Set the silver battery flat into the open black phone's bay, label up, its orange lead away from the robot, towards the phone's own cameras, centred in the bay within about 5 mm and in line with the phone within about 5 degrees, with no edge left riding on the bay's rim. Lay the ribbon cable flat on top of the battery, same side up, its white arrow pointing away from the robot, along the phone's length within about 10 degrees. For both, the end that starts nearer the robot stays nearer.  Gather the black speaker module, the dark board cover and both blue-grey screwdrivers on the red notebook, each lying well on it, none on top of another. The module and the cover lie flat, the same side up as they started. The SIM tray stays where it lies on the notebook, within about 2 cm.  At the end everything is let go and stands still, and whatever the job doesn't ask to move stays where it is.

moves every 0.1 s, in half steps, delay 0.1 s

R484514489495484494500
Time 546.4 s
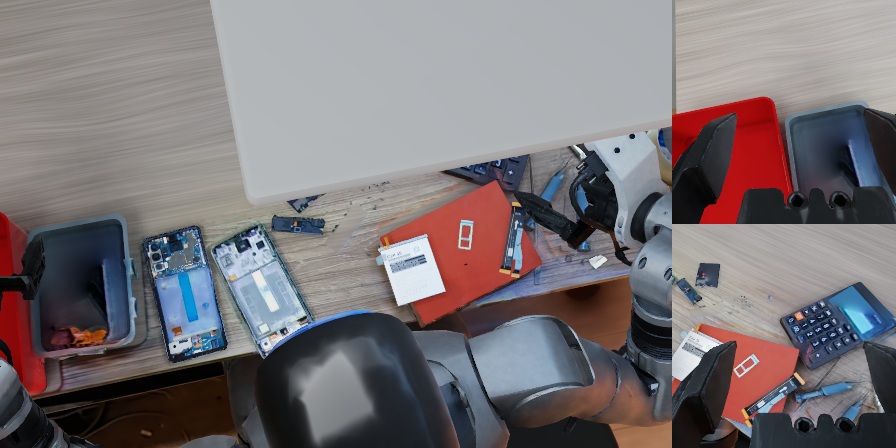C575 R555713321441559556573509568084e578710264 L413714302499558582600499502084e435711241

R467528478491468489500
R444546463487444480500
R428556454487430473500
R419564448489420468500e526458512
R418566445489418466500e529450529
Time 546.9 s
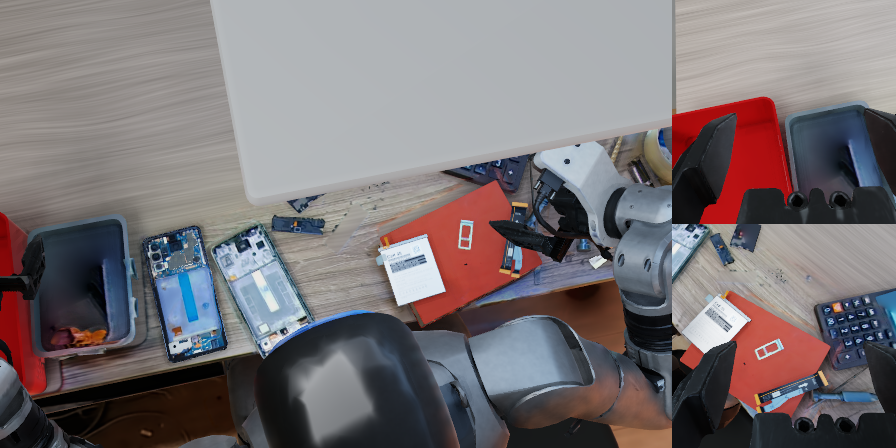C575 R545721315436570532550506587084e579707265 L413714302499558582600499502084e435711241

R415566440493416467500
R415566442496418470500
R421570442501422467500
R431572445504426466500
R453568453501448475500
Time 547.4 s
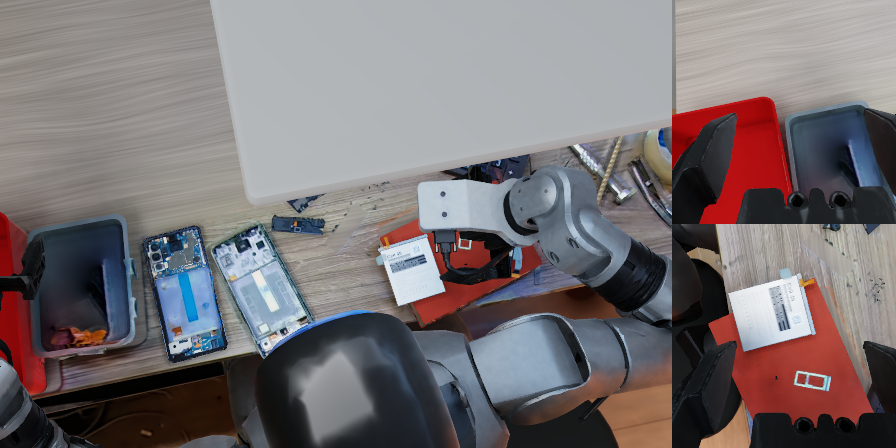C575 R527734305449586494491502600084e581700277 L413714302499558582600499502084e435711241

R476562462499468483500
R494540477496486491500
R496516493501492496500
hold
hold
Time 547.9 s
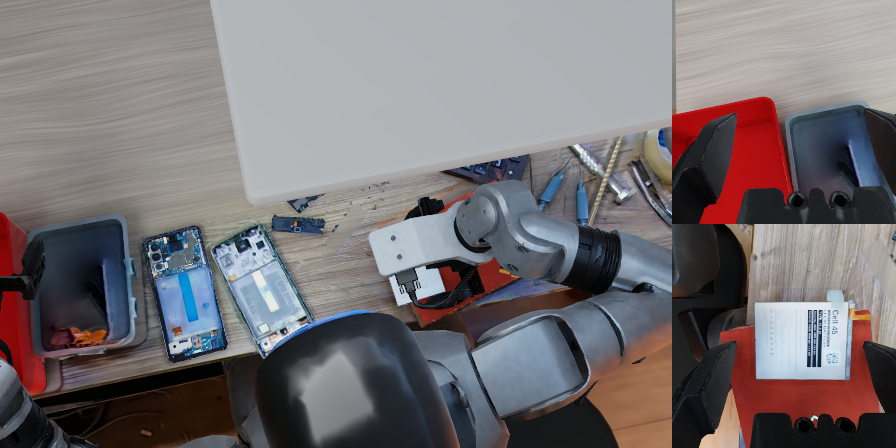C575 R522743299460590484472505596084e578700286 L413714302499558582600499502084e435711241

R497498503
R497498503
R497498503
hold
hold
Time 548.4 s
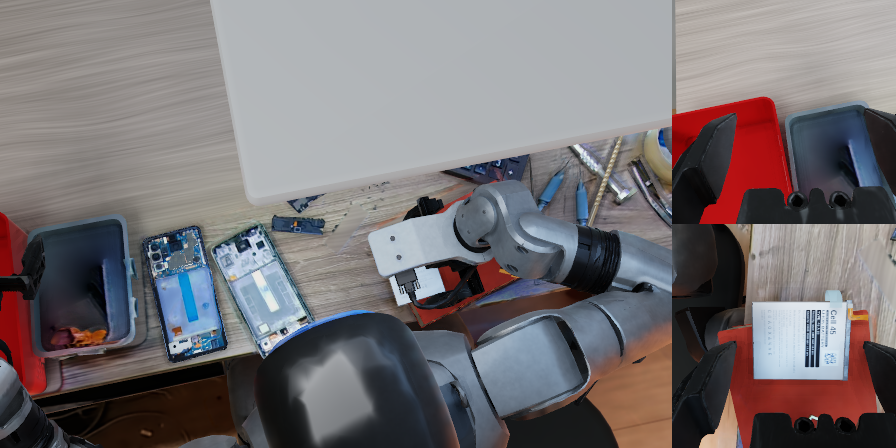C575 R522743299460590485472504596084e578700286 L413714302499558582600499502084e435711241

hold
Re505474512
Re507446525
R502500492e508426531
R501502490494502500500e500424529
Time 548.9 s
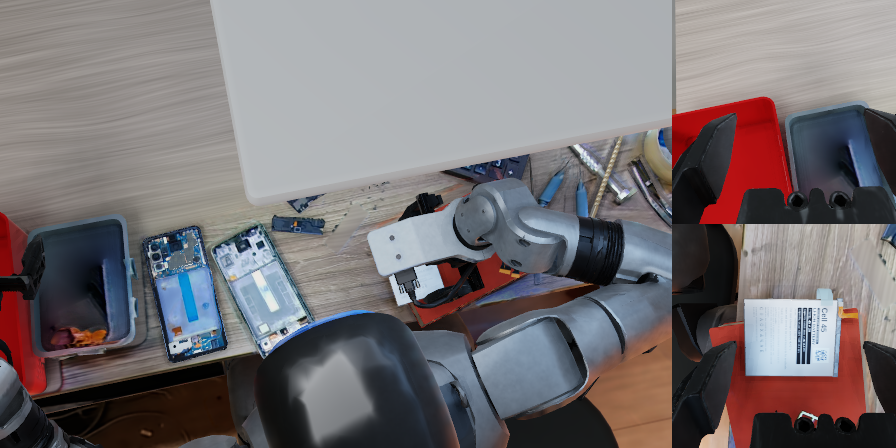C575 R522743301460591487471501596084e578695288 L413714302499558582600499502084e435711241

R502502494494504500500e493420531
R504502499496506499500
R506504500496508499500
R505500506501508498500
R504494516506506500500
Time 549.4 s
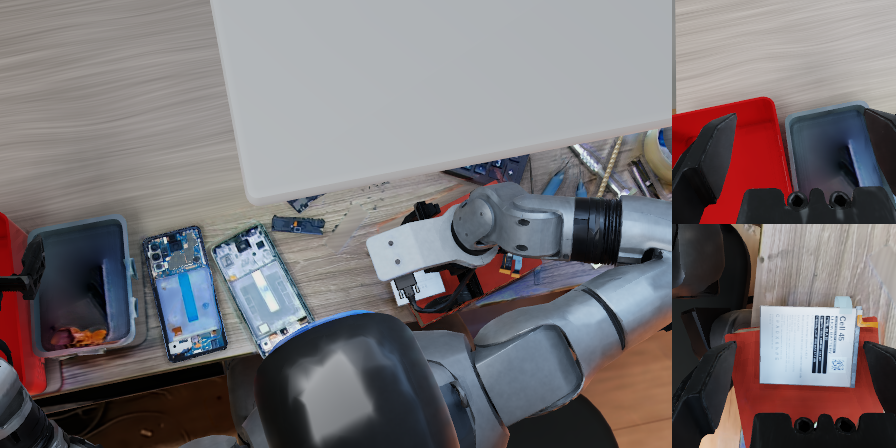C575 R521744298460590482470505595084e578686293 L413714302499558582600499502084e435711241

R503496511504504499500
R501498504
R499498504
hold
hold
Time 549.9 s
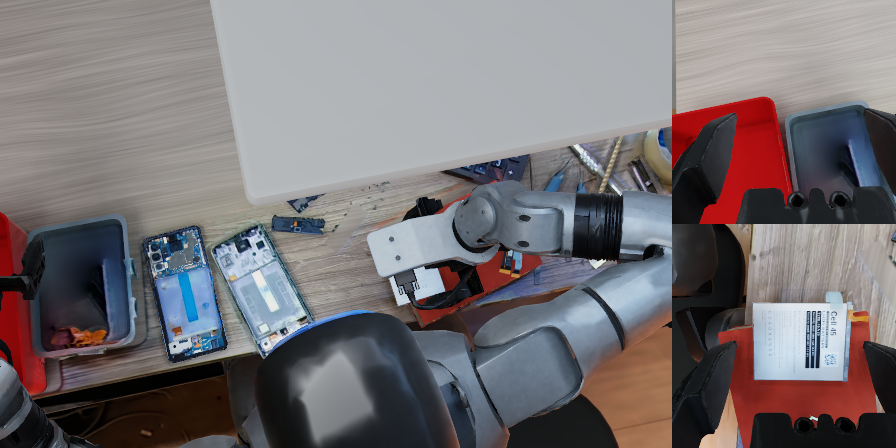C575 R522743299460590485472504596084e578684293 L413714302499558582600499502084e435711241

hold
hold
R503508503
R505516506
R503524505
R501526504
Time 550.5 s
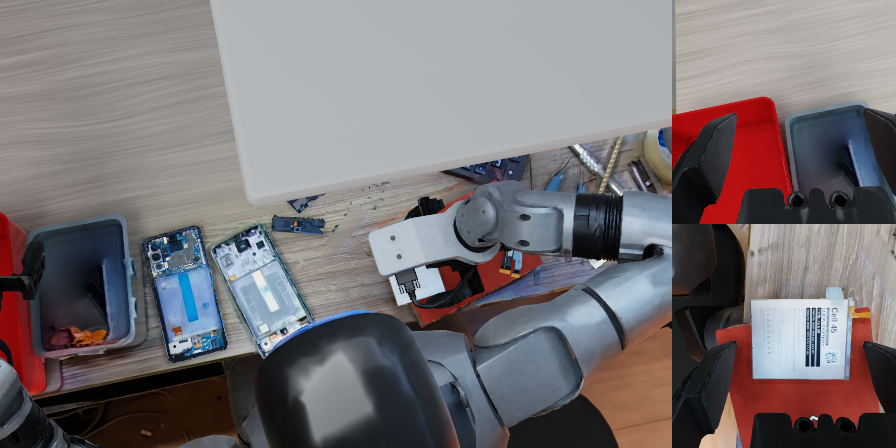C575 R522744300460590485473504596084e578684293 L413714302499558582600499502084e435711241

R499522502
R499516502
R499510502502500501473
R500506500502500501473
R500504500502500501483
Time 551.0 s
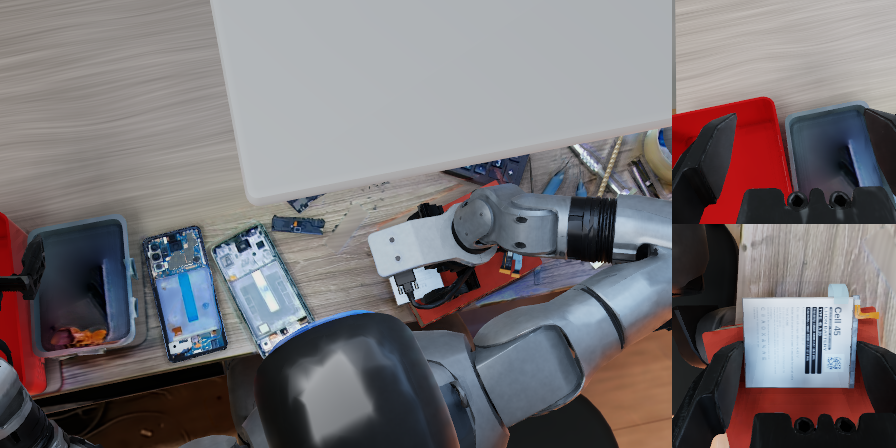C575 R522748300460590486473503596071e578687293 L413714302499558582600499502084e435711241

R501502498500498500489
R501502496500498500489
R501502496498500499489
hold
R501502496
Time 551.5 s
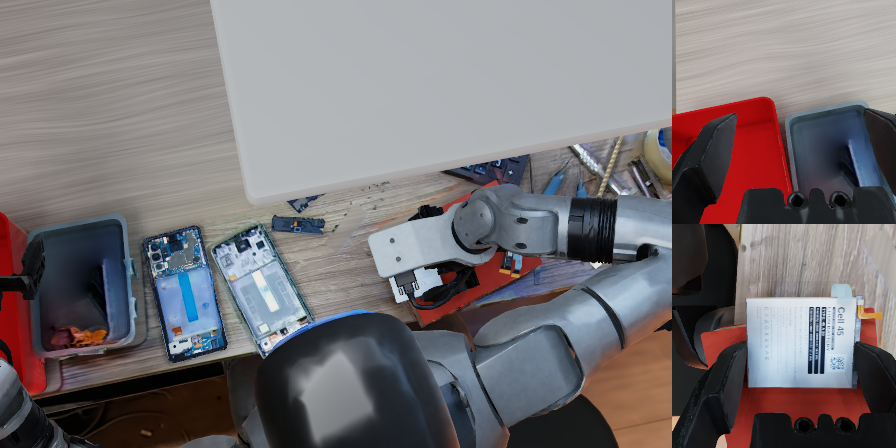C575 R522748300460590486472503596069e577687294 L413714302499558582600499502084e435711241

R501502498
hold
R502494499
R501484498
R467470507
R429458517
R386468519
R378488519
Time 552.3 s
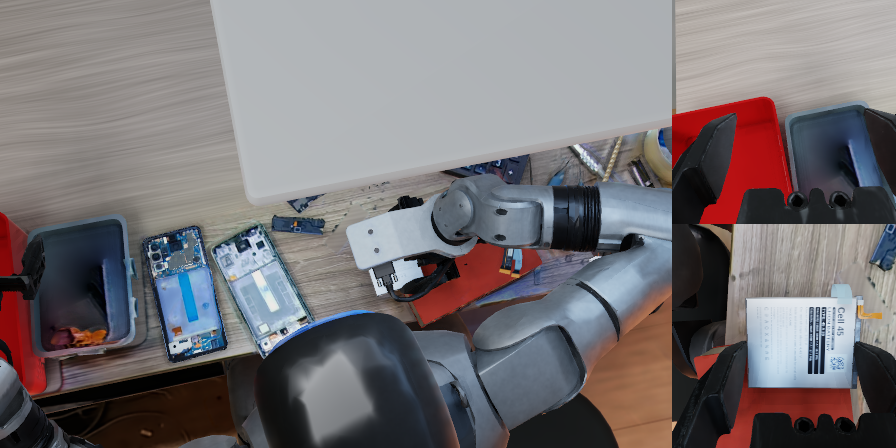C575 R513743302458590486471502596069e571690298 L413714302499558582600499502084e435711241

R369504512497504495490
R378512511500508492490
R379514501502508492490
R380514497502508494490
R382514485503508497490
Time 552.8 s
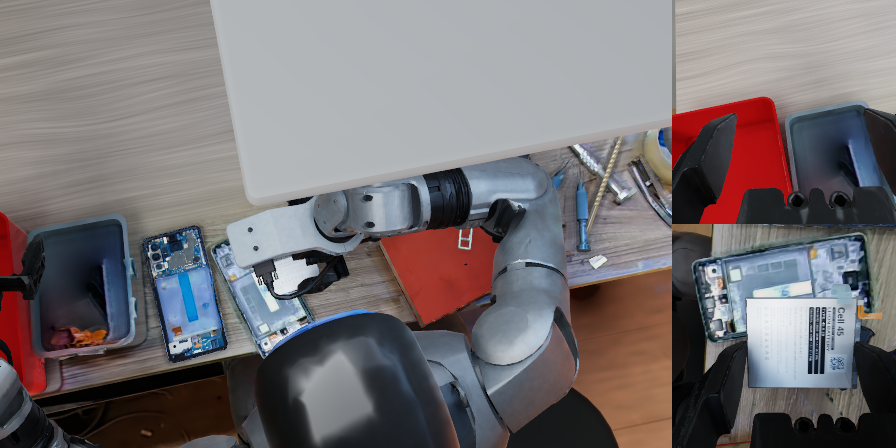C575 R483744301460590483470505595069e541702309 L413714302499558582600499502084e435711241

R381514480504506499490
R387518467504504499490e392492465
R394520463504504499490
R425526470
R454530478
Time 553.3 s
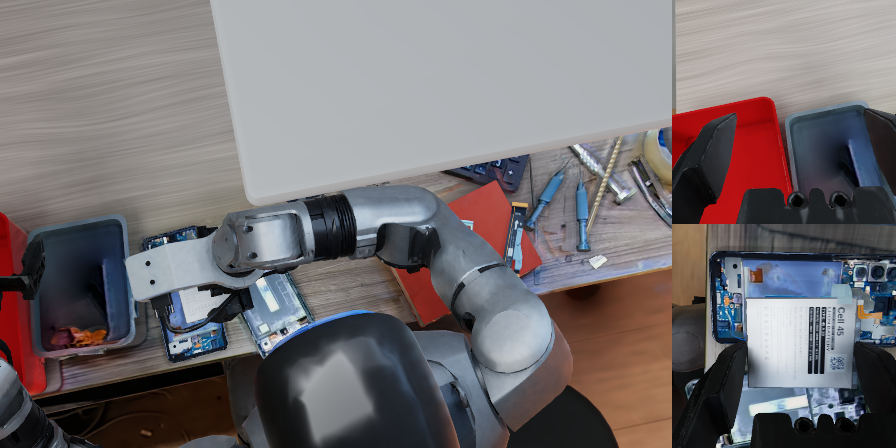C575 R459749293462591485473504596069e517703302 L413714302499558582600499502084e435711241

R480518498
R484504499503500505490
R488494499503498505490
R490492499
R490490497
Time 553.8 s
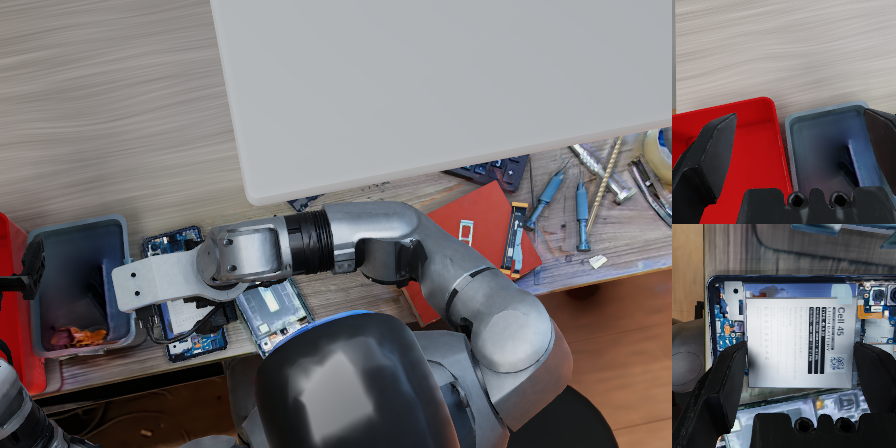C575 R457753292462591486475505597069e513703299 L413714302499558582600499502084e435711241

R490490497
R490490497
R492492498
R494494498
R498496499
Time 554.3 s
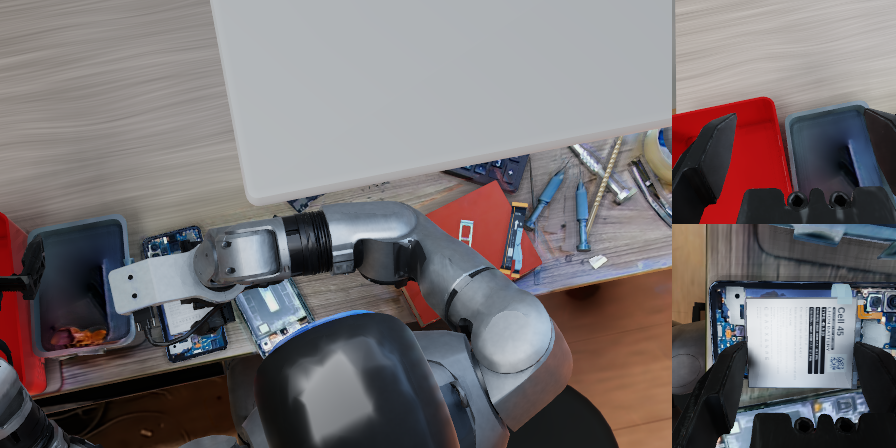C575 R456752291461591487474503597069e512703299 L413714302499558582600499502084e435711241

hold
hold
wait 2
R498506501500502500490
R494512498500504500490
R494518498
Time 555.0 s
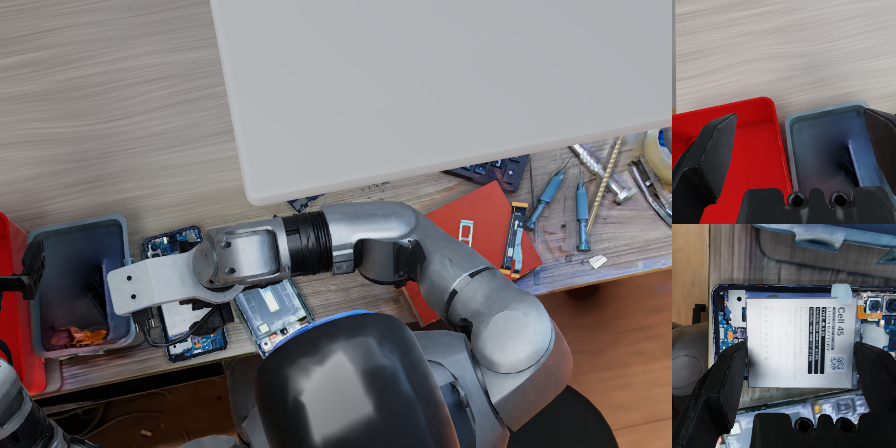C575 R455752291460591486474503597069e512703299 L413714302499558582600499502084e435711241

R499520498
R502518501
R502516499
R501510498
R501508496
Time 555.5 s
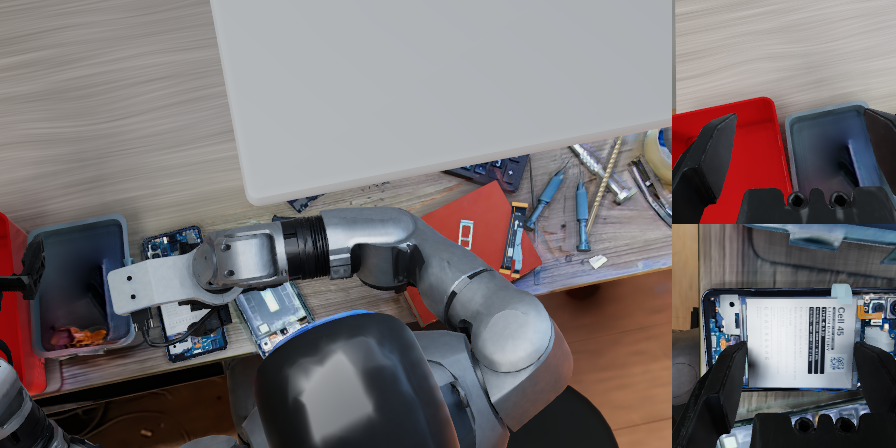C575 R454754291460591487476503597069e512704298 L413714302499558582600499502084e435711241

R501506496
R501506496
R503506497
R502504499
hold
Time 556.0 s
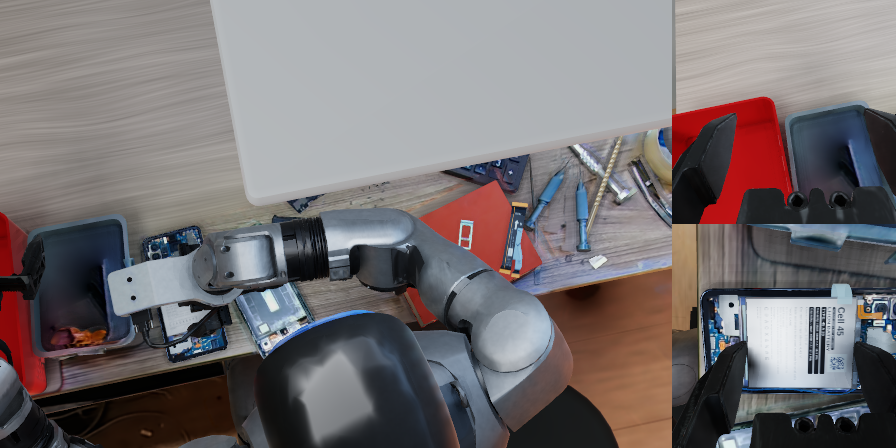C575 R454755291460591487476503597069e512704297 L413714302499558582600499502084e435711241

hold
hold
R500500500500500500514
R500498500500500500508
R500498500500500500505
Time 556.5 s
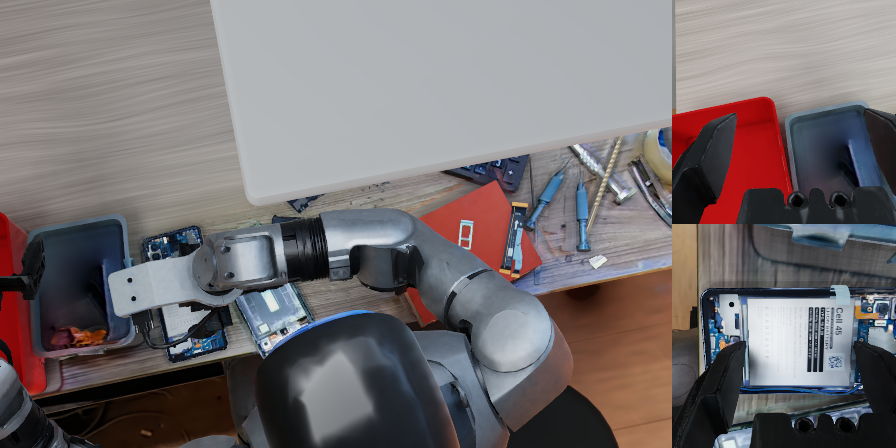C575 R454755291460591487476503597074e512704297 L413714302499558582600499502084e435711241

hold
R500490500
R500480500
R521462512501494496500
R543448523502486492500
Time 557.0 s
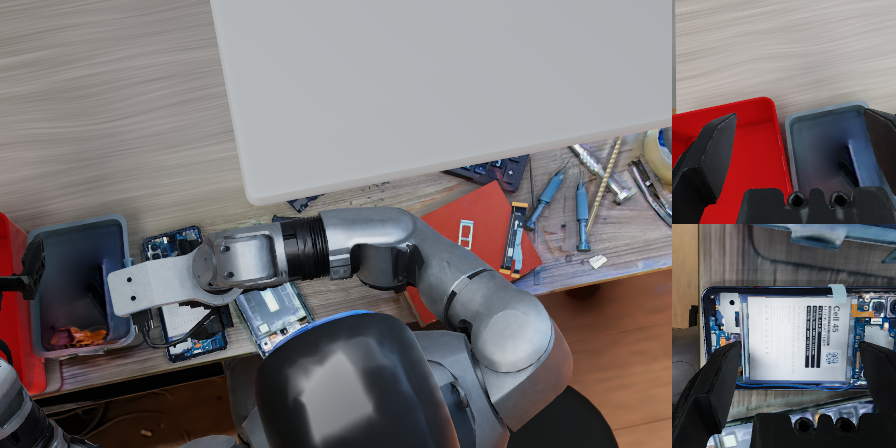C575 R455753292461591488475502597077e513703299 L413714302499558582600499502084e435711241

R577452535502472484500
R599460533501462482500
R617478536504458478460
R619488528506456479460
R620492524508454479472
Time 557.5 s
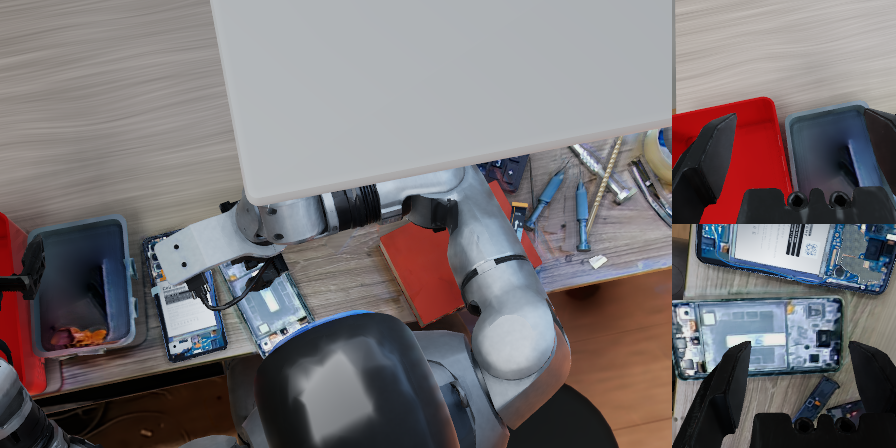C575 R474745303474596487456501590055e525692310 L413714302499558582600499502084e435711241

R621492522510454480491
R622492523511456482500
R623492521513456483500
R626494518515456484500
R627496514517454484500
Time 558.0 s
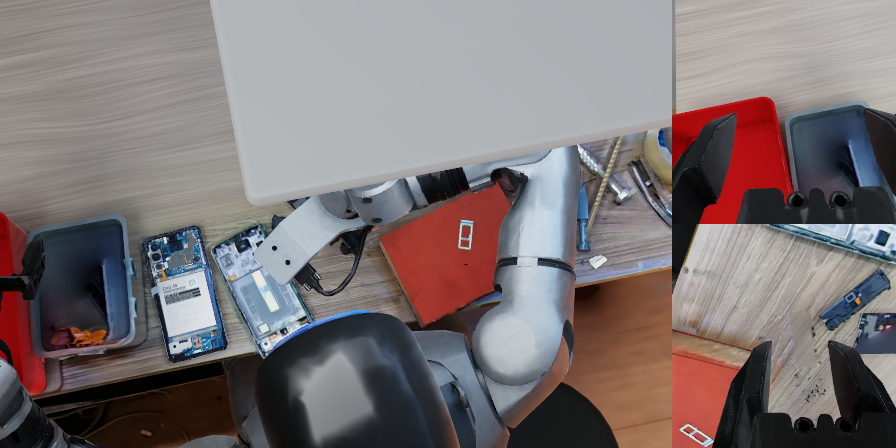C575 R501743309492599490431502572037e544680314 L413714302499558582600499502084e435711241

R631498508517454486500
R633498507518454487500
R635500499518454487500
R637500496518454487500
R634504489518454488500
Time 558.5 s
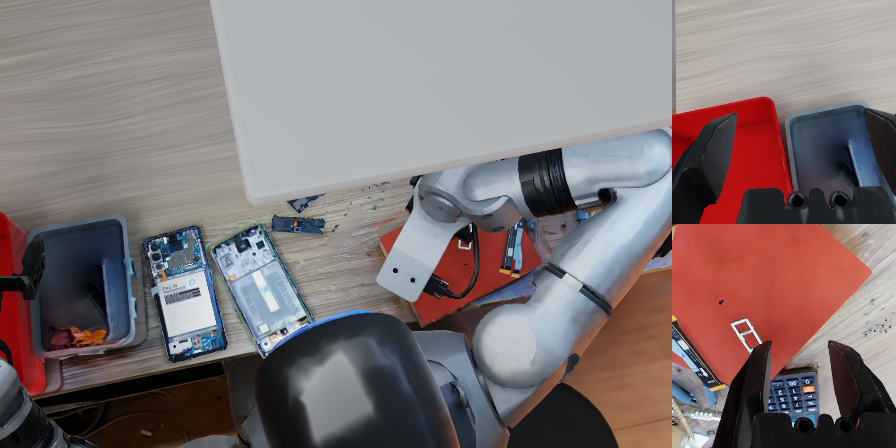C575 R531741312503600504413500549037e566670304 L413714302499558582600499502084e435711241

R629506485517456490500
R594518483510466493500
R563528485504476493500
R531524492499488496500
R522512496
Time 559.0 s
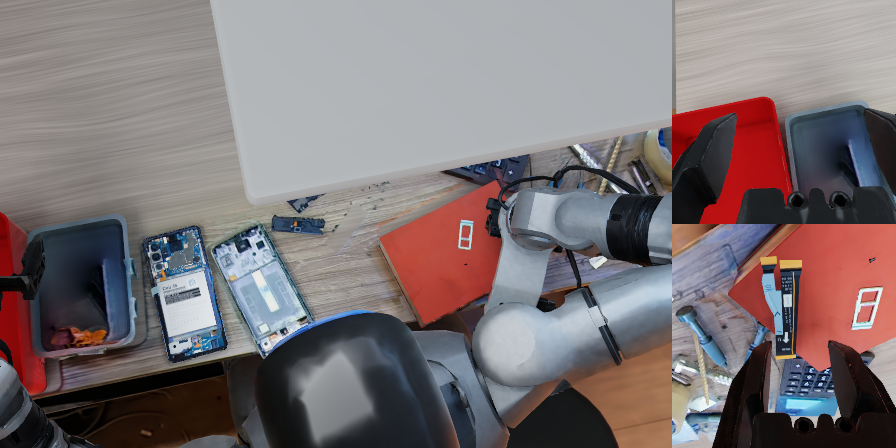C575 R551743310504599516403500525037e578666287 L413714302499558582600499502084e435711241

R513506498
R511504497
R511504497
R511504497
R509504498
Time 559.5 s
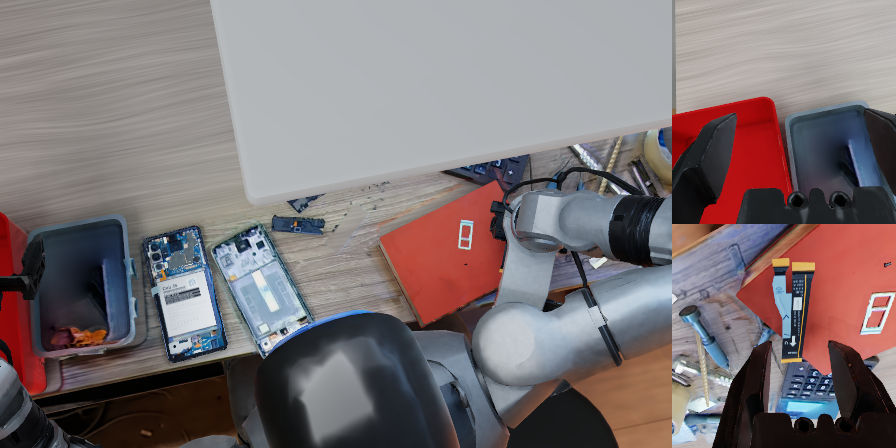C575 R552744310504599516403501524037e579666287 L413714302499558582600499502084e435711241

R506502500
hold
hold
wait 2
R499508498
R497514495
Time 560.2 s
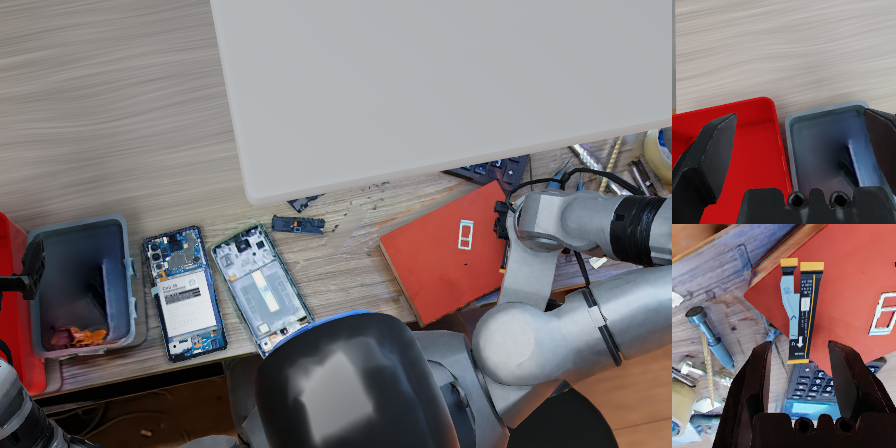C575 R553744310505599515403502525037e579666287 L413714302499558582600499502084e435711241

R499520498
R498520501
R498518501
R501512504
R501506504502498499472
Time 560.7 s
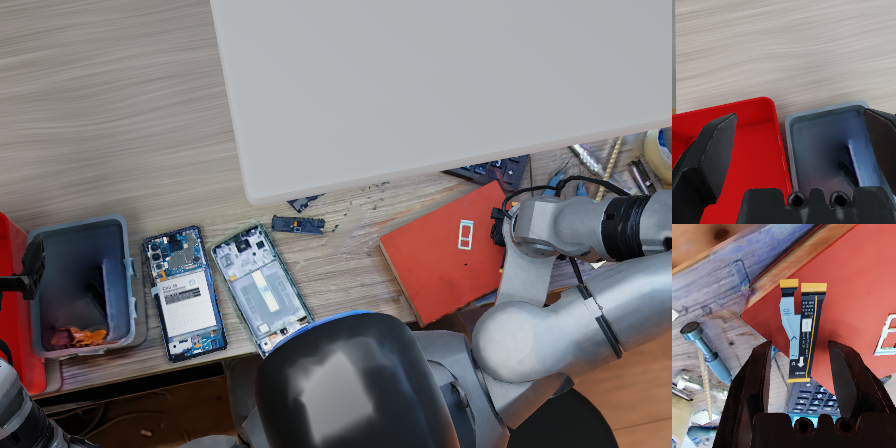C575 R553748309505599514403502525037e578667290 L413714302499558582600499502084e435711241

R499504502502498501472
R501504498500498500483
R499500496500498500489
R498498499500498500489
R501498498500498500489
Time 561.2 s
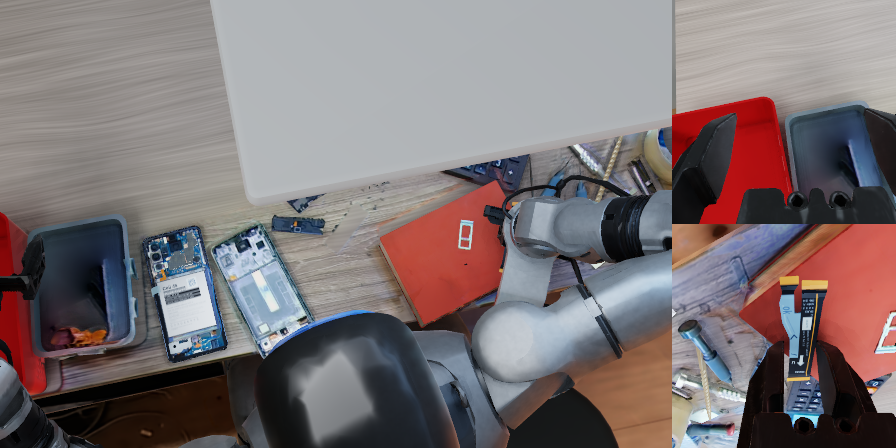C575 R553748309505599516403501525020e578667290 L413714302499558582600499502084e435711241

R497500497
hold
hold
hold
hold
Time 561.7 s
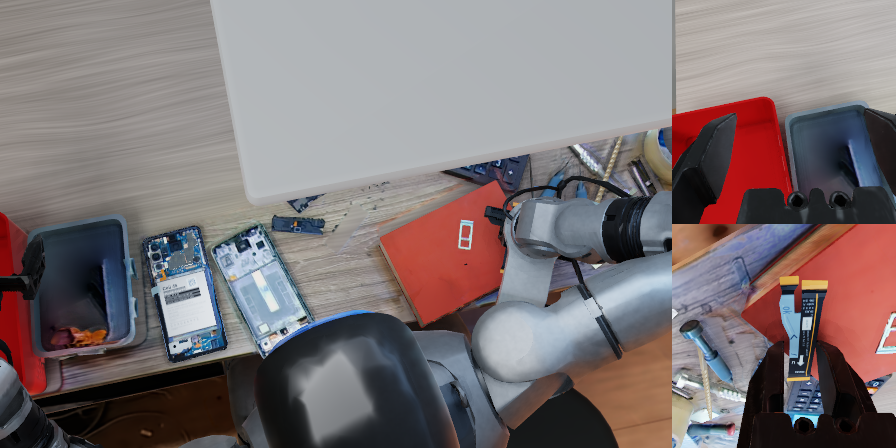C575 R553748309505599516403501525020e578667290 L413714302499558582600499502084e435711241

hold
R499490502
R499482502
R465468505500496500490
R429460507499492502490
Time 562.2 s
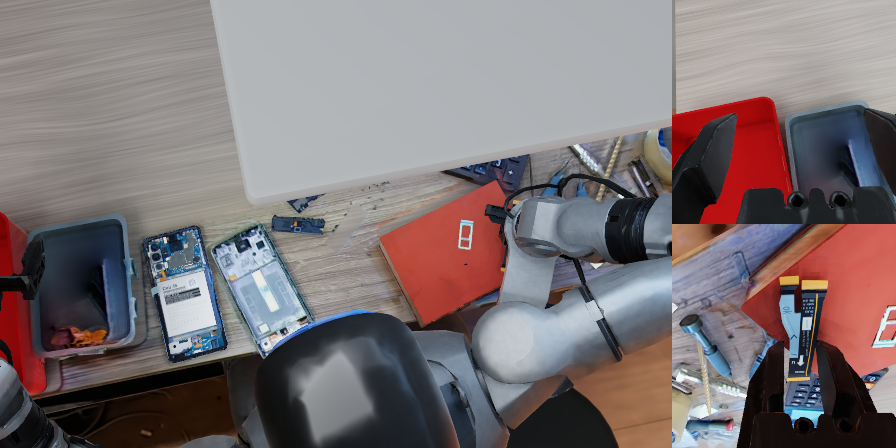C575 R552746309506598516403502524020e577667290 L413714302499558582600499502084e435711241

R386468507499488504490
R363482506499486504490
R352494501500486506490
R355492504503490505490
R358492503505490506490
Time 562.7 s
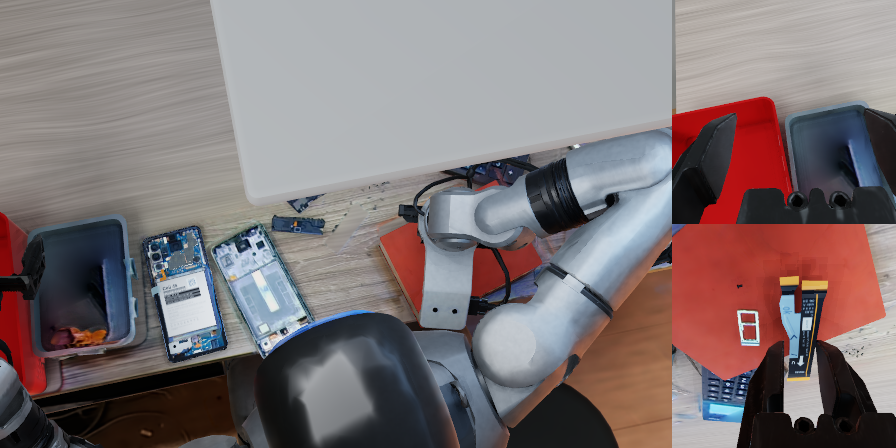C575 R525743309501599515400500508020e563672306 L413714302499558582600499502084e435711241

R356490502505490506490
R357492496504490507490
R357492492504490509490
R357496484504488509490
R358498480504488509490
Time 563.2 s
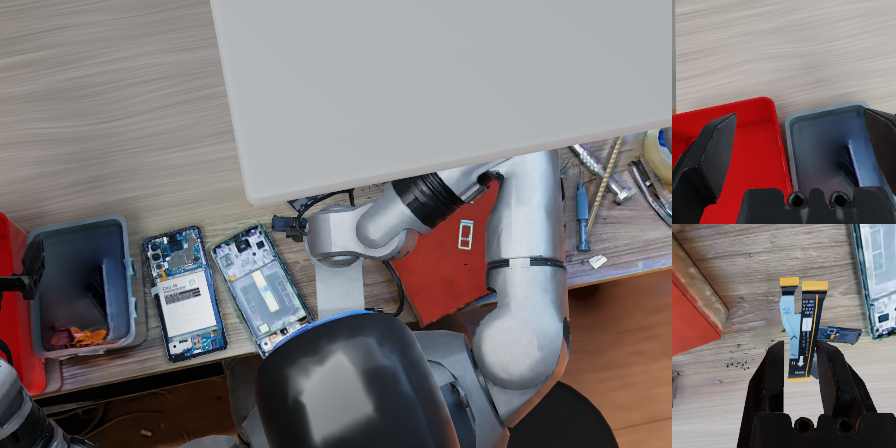C575 R495744305496599515400497494021e534679314 L413714302499558582600499502084e435711241

R358500472502486509490e393526465
R361502470502488509490
R363504463502488509490
R365508461502486509490
R392518471500492506490
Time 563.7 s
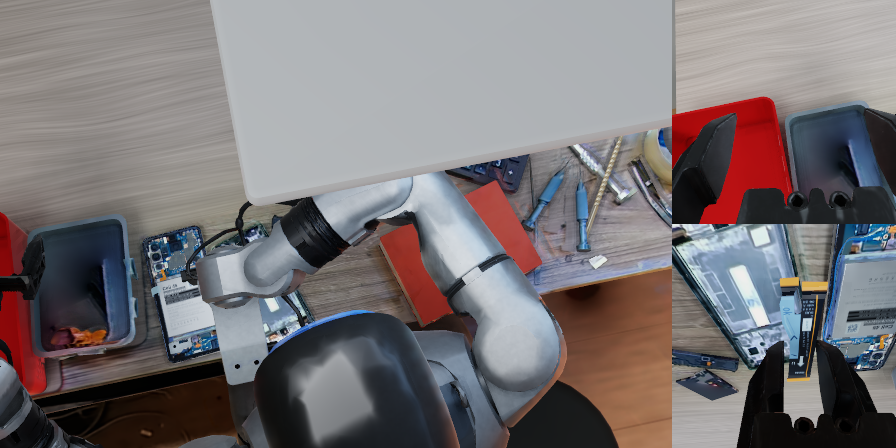C575 R466747294491599514402494480021e511686305 L413714302499558582600499502084e435711241

R420528481500496506490
R455524497
R481520509
R492508514
R493500509
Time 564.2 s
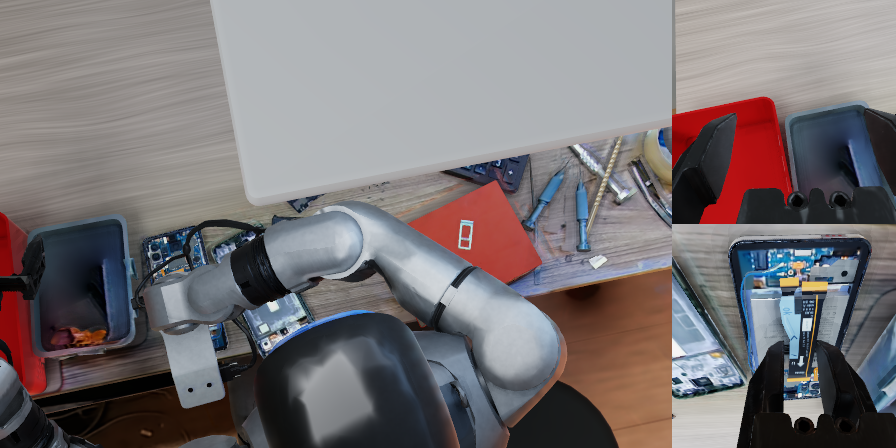C575 R454753289489598513403492476021e501691294 L413714302499558582600499502084e435711241

R494494505
R494494505
R495494503
R494494505
R495494503
R495496503
R496496501
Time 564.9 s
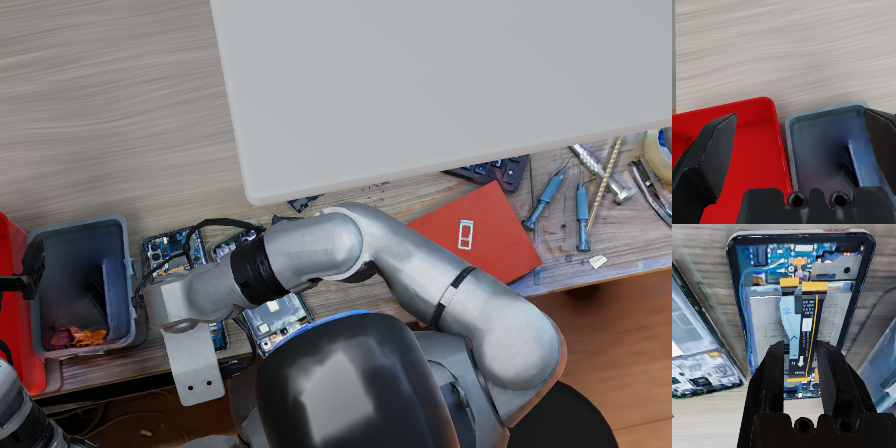C575 R454753290488598514403492476021e501691294 L413714302499558582600499502084e435711241

hold
hold
hold
hold
R500500500500500500514
R500500500500500500511
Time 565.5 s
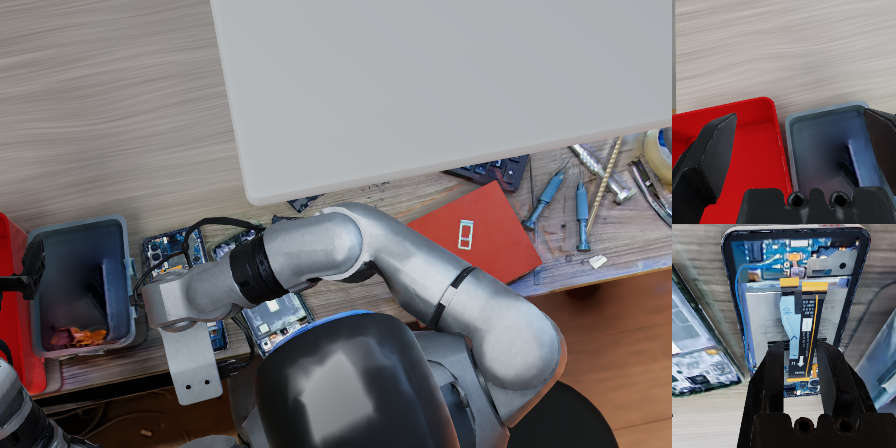C575 R453753290488598514403491476022e501691294 L413714302499558582600499502084e435711241

R500500500500500500508
R500498500
R500490500
R500480500
R520468518499492498500
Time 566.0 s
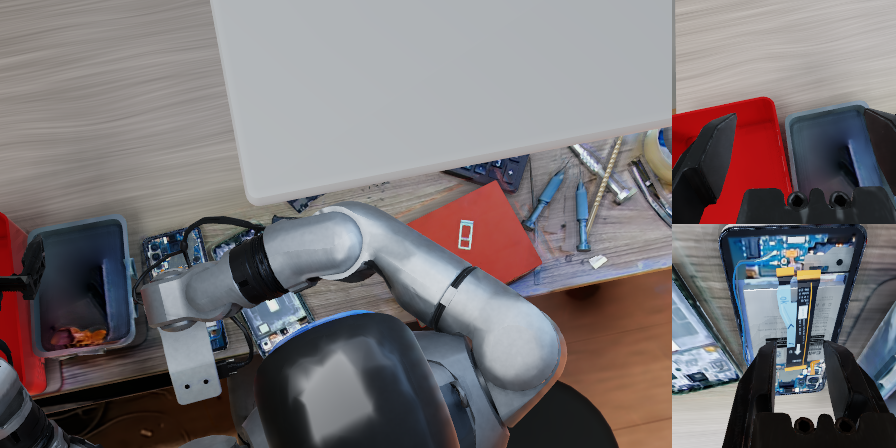C575 R453752290487598514403491476030e502690295 L413714302499558582600499502084e435711241

R538460536497486495500
R562466559494476492500
R575478563493468490500
R585492574493462490529
R589500575495460488529
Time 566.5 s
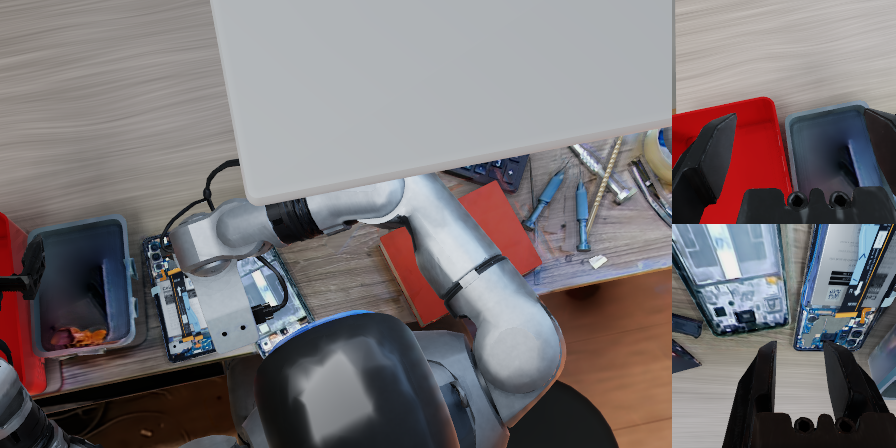C575 R464745304489599512406494465036e511683306 L413714302499558582600499502084e435711241

R588510579495460488517
R589518582496462486500
R584530583498466487500
R581538580499468487500
R563542558501478490500
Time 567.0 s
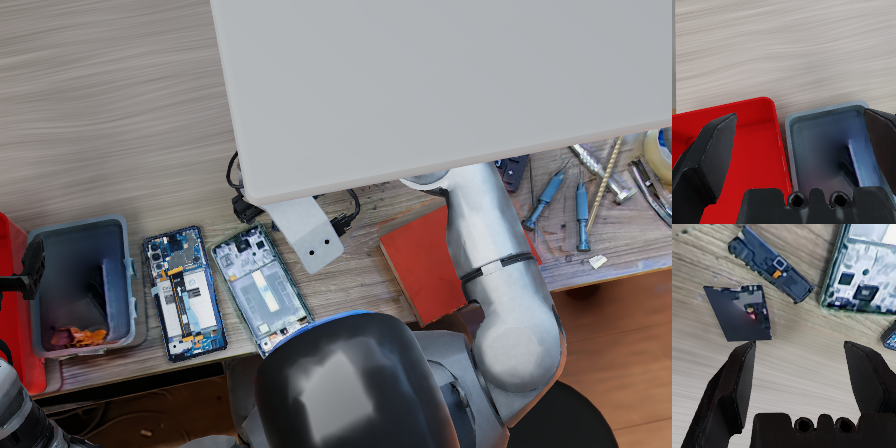C575 R480748321492600506419498441058e521681312 L413714302499558582600499502084e435711241

R544540542502488492500
R522526519501496496500
R513512512
R510502507
R509502507
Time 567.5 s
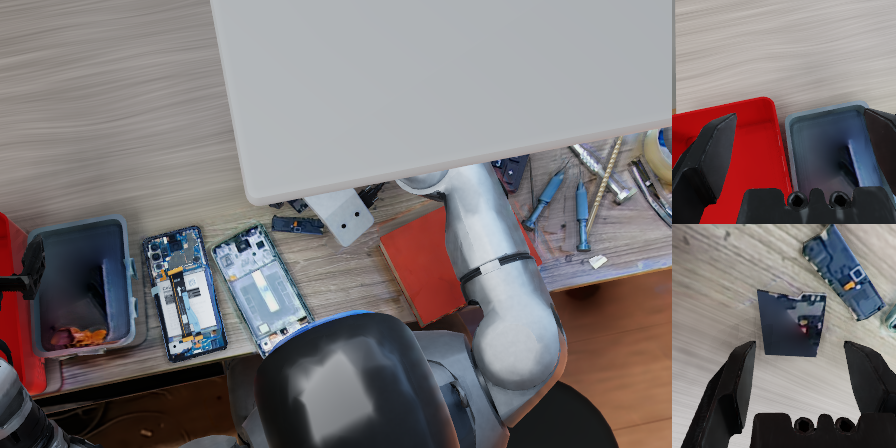C575 R486753326495600506425500434058e522684312 L413714302499558582600499502084e435711241

R509502507
R507502504
R505502504
R504502501
hold
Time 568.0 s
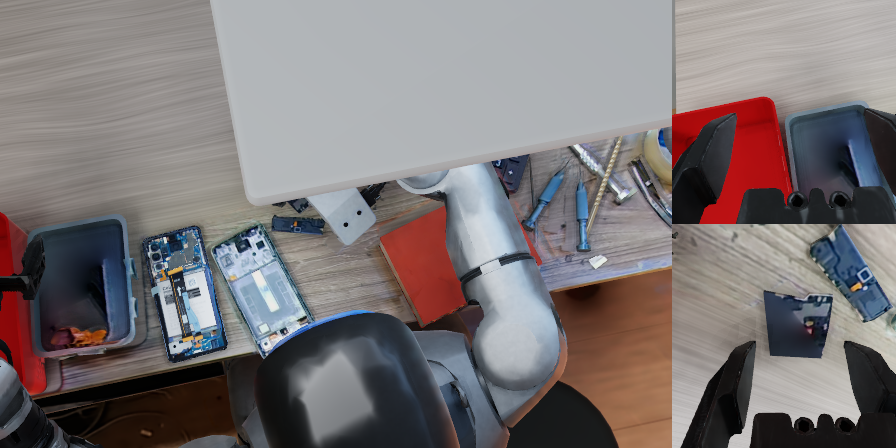C575 R487754327495600506424501435058e522684312 L413714302499558582600499502084e435711241

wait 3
R499506502
R499514502
R499520504
R501520502
R501516502
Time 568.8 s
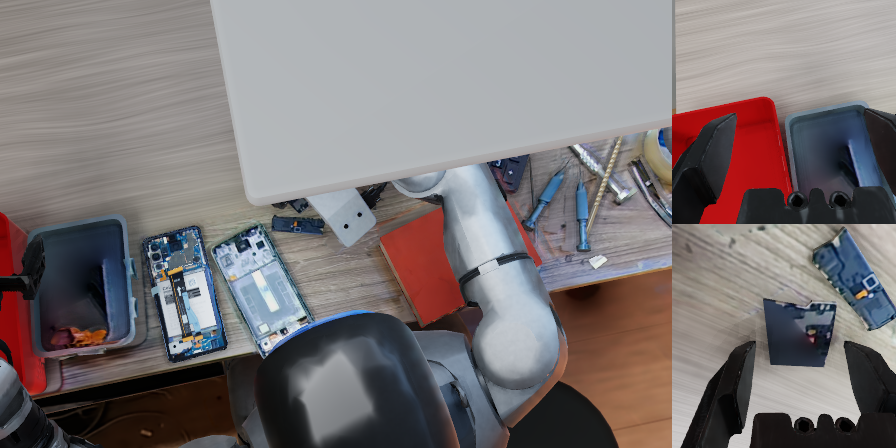C575 R487756327495600506424500435058e521685311 L413714302499558582600499502084e435711241

R499512504
R497506503500500500473
R498504501500500500473
R499504496500500500483
R499504496500498500489
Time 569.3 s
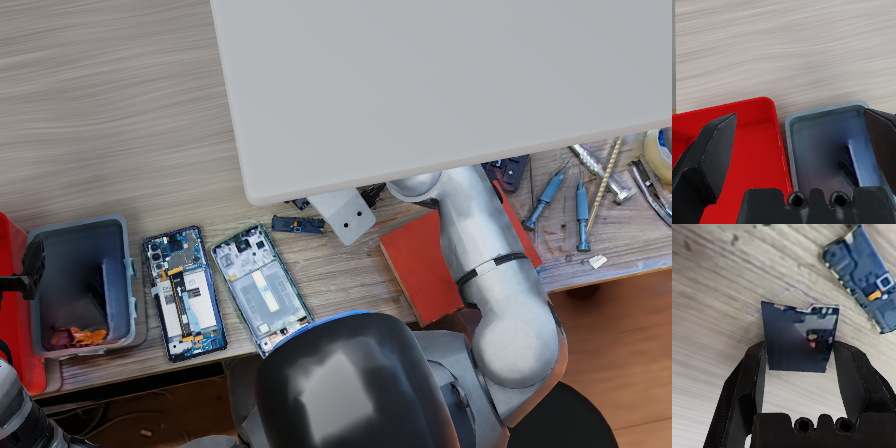C575 R487758328496600507424501435043e520687311 L413714302499558582600499502084e435711241

R499504496498498499489
R499504496498498499489
R499504496
R500504494
R500504494
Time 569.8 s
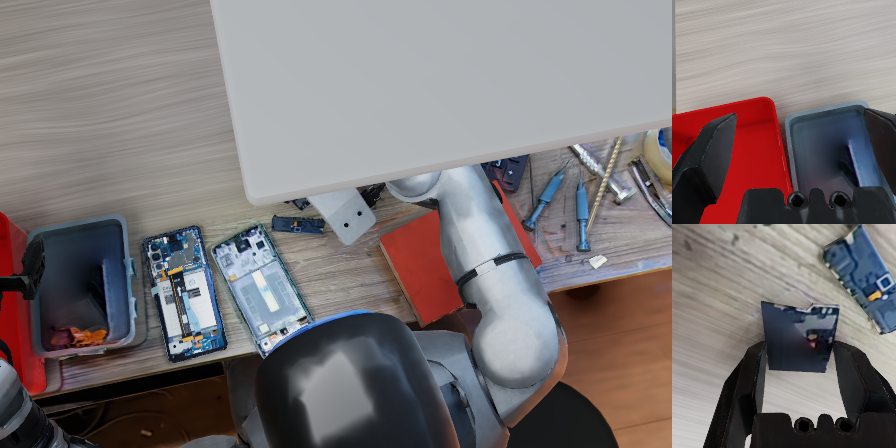C575 R487758328496600507424501435043e520687311 L413714302499558582600499502084e435711241

R500504494
R499504496
R499504496
R499496496
R500486494
R513458485498502499490
R524432476499506502490
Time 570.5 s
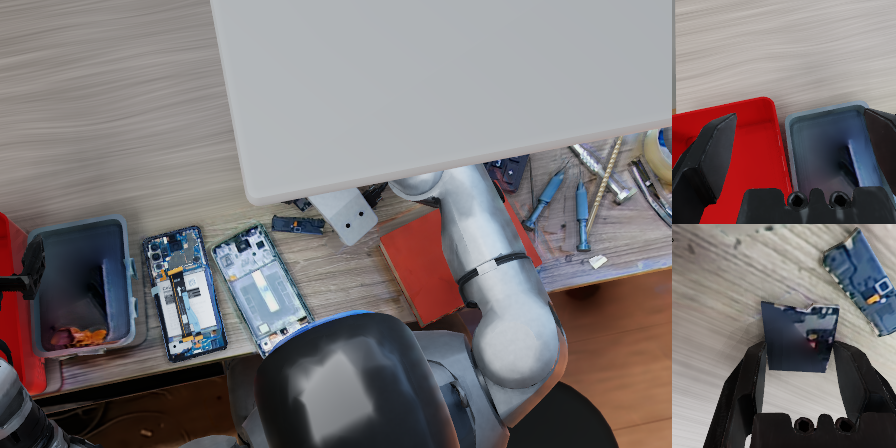C575 R488757328496600507424502435043e523685311 L413714302499558582600499502084e435711241

R545426451497512503490
R560434428497512503490
R575454411495514503490
R578468408497514503490
R585484408497516503490
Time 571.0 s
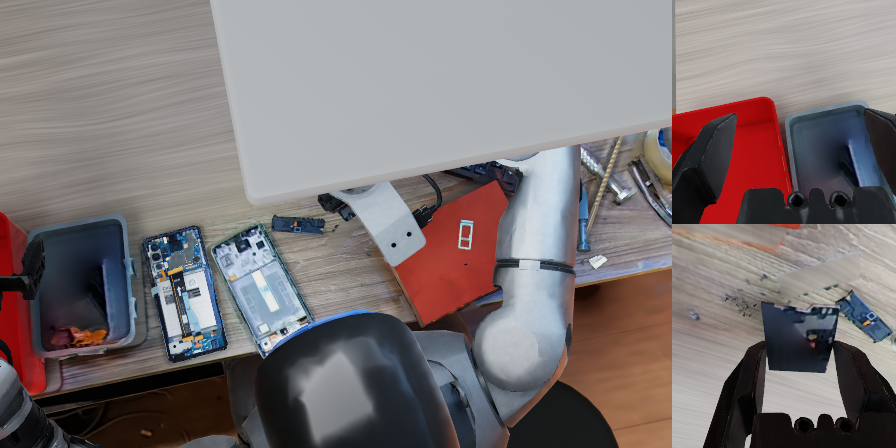C575 R504744319498600508417503445043e543675314 L413714302499558582600499502084e435711241

R589492409497516503490
R590500411499516504490
R591502416499514502490
R569514433499510502490
R550524448499506502490
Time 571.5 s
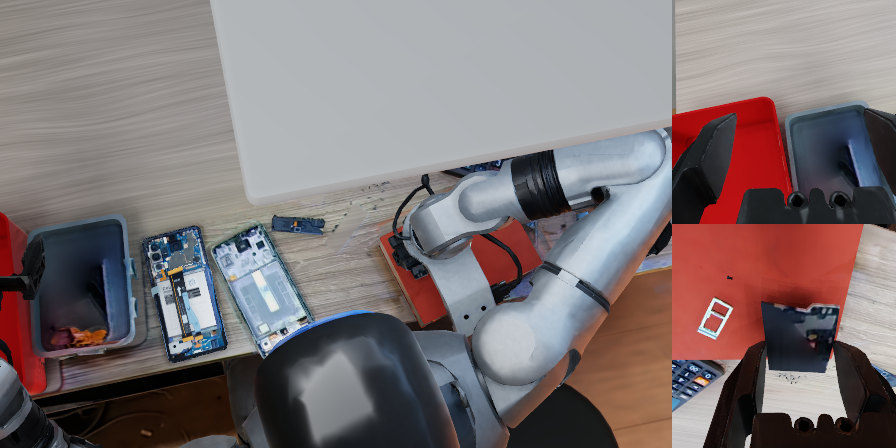C575 R525743303499600508409502459043e564673307 L413714302499558582600499502084e435711241

R523528469
R509524484
R498514491
R500508494
R500502494
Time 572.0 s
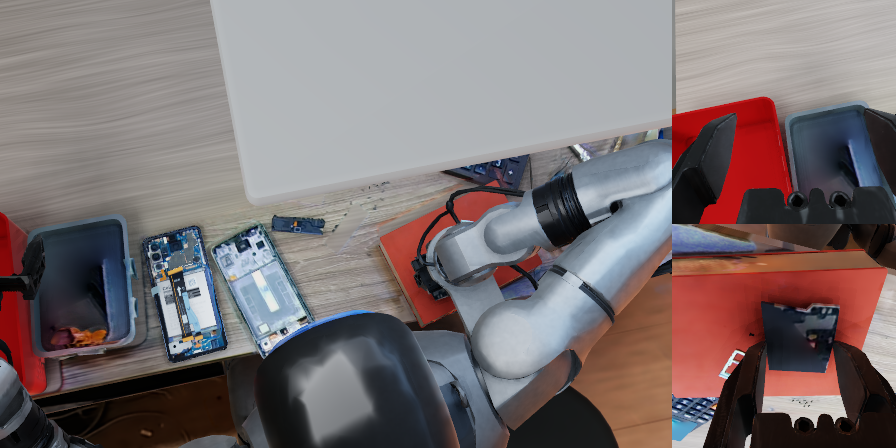C575 R530747298498600509408502461043e568675304 L413714302499558582600499502084e435711241

R500502492
R501502490
R501502490
R500502492
R500500494
R499500496
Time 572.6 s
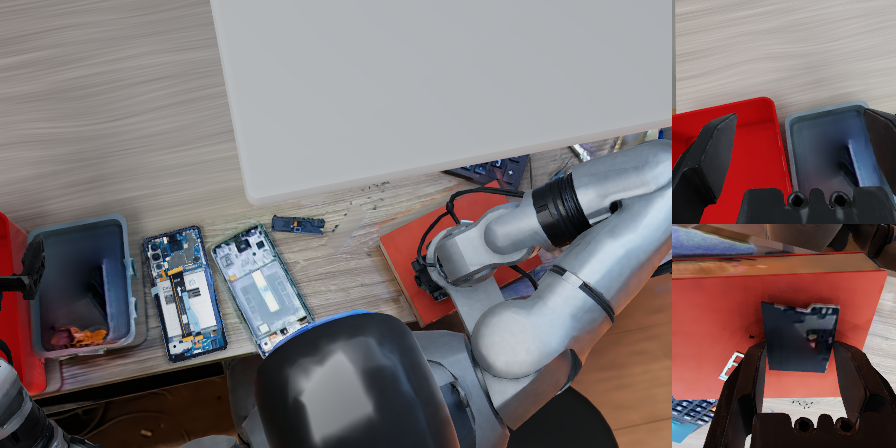C575 R530747298498600508408502461043e568675304 L413714302499558582600499502084e435711241

hold
hold
hold
hold
R500500500498500499514
R500500500500500500510
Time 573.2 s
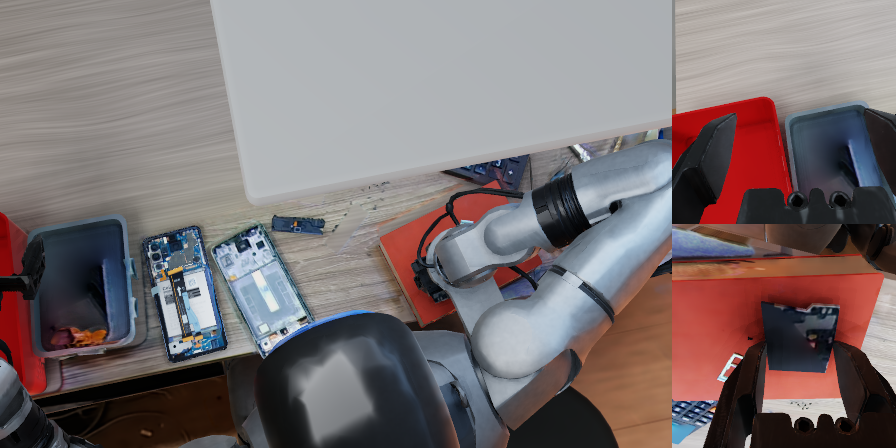C575 R530747298498600508408501461044e568675304 L413714302499558582600499502084e435711241

R500500500500500500507
hold
R500490500
R500480500
R486470504498518499500
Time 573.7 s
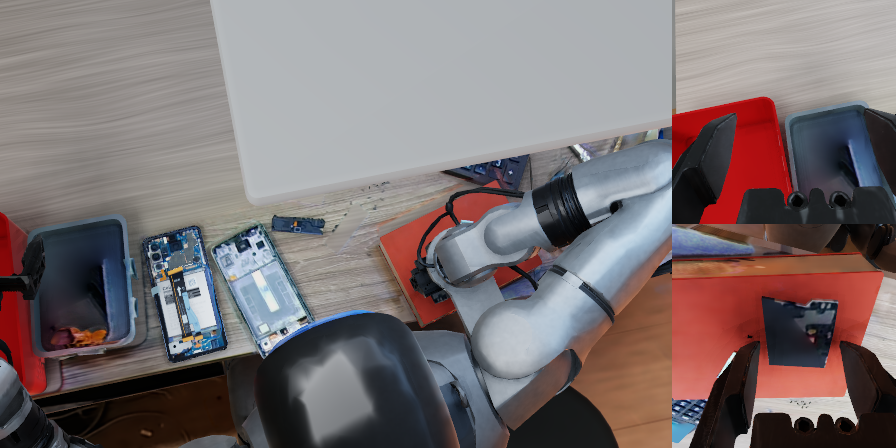C575 R530746298498600508408501461053e568675304 L413714302499558582600499502084e435711241

R472464511496538499500
R475476507496534499500
R489488503498520499500
R498496501
R498496501
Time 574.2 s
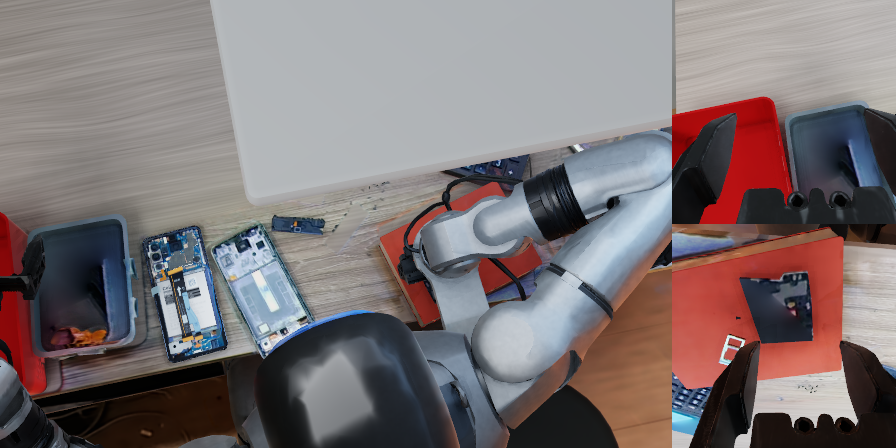C575 R526742299500600506403501476053e566673305 L413714302499558582600499502084e435711241

hold
hold
hold
hold
hold
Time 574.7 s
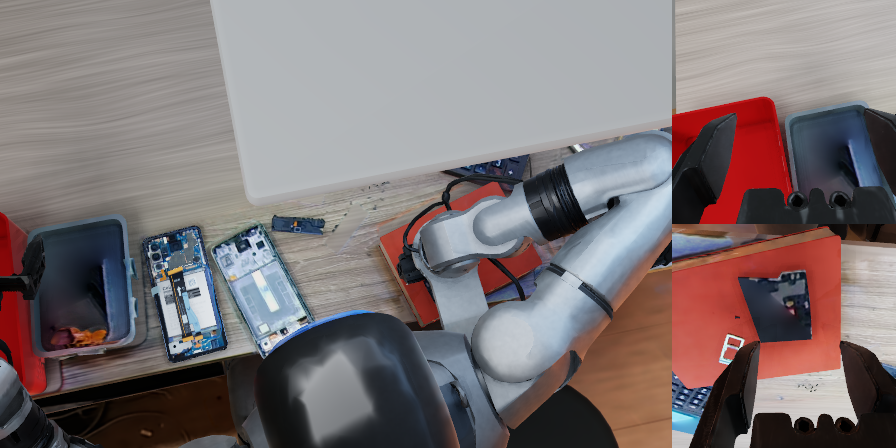C575 R526742299500600506403501476053e566674306 L413714302499558582600499502084e435711241

R482500518498520499483
R465500534496538499482
R443502554494566500489
R429502565493584502500
R425502566493594502500
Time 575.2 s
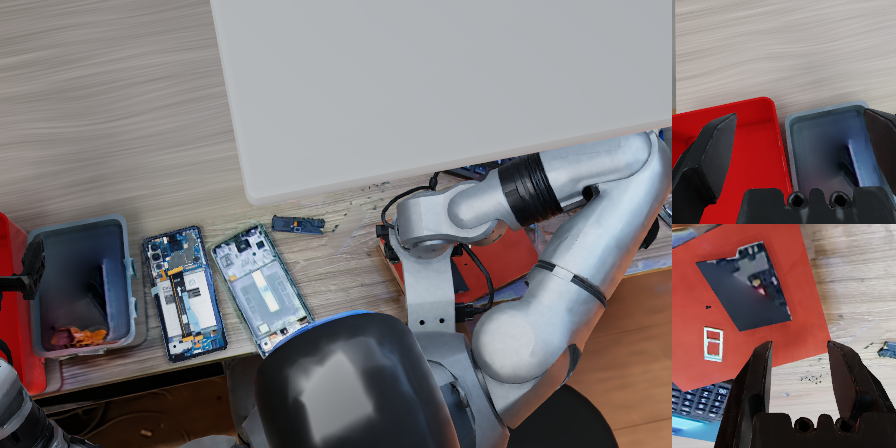C575 R519742304501600503400501499036e560676309 L413714302499558582600499502084e435711241

R425500564496598501500
R428502556497598503500
R430504549496598505500
R434510541496600505500
R436512536498600508500
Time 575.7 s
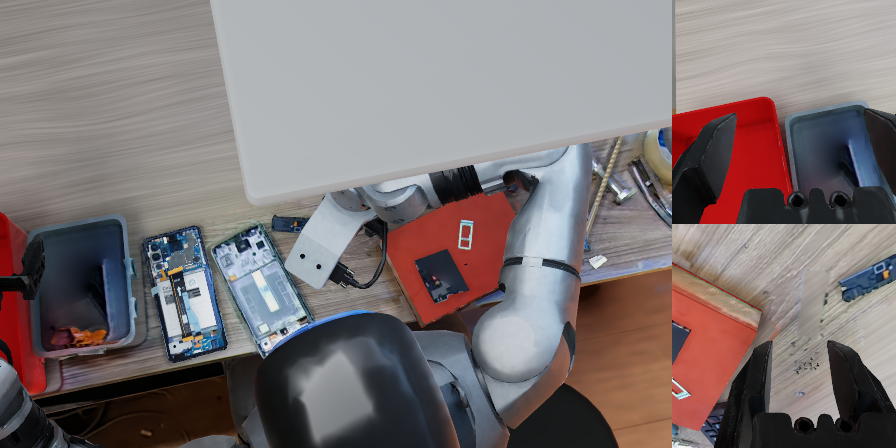C575 R504744314502600496422504562036e544684314 L413714302499558582600499502084e435711241

R438514528500600508500
R441514523500598508500
R446514514502596507500
R454516510502594507500
R469520508505570506500
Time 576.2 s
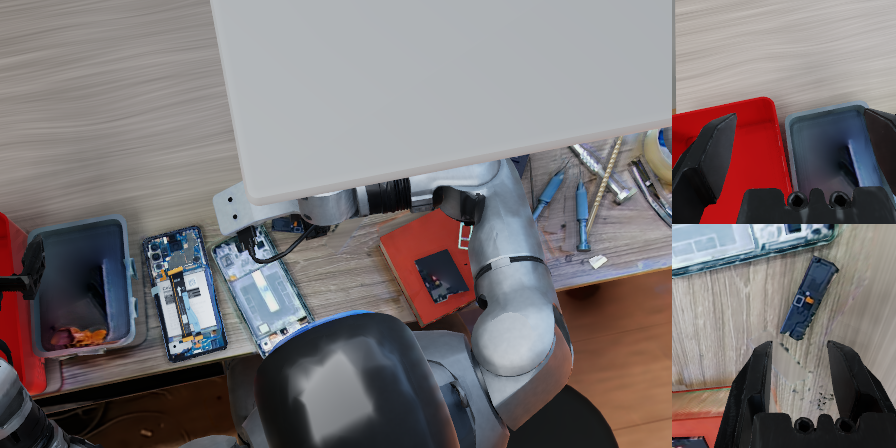C575 R491750316494600495480504598036e531695312 L413714302499558582600499502084e435711241

R483524510503550503500
R493514504501524502500
R492504500499510502500
R494496505
R496496507
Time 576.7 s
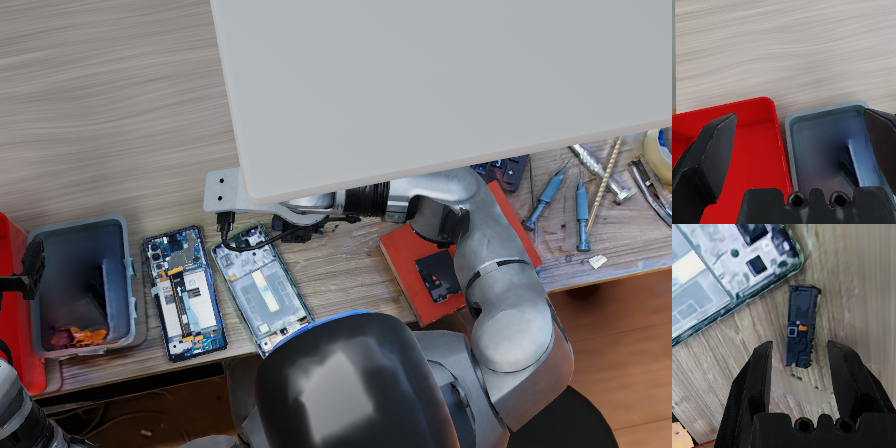C575 R489754316492600497508503600036e526700308 L413714302499558582600499502084e435711241

R494494505
R493494504
R494496505
R497498503
hold
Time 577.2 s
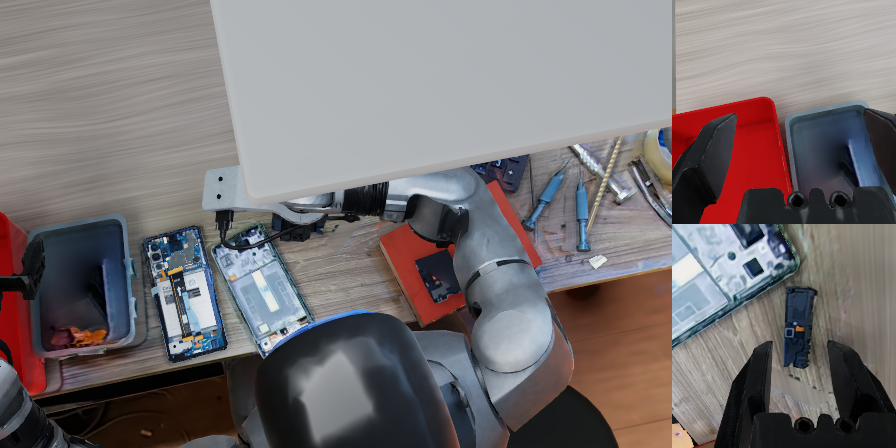C575 R488754316492600498508503600036e526700308 L413714302499558582600499502084e435711241

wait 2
R499506502
R499514502500502500500
R500522500
R503526497
R504522501
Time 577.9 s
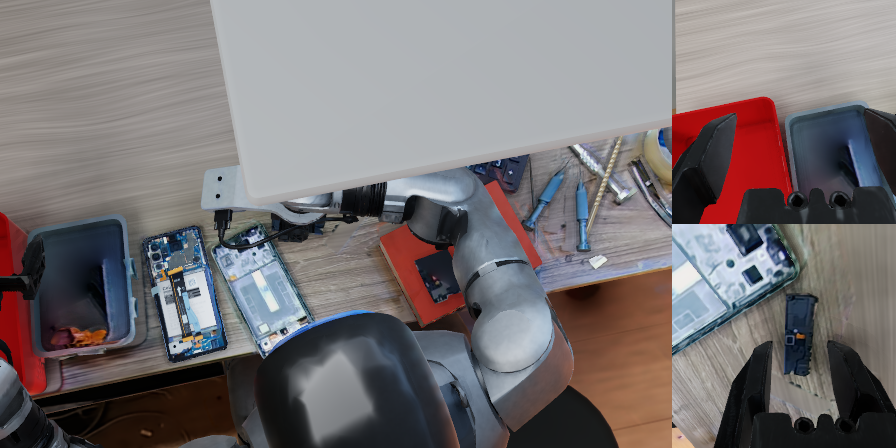C575 R487755316491600497509504600036e526701308 L413714302499558582600499502084e435711241

R504516501
R502512499502500499474
R502508499501500498474
R502506499501500498484e501492504
R504504499500500500489e503492505
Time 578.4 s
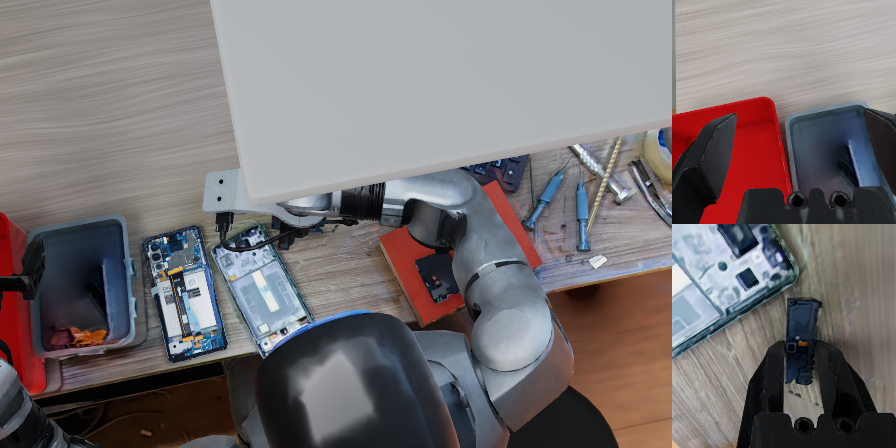C575 R488757317491600499509502600021e526702307 L413714302499558582600499502084e435711241

R504506493496500499489
R504504495498500499490
R503504497
R504504495
R504504495
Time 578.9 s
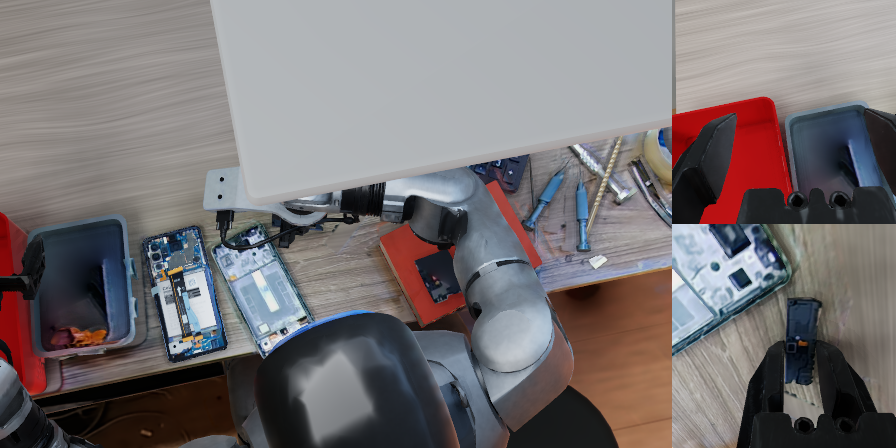C575 R488757317491600499509501600021e526701308 L413714302499558582600499502084e435711241

R503504497
R503504497
R503504497
R503494497
R503486497
R514458496498494499490
R523432498499490502490
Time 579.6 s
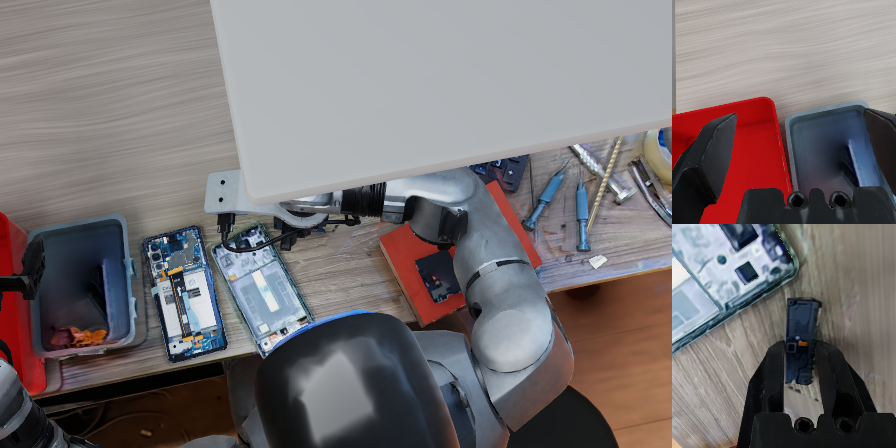C575 R489756316492600498509502600021e528700309 L413714302499558582600499502084e435711241

R554420493501476502490
R577428478498466501490
R601454469498454499490
R606474466498448501490
R608492464498446501490e613420485
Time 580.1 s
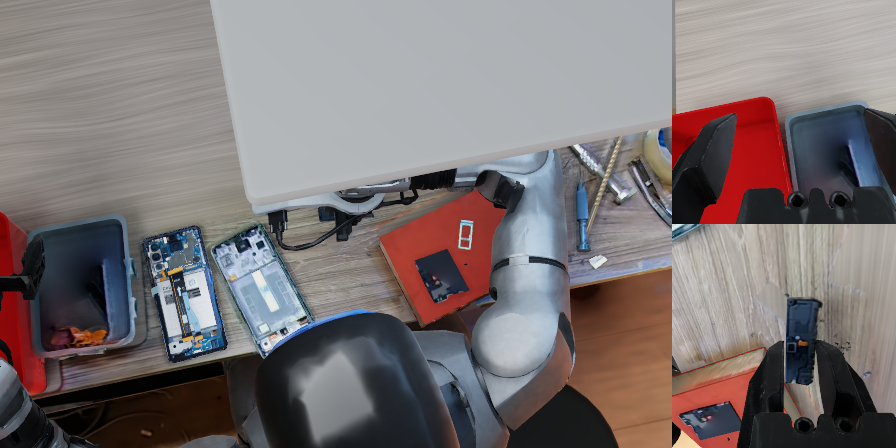C575 R505743316493600498490501599020e543688313 L413714302499558582600499502084e435711241

R604500470499446502490e607426466
R579518471497456503490
R557530477497468503490
R522530488499482504490
R511524499501492502490
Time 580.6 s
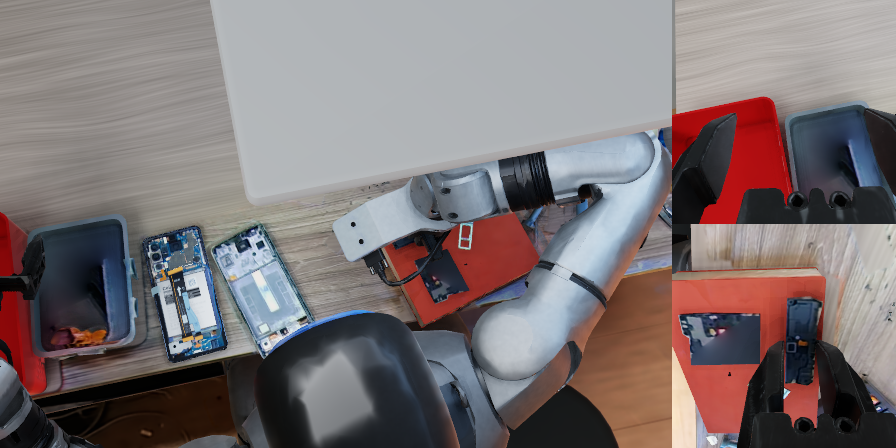C575 R524745310493600494460503592020e562677309 L413714302499558582600499502084e435711241

R499514504
R500506506
R500502508
R500500506
R500500506
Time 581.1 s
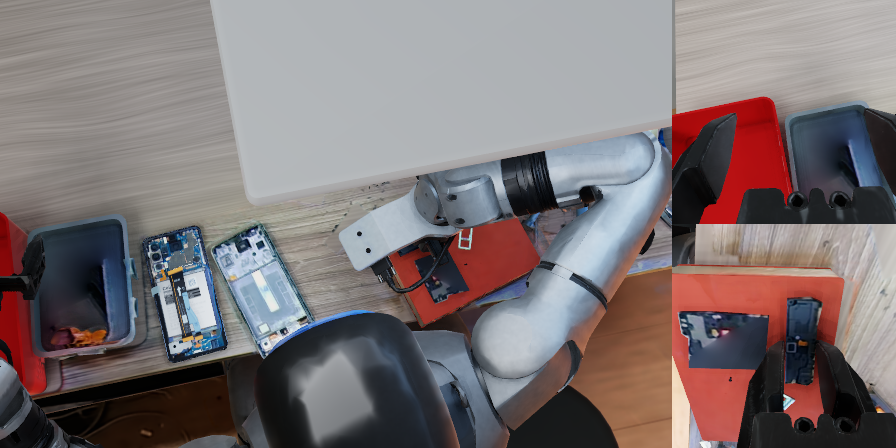C575 R524747309493599493457504590020e562678308 L413714302499558582600499502084e435711241

R500500506
R501500504
hold
hold
hold
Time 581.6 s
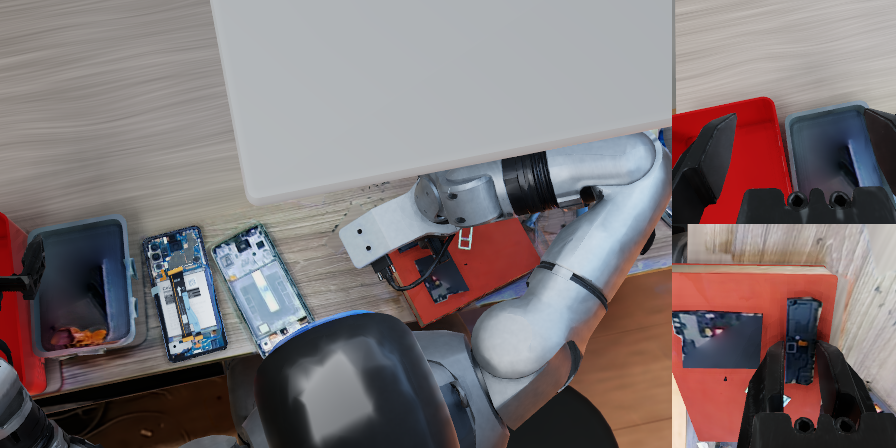C575 R524747310493600494457502590020e563678308 L413714302499558582600499502084e435711241

hold
R500500500500502500514
R500500500500502500510
R500498500500500500506
hold
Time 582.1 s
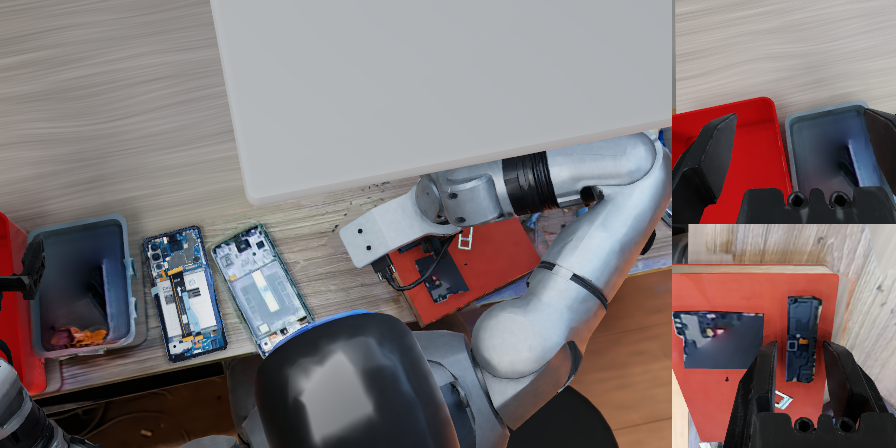C575 R525747310493600494458503591030e563677308 L413714302499558582600499502084e435711241

R499488502
R498480501
R525470507500488500500
R551466511500478500500
R590478522502462499500
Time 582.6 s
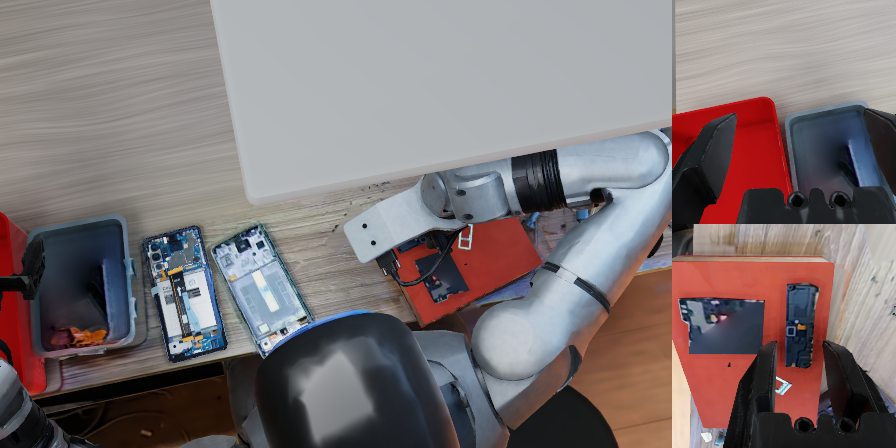C575 R527744312492600494457502590030e565675306 L413714302499558582600499502084e435711241

R605494520498450499500
R619506526498442499487
R624508525496440499487
R616522523497446497492
R607536520497454497500
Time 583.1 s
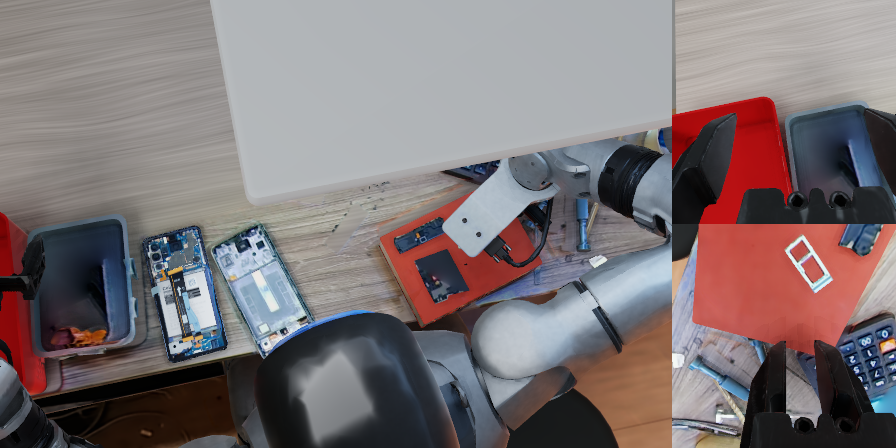C575 R550742318493600493430500571018e576668293 L413714302499558582600499502084e435711241

R569546512499470498500
R539548503499484498500
R517532499
R511516499
R511504499
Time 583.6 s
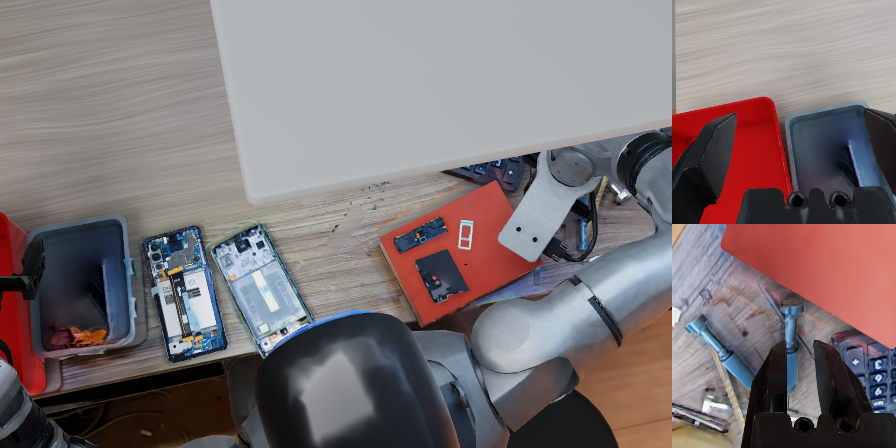C575 R560750320495599491418501557018e575672296 L413714302499558582600499502084e435711241

R507502498
R507502498
R507502498
R505502497
R503502497
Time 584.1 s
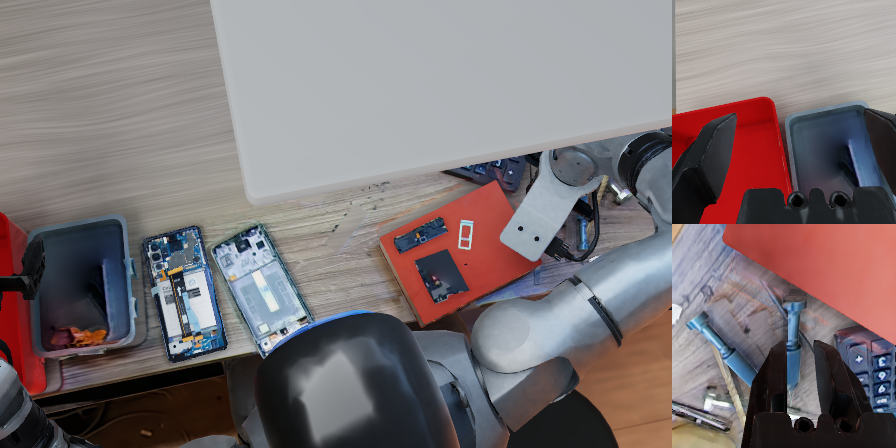C575 R561750320496600491418501558018e575672296 L413714302499558582600499502084e435711241

hold
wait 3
R503506503
R507510506499502502500
R509516507
R505518504
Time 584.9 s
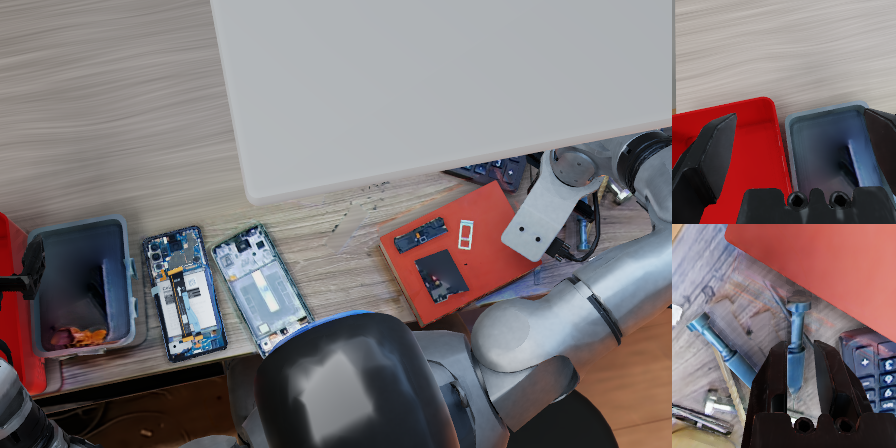C575 R562752320496599491419502558018e575673296 L413714302499558582600499502084e435711241

R501520502
R501522502
R503516503
R503512503
R503506503501502498483
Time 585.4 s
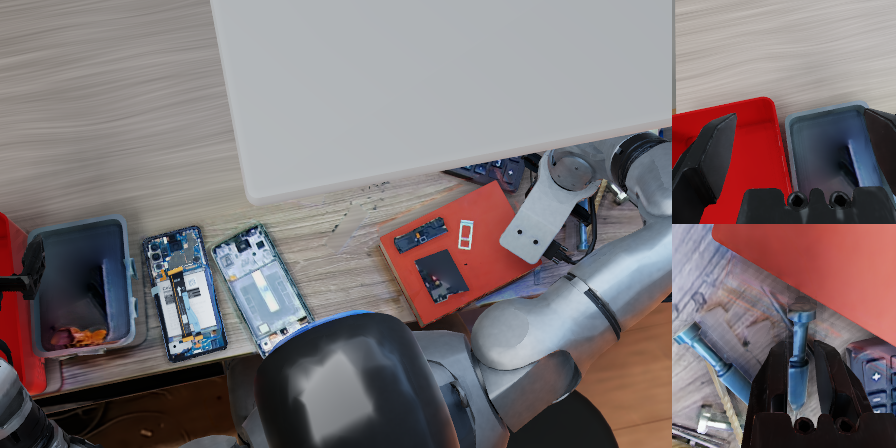C575 R562756320495599490419502558018e574675298 L413714302499558582600499502084e435711241

R503504503501500498483
R503500503501500498493
R503500503502500499493
R501500502502500499493
hold
hold
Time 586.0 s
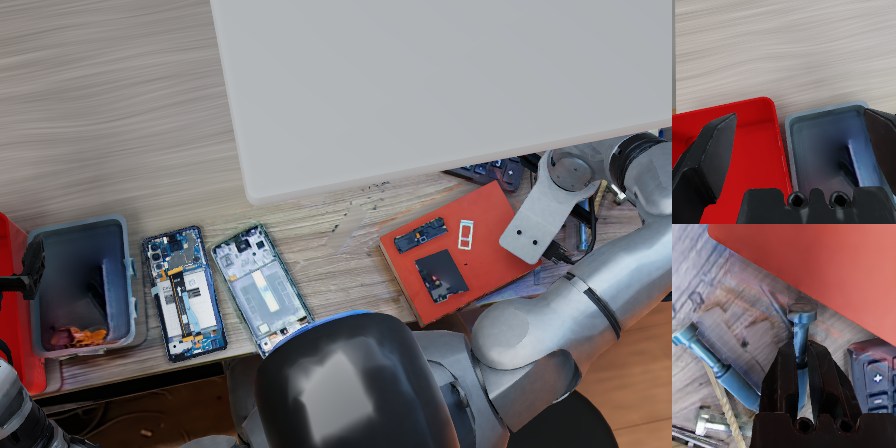C575 R562757320495599491419502558008e574676298 L413714302499558582600499502084e435711241

hold
hold
R502486501
R502470501
R495438494499494502493
R489414488499488502493
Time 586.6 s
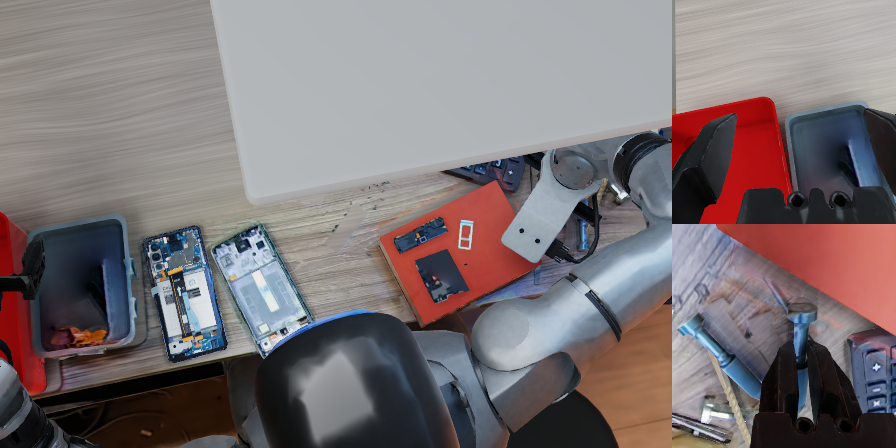C575 R563753320497600492418502558008e575674297 L413714302499558582600499502084e435711241

R466424467499458504493
R445448445497432503493
R438474432498412501493
R440482433500412500493
R451500444500426500493
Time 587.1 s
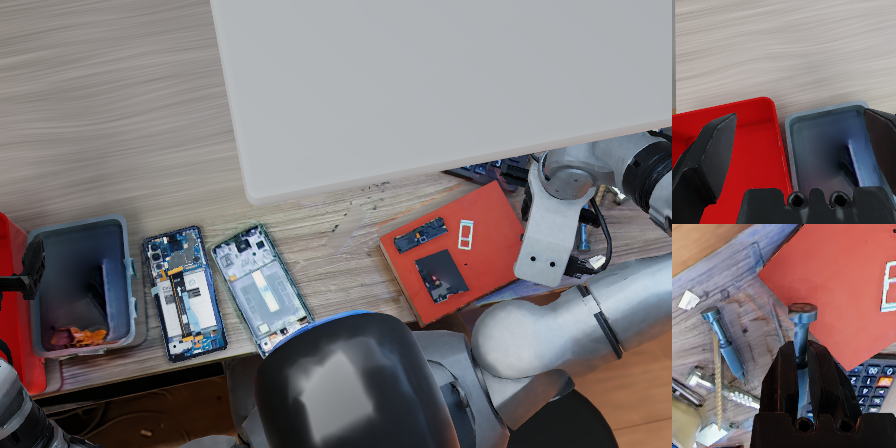C575 R555741311499600490403501524008e577667291 L413714302499558582600499502084e435711241

R462514458500442500493
R479528479502468501493
R490536493501486502493
R496526499
R498512499
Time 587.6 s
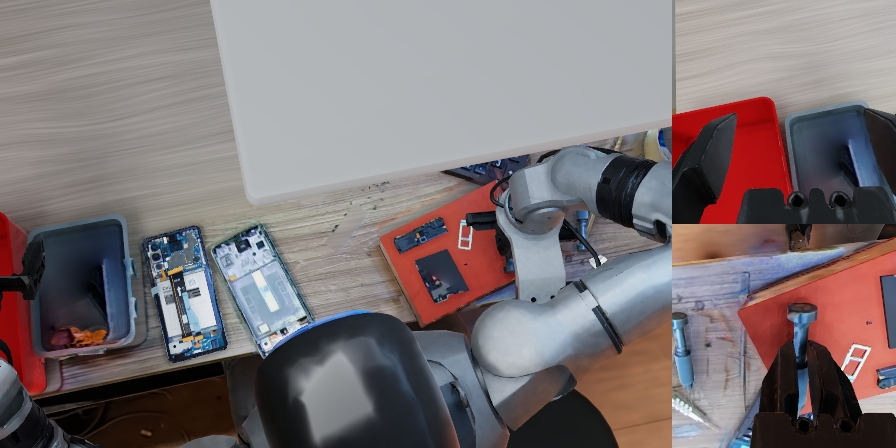C575 R549745304502599490400501492008e576668293 L413714302499558582600499502084e435711241

hold
hold
hold
R499500498500500500514
R499498498500500500507
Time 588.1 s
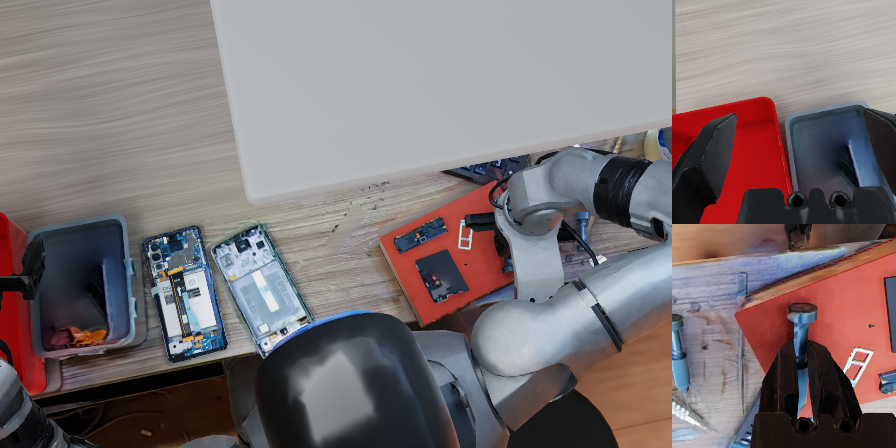C575 R549746305502600491400501492009e576669293 L413714302499558582600499502084e435711241

hold
hold
R501482498
R500464500
R524456509498502499500
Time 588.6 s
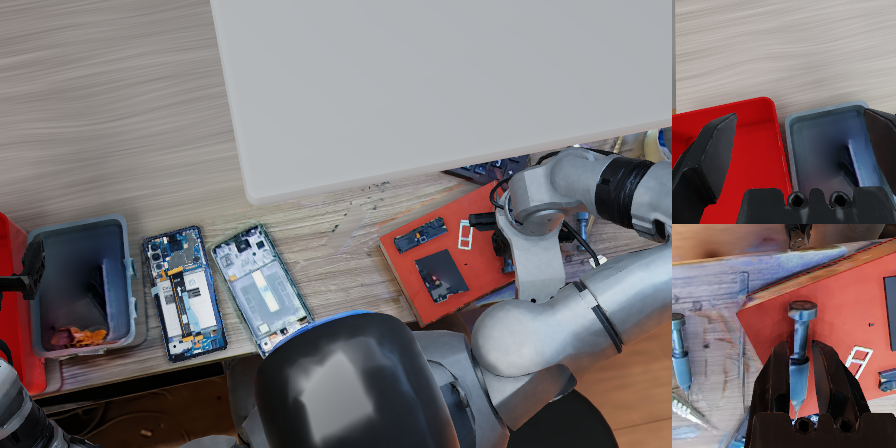C575 R550745305502600491400502492015e576668293 L413714302499558582600499502084e435711241

R549458518498506501500
R587484531498512501500
R607506541499512502500
R614534545501512498500
R611550540501512496500
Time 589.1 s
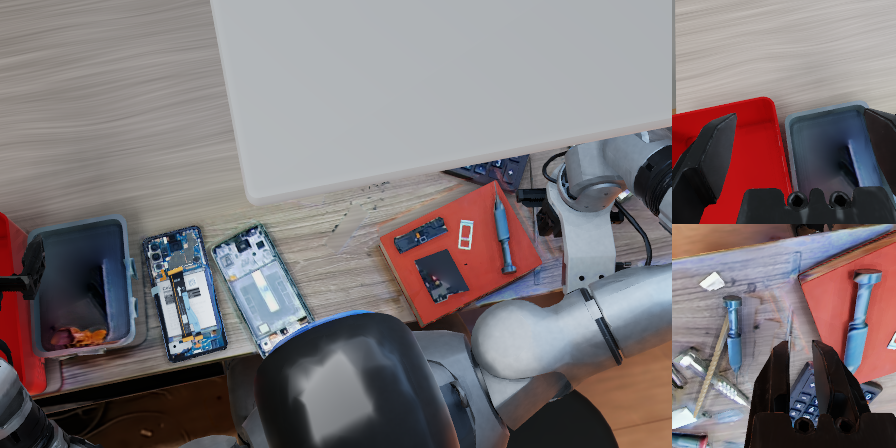C575 R563741310499599490400499498015e578666289 L413714302499558582600499502084e435711241

R579554529501510496500
R554548522504506495500
R527526514503504497500
R516510509
R511500505
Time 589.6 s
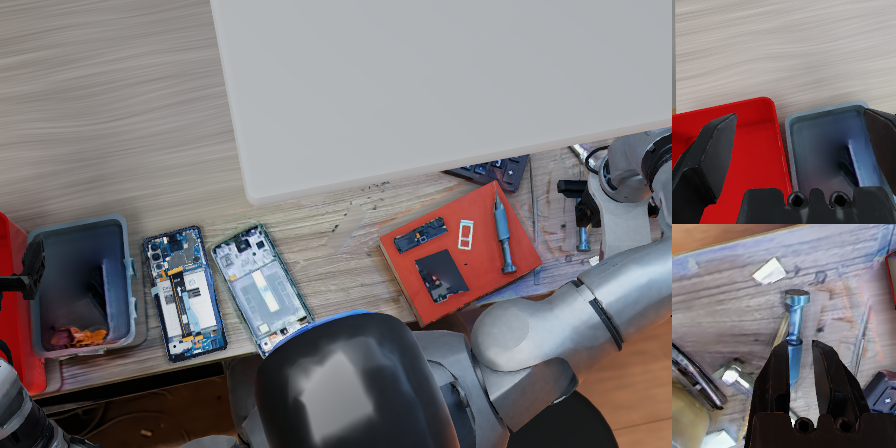C575 R575751314500599489400500503015e576671294 L413714302499558582600499502084e435711241

R507500504
R507500504
R508500502
R506500502
hold
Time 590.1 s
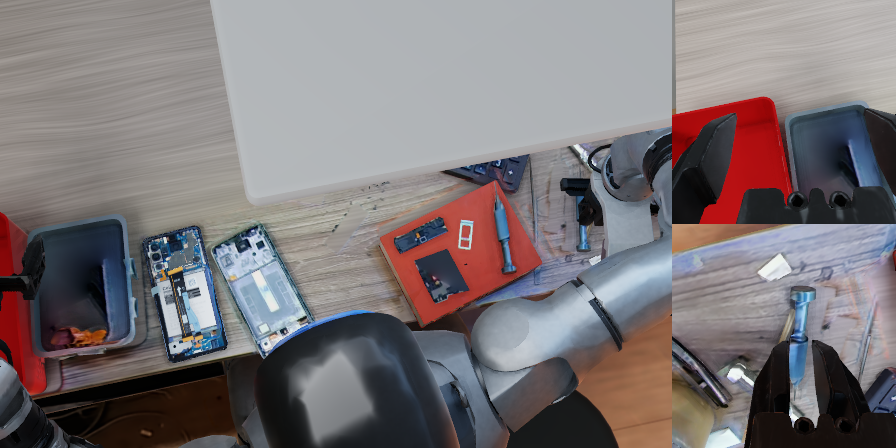C575 R576751315500599490400501504015e576671294 L413714302499558582600499502084e435711241

hold
hold
hold
R497504497500502500500
R494510492500506500500
R492516491
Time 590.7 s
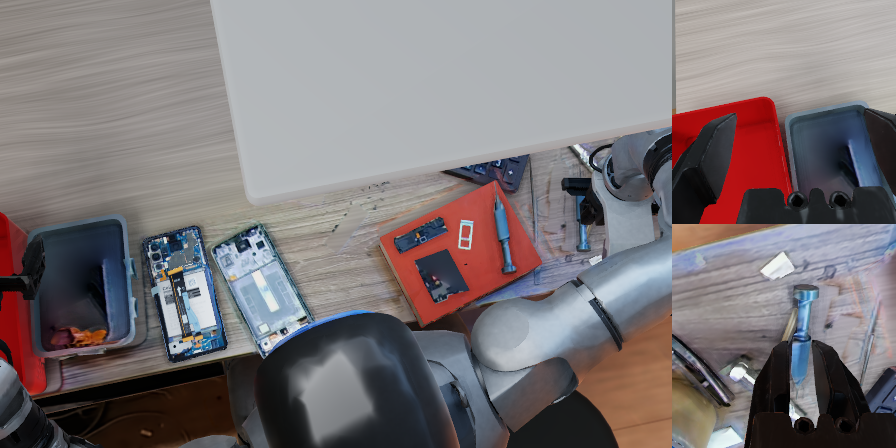C575 R576751315501600490400501504015e576672294 L413714302499558582600499502084e435711241

R491522493
R494522498
R498522501
R499516502
R498512499
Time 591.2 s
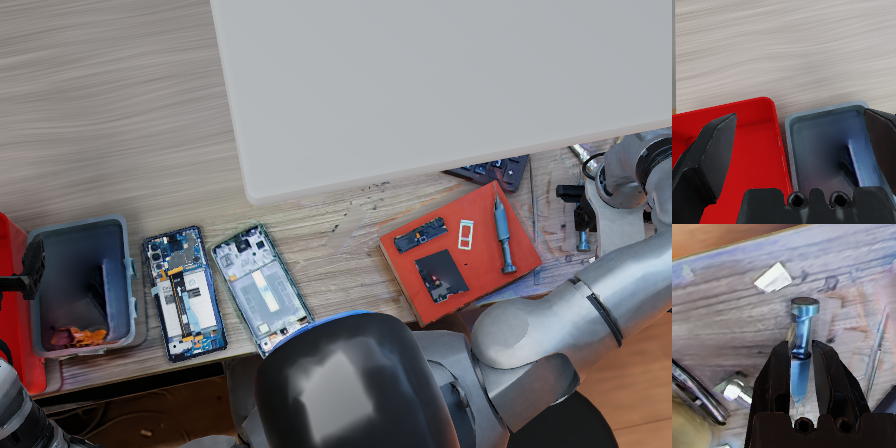C575 R576755314501599490400502505015e576674295 L413714302499558582600499502084e435711241

R498506499502502501485
R499504498500502500485
R497504497499500502492
R497502497499500502492
R499502498499500502492
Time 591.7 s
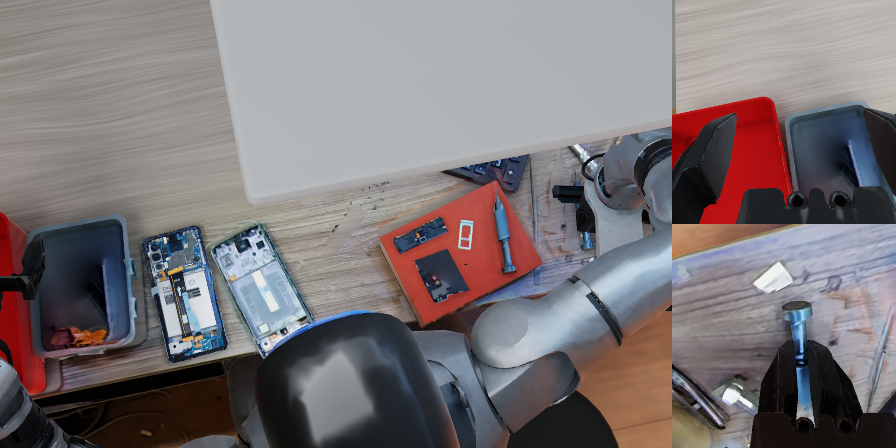C575 R576756314501600491400502506009e576674296 L413714302499558582600499502084e435711241

R497502497
R497502497
R497502497
R497502497
R499502498
R499488498
R497472497
R495442496
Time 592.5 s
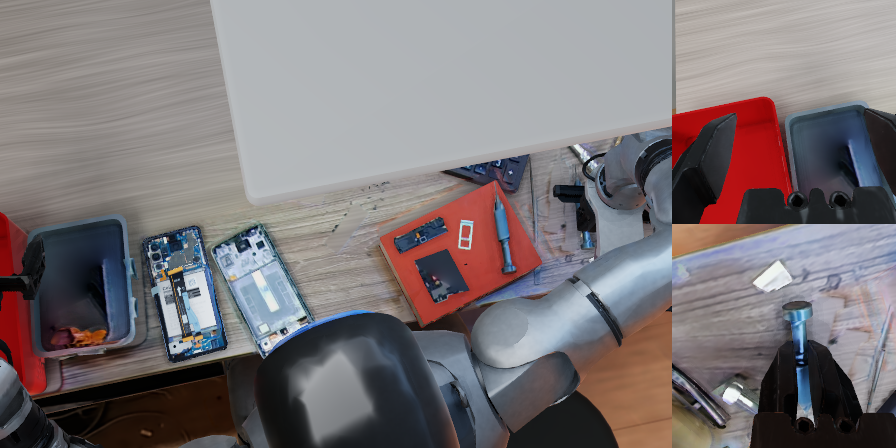C575 R576755314500600491400501506009e576673295 L413714302499558582600499502084e435711241

R493420494
R461420483498496501492
R430430469496494501492
R391458460497490503492
R377478458497490503492
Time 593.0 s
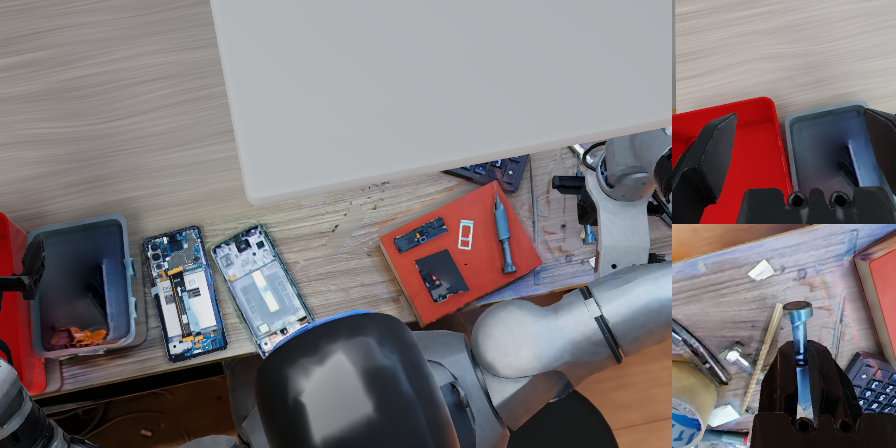C575 R570741312503600491400503505009e578666289 L413714302499558582600499502084e435711241

R371494457498490506492
R374498460499490504492
R401512467501492504492
R426522477501496504492
R463532490
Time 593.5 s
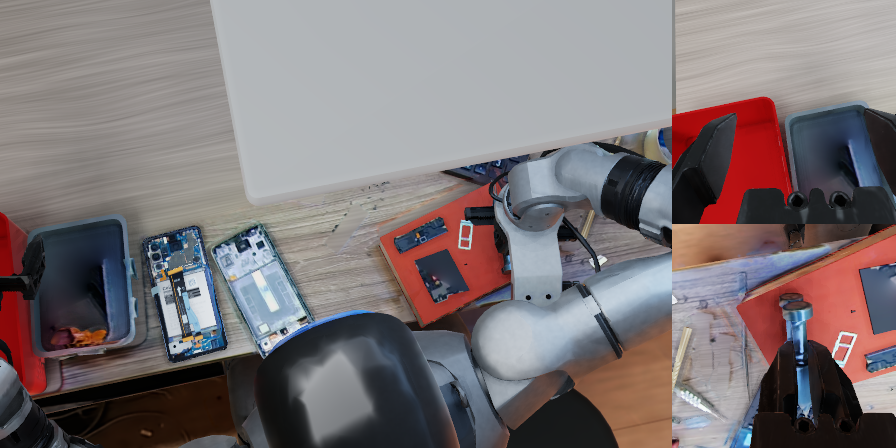C575 R547741304502600491400502497009e577667291 L413714302499558582600499502084e435711241

R481538493
R494524498
R495510503
hold
R496500499
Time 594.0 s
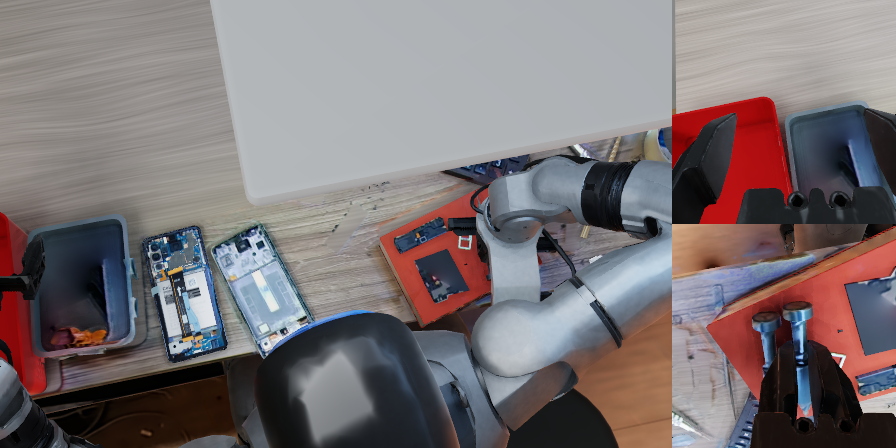C575 R544746303502600491400502499009e575670295 L413714302499558582600499502084e435711241

R496498499
R495498496
R495498496
R496498499
hold
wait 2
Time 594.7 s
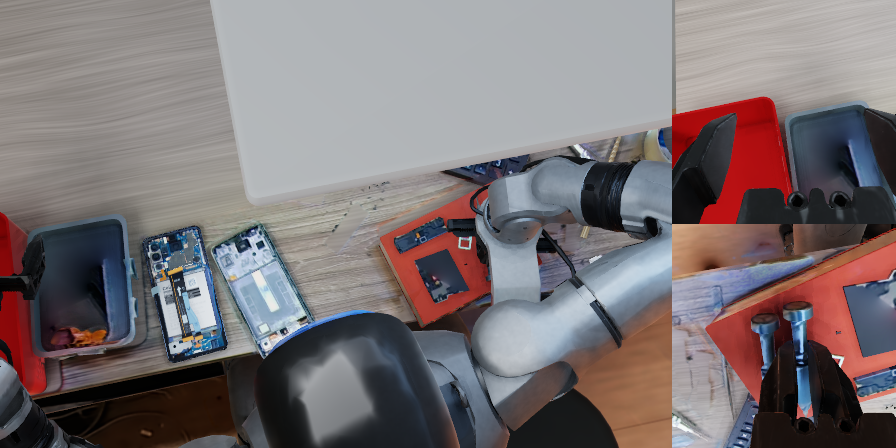C575 R544746302502600490400502498009e575670295 L413714302499558582600499502084e435711241

hold
hold
R500500500500500500514
R500500500500500500507
hold
hold
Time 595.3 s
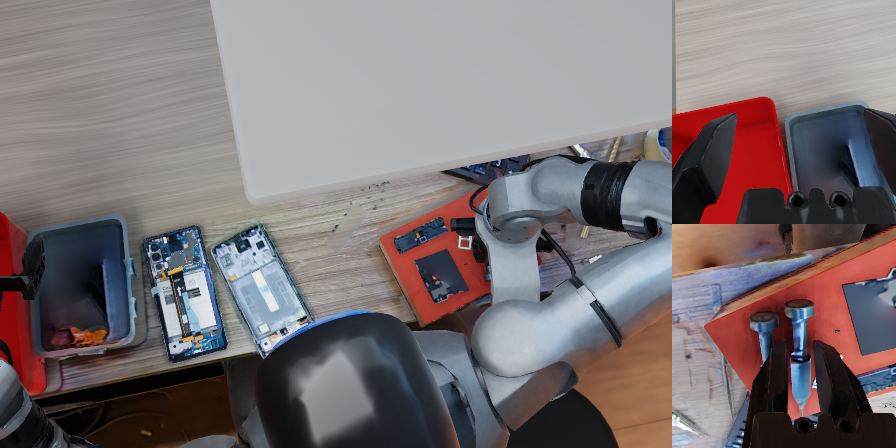C575 R544746303502600491400502498017e575670295 L413714302499558582600499502084e435711241

R500482500
R500464500
R513442514500506500500
R528430527500510500500
R556444558504520499540
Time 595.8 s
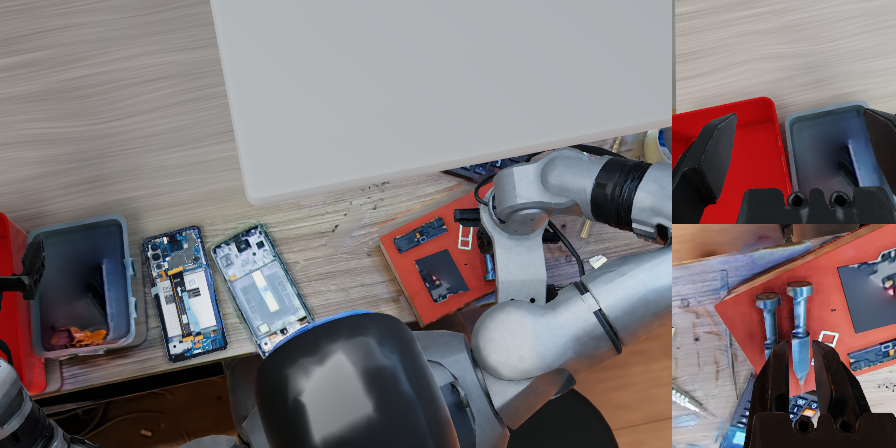C575 R545739305501600493400501499016e576667292 L413714302499558582600499502084e435711241

R573464579508528500540
R568484576508526500540
R555488564508522500537
R529494535506510500524
R514496517504506499511
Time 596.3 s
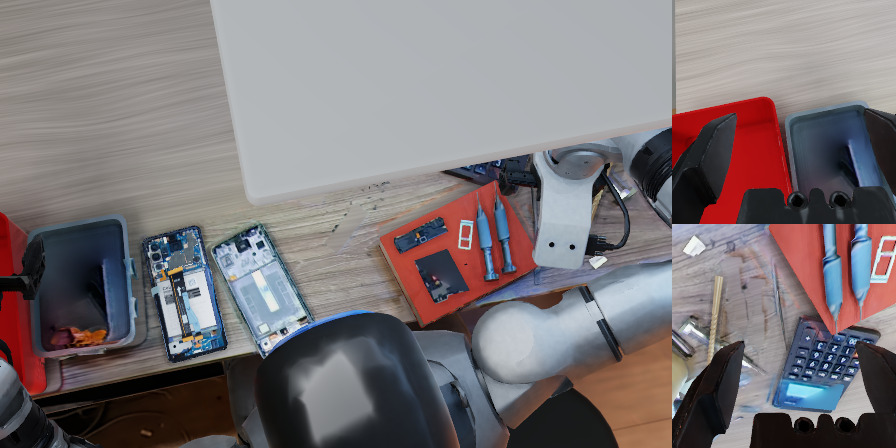C575 R557733319501600498401502515078e577665289 L413714302499558582600499502084e435711241

R505498506
R503498503
R503498503
R503498503
hold
hold
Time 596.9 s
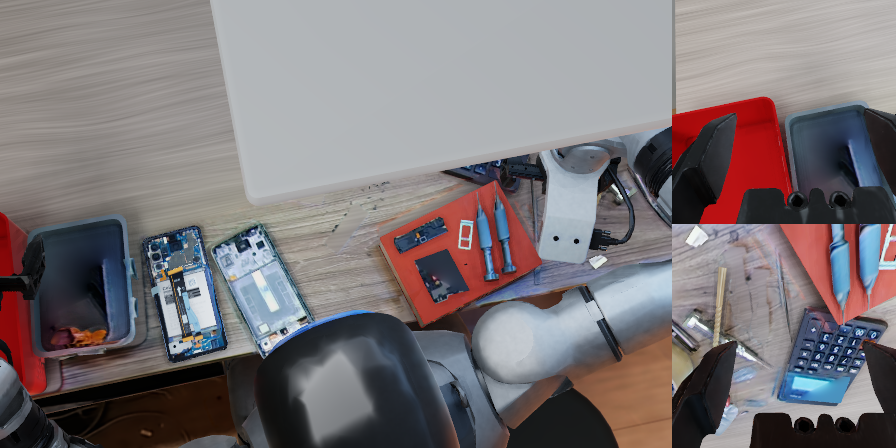C575 R558732320501600499401501516083e577665289 L413714302499558582600499502084e435711241

hold
hold
hold
hold
hold
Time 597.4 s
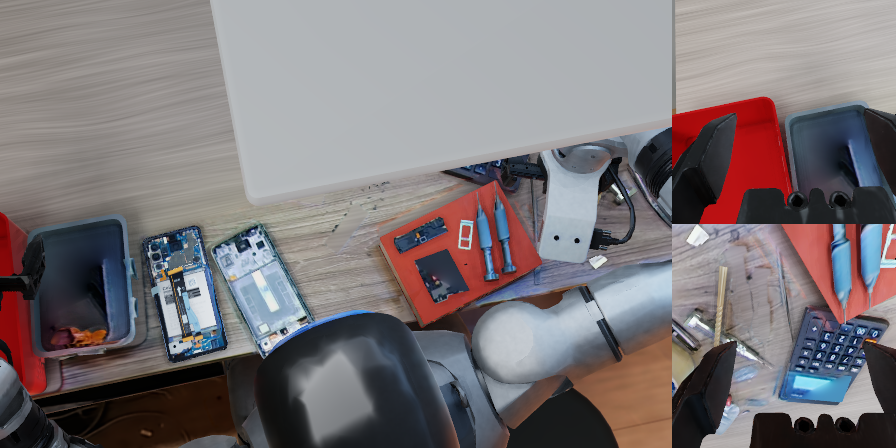C575 R559732320501600499401502517083e577665289 L413714302499558582600499502084e435711241

hold
hold
hold
hold
hold
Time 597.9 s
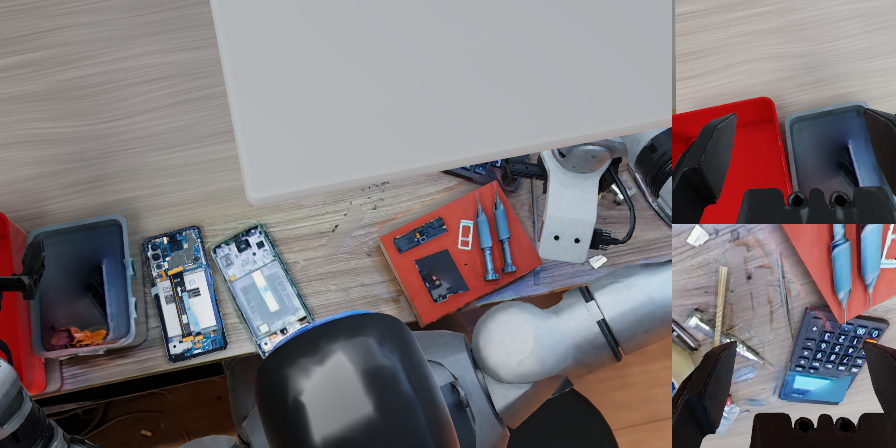C575 R559732320501600499401502517083e577665289 L413714302499558582600499502084e435711241

done
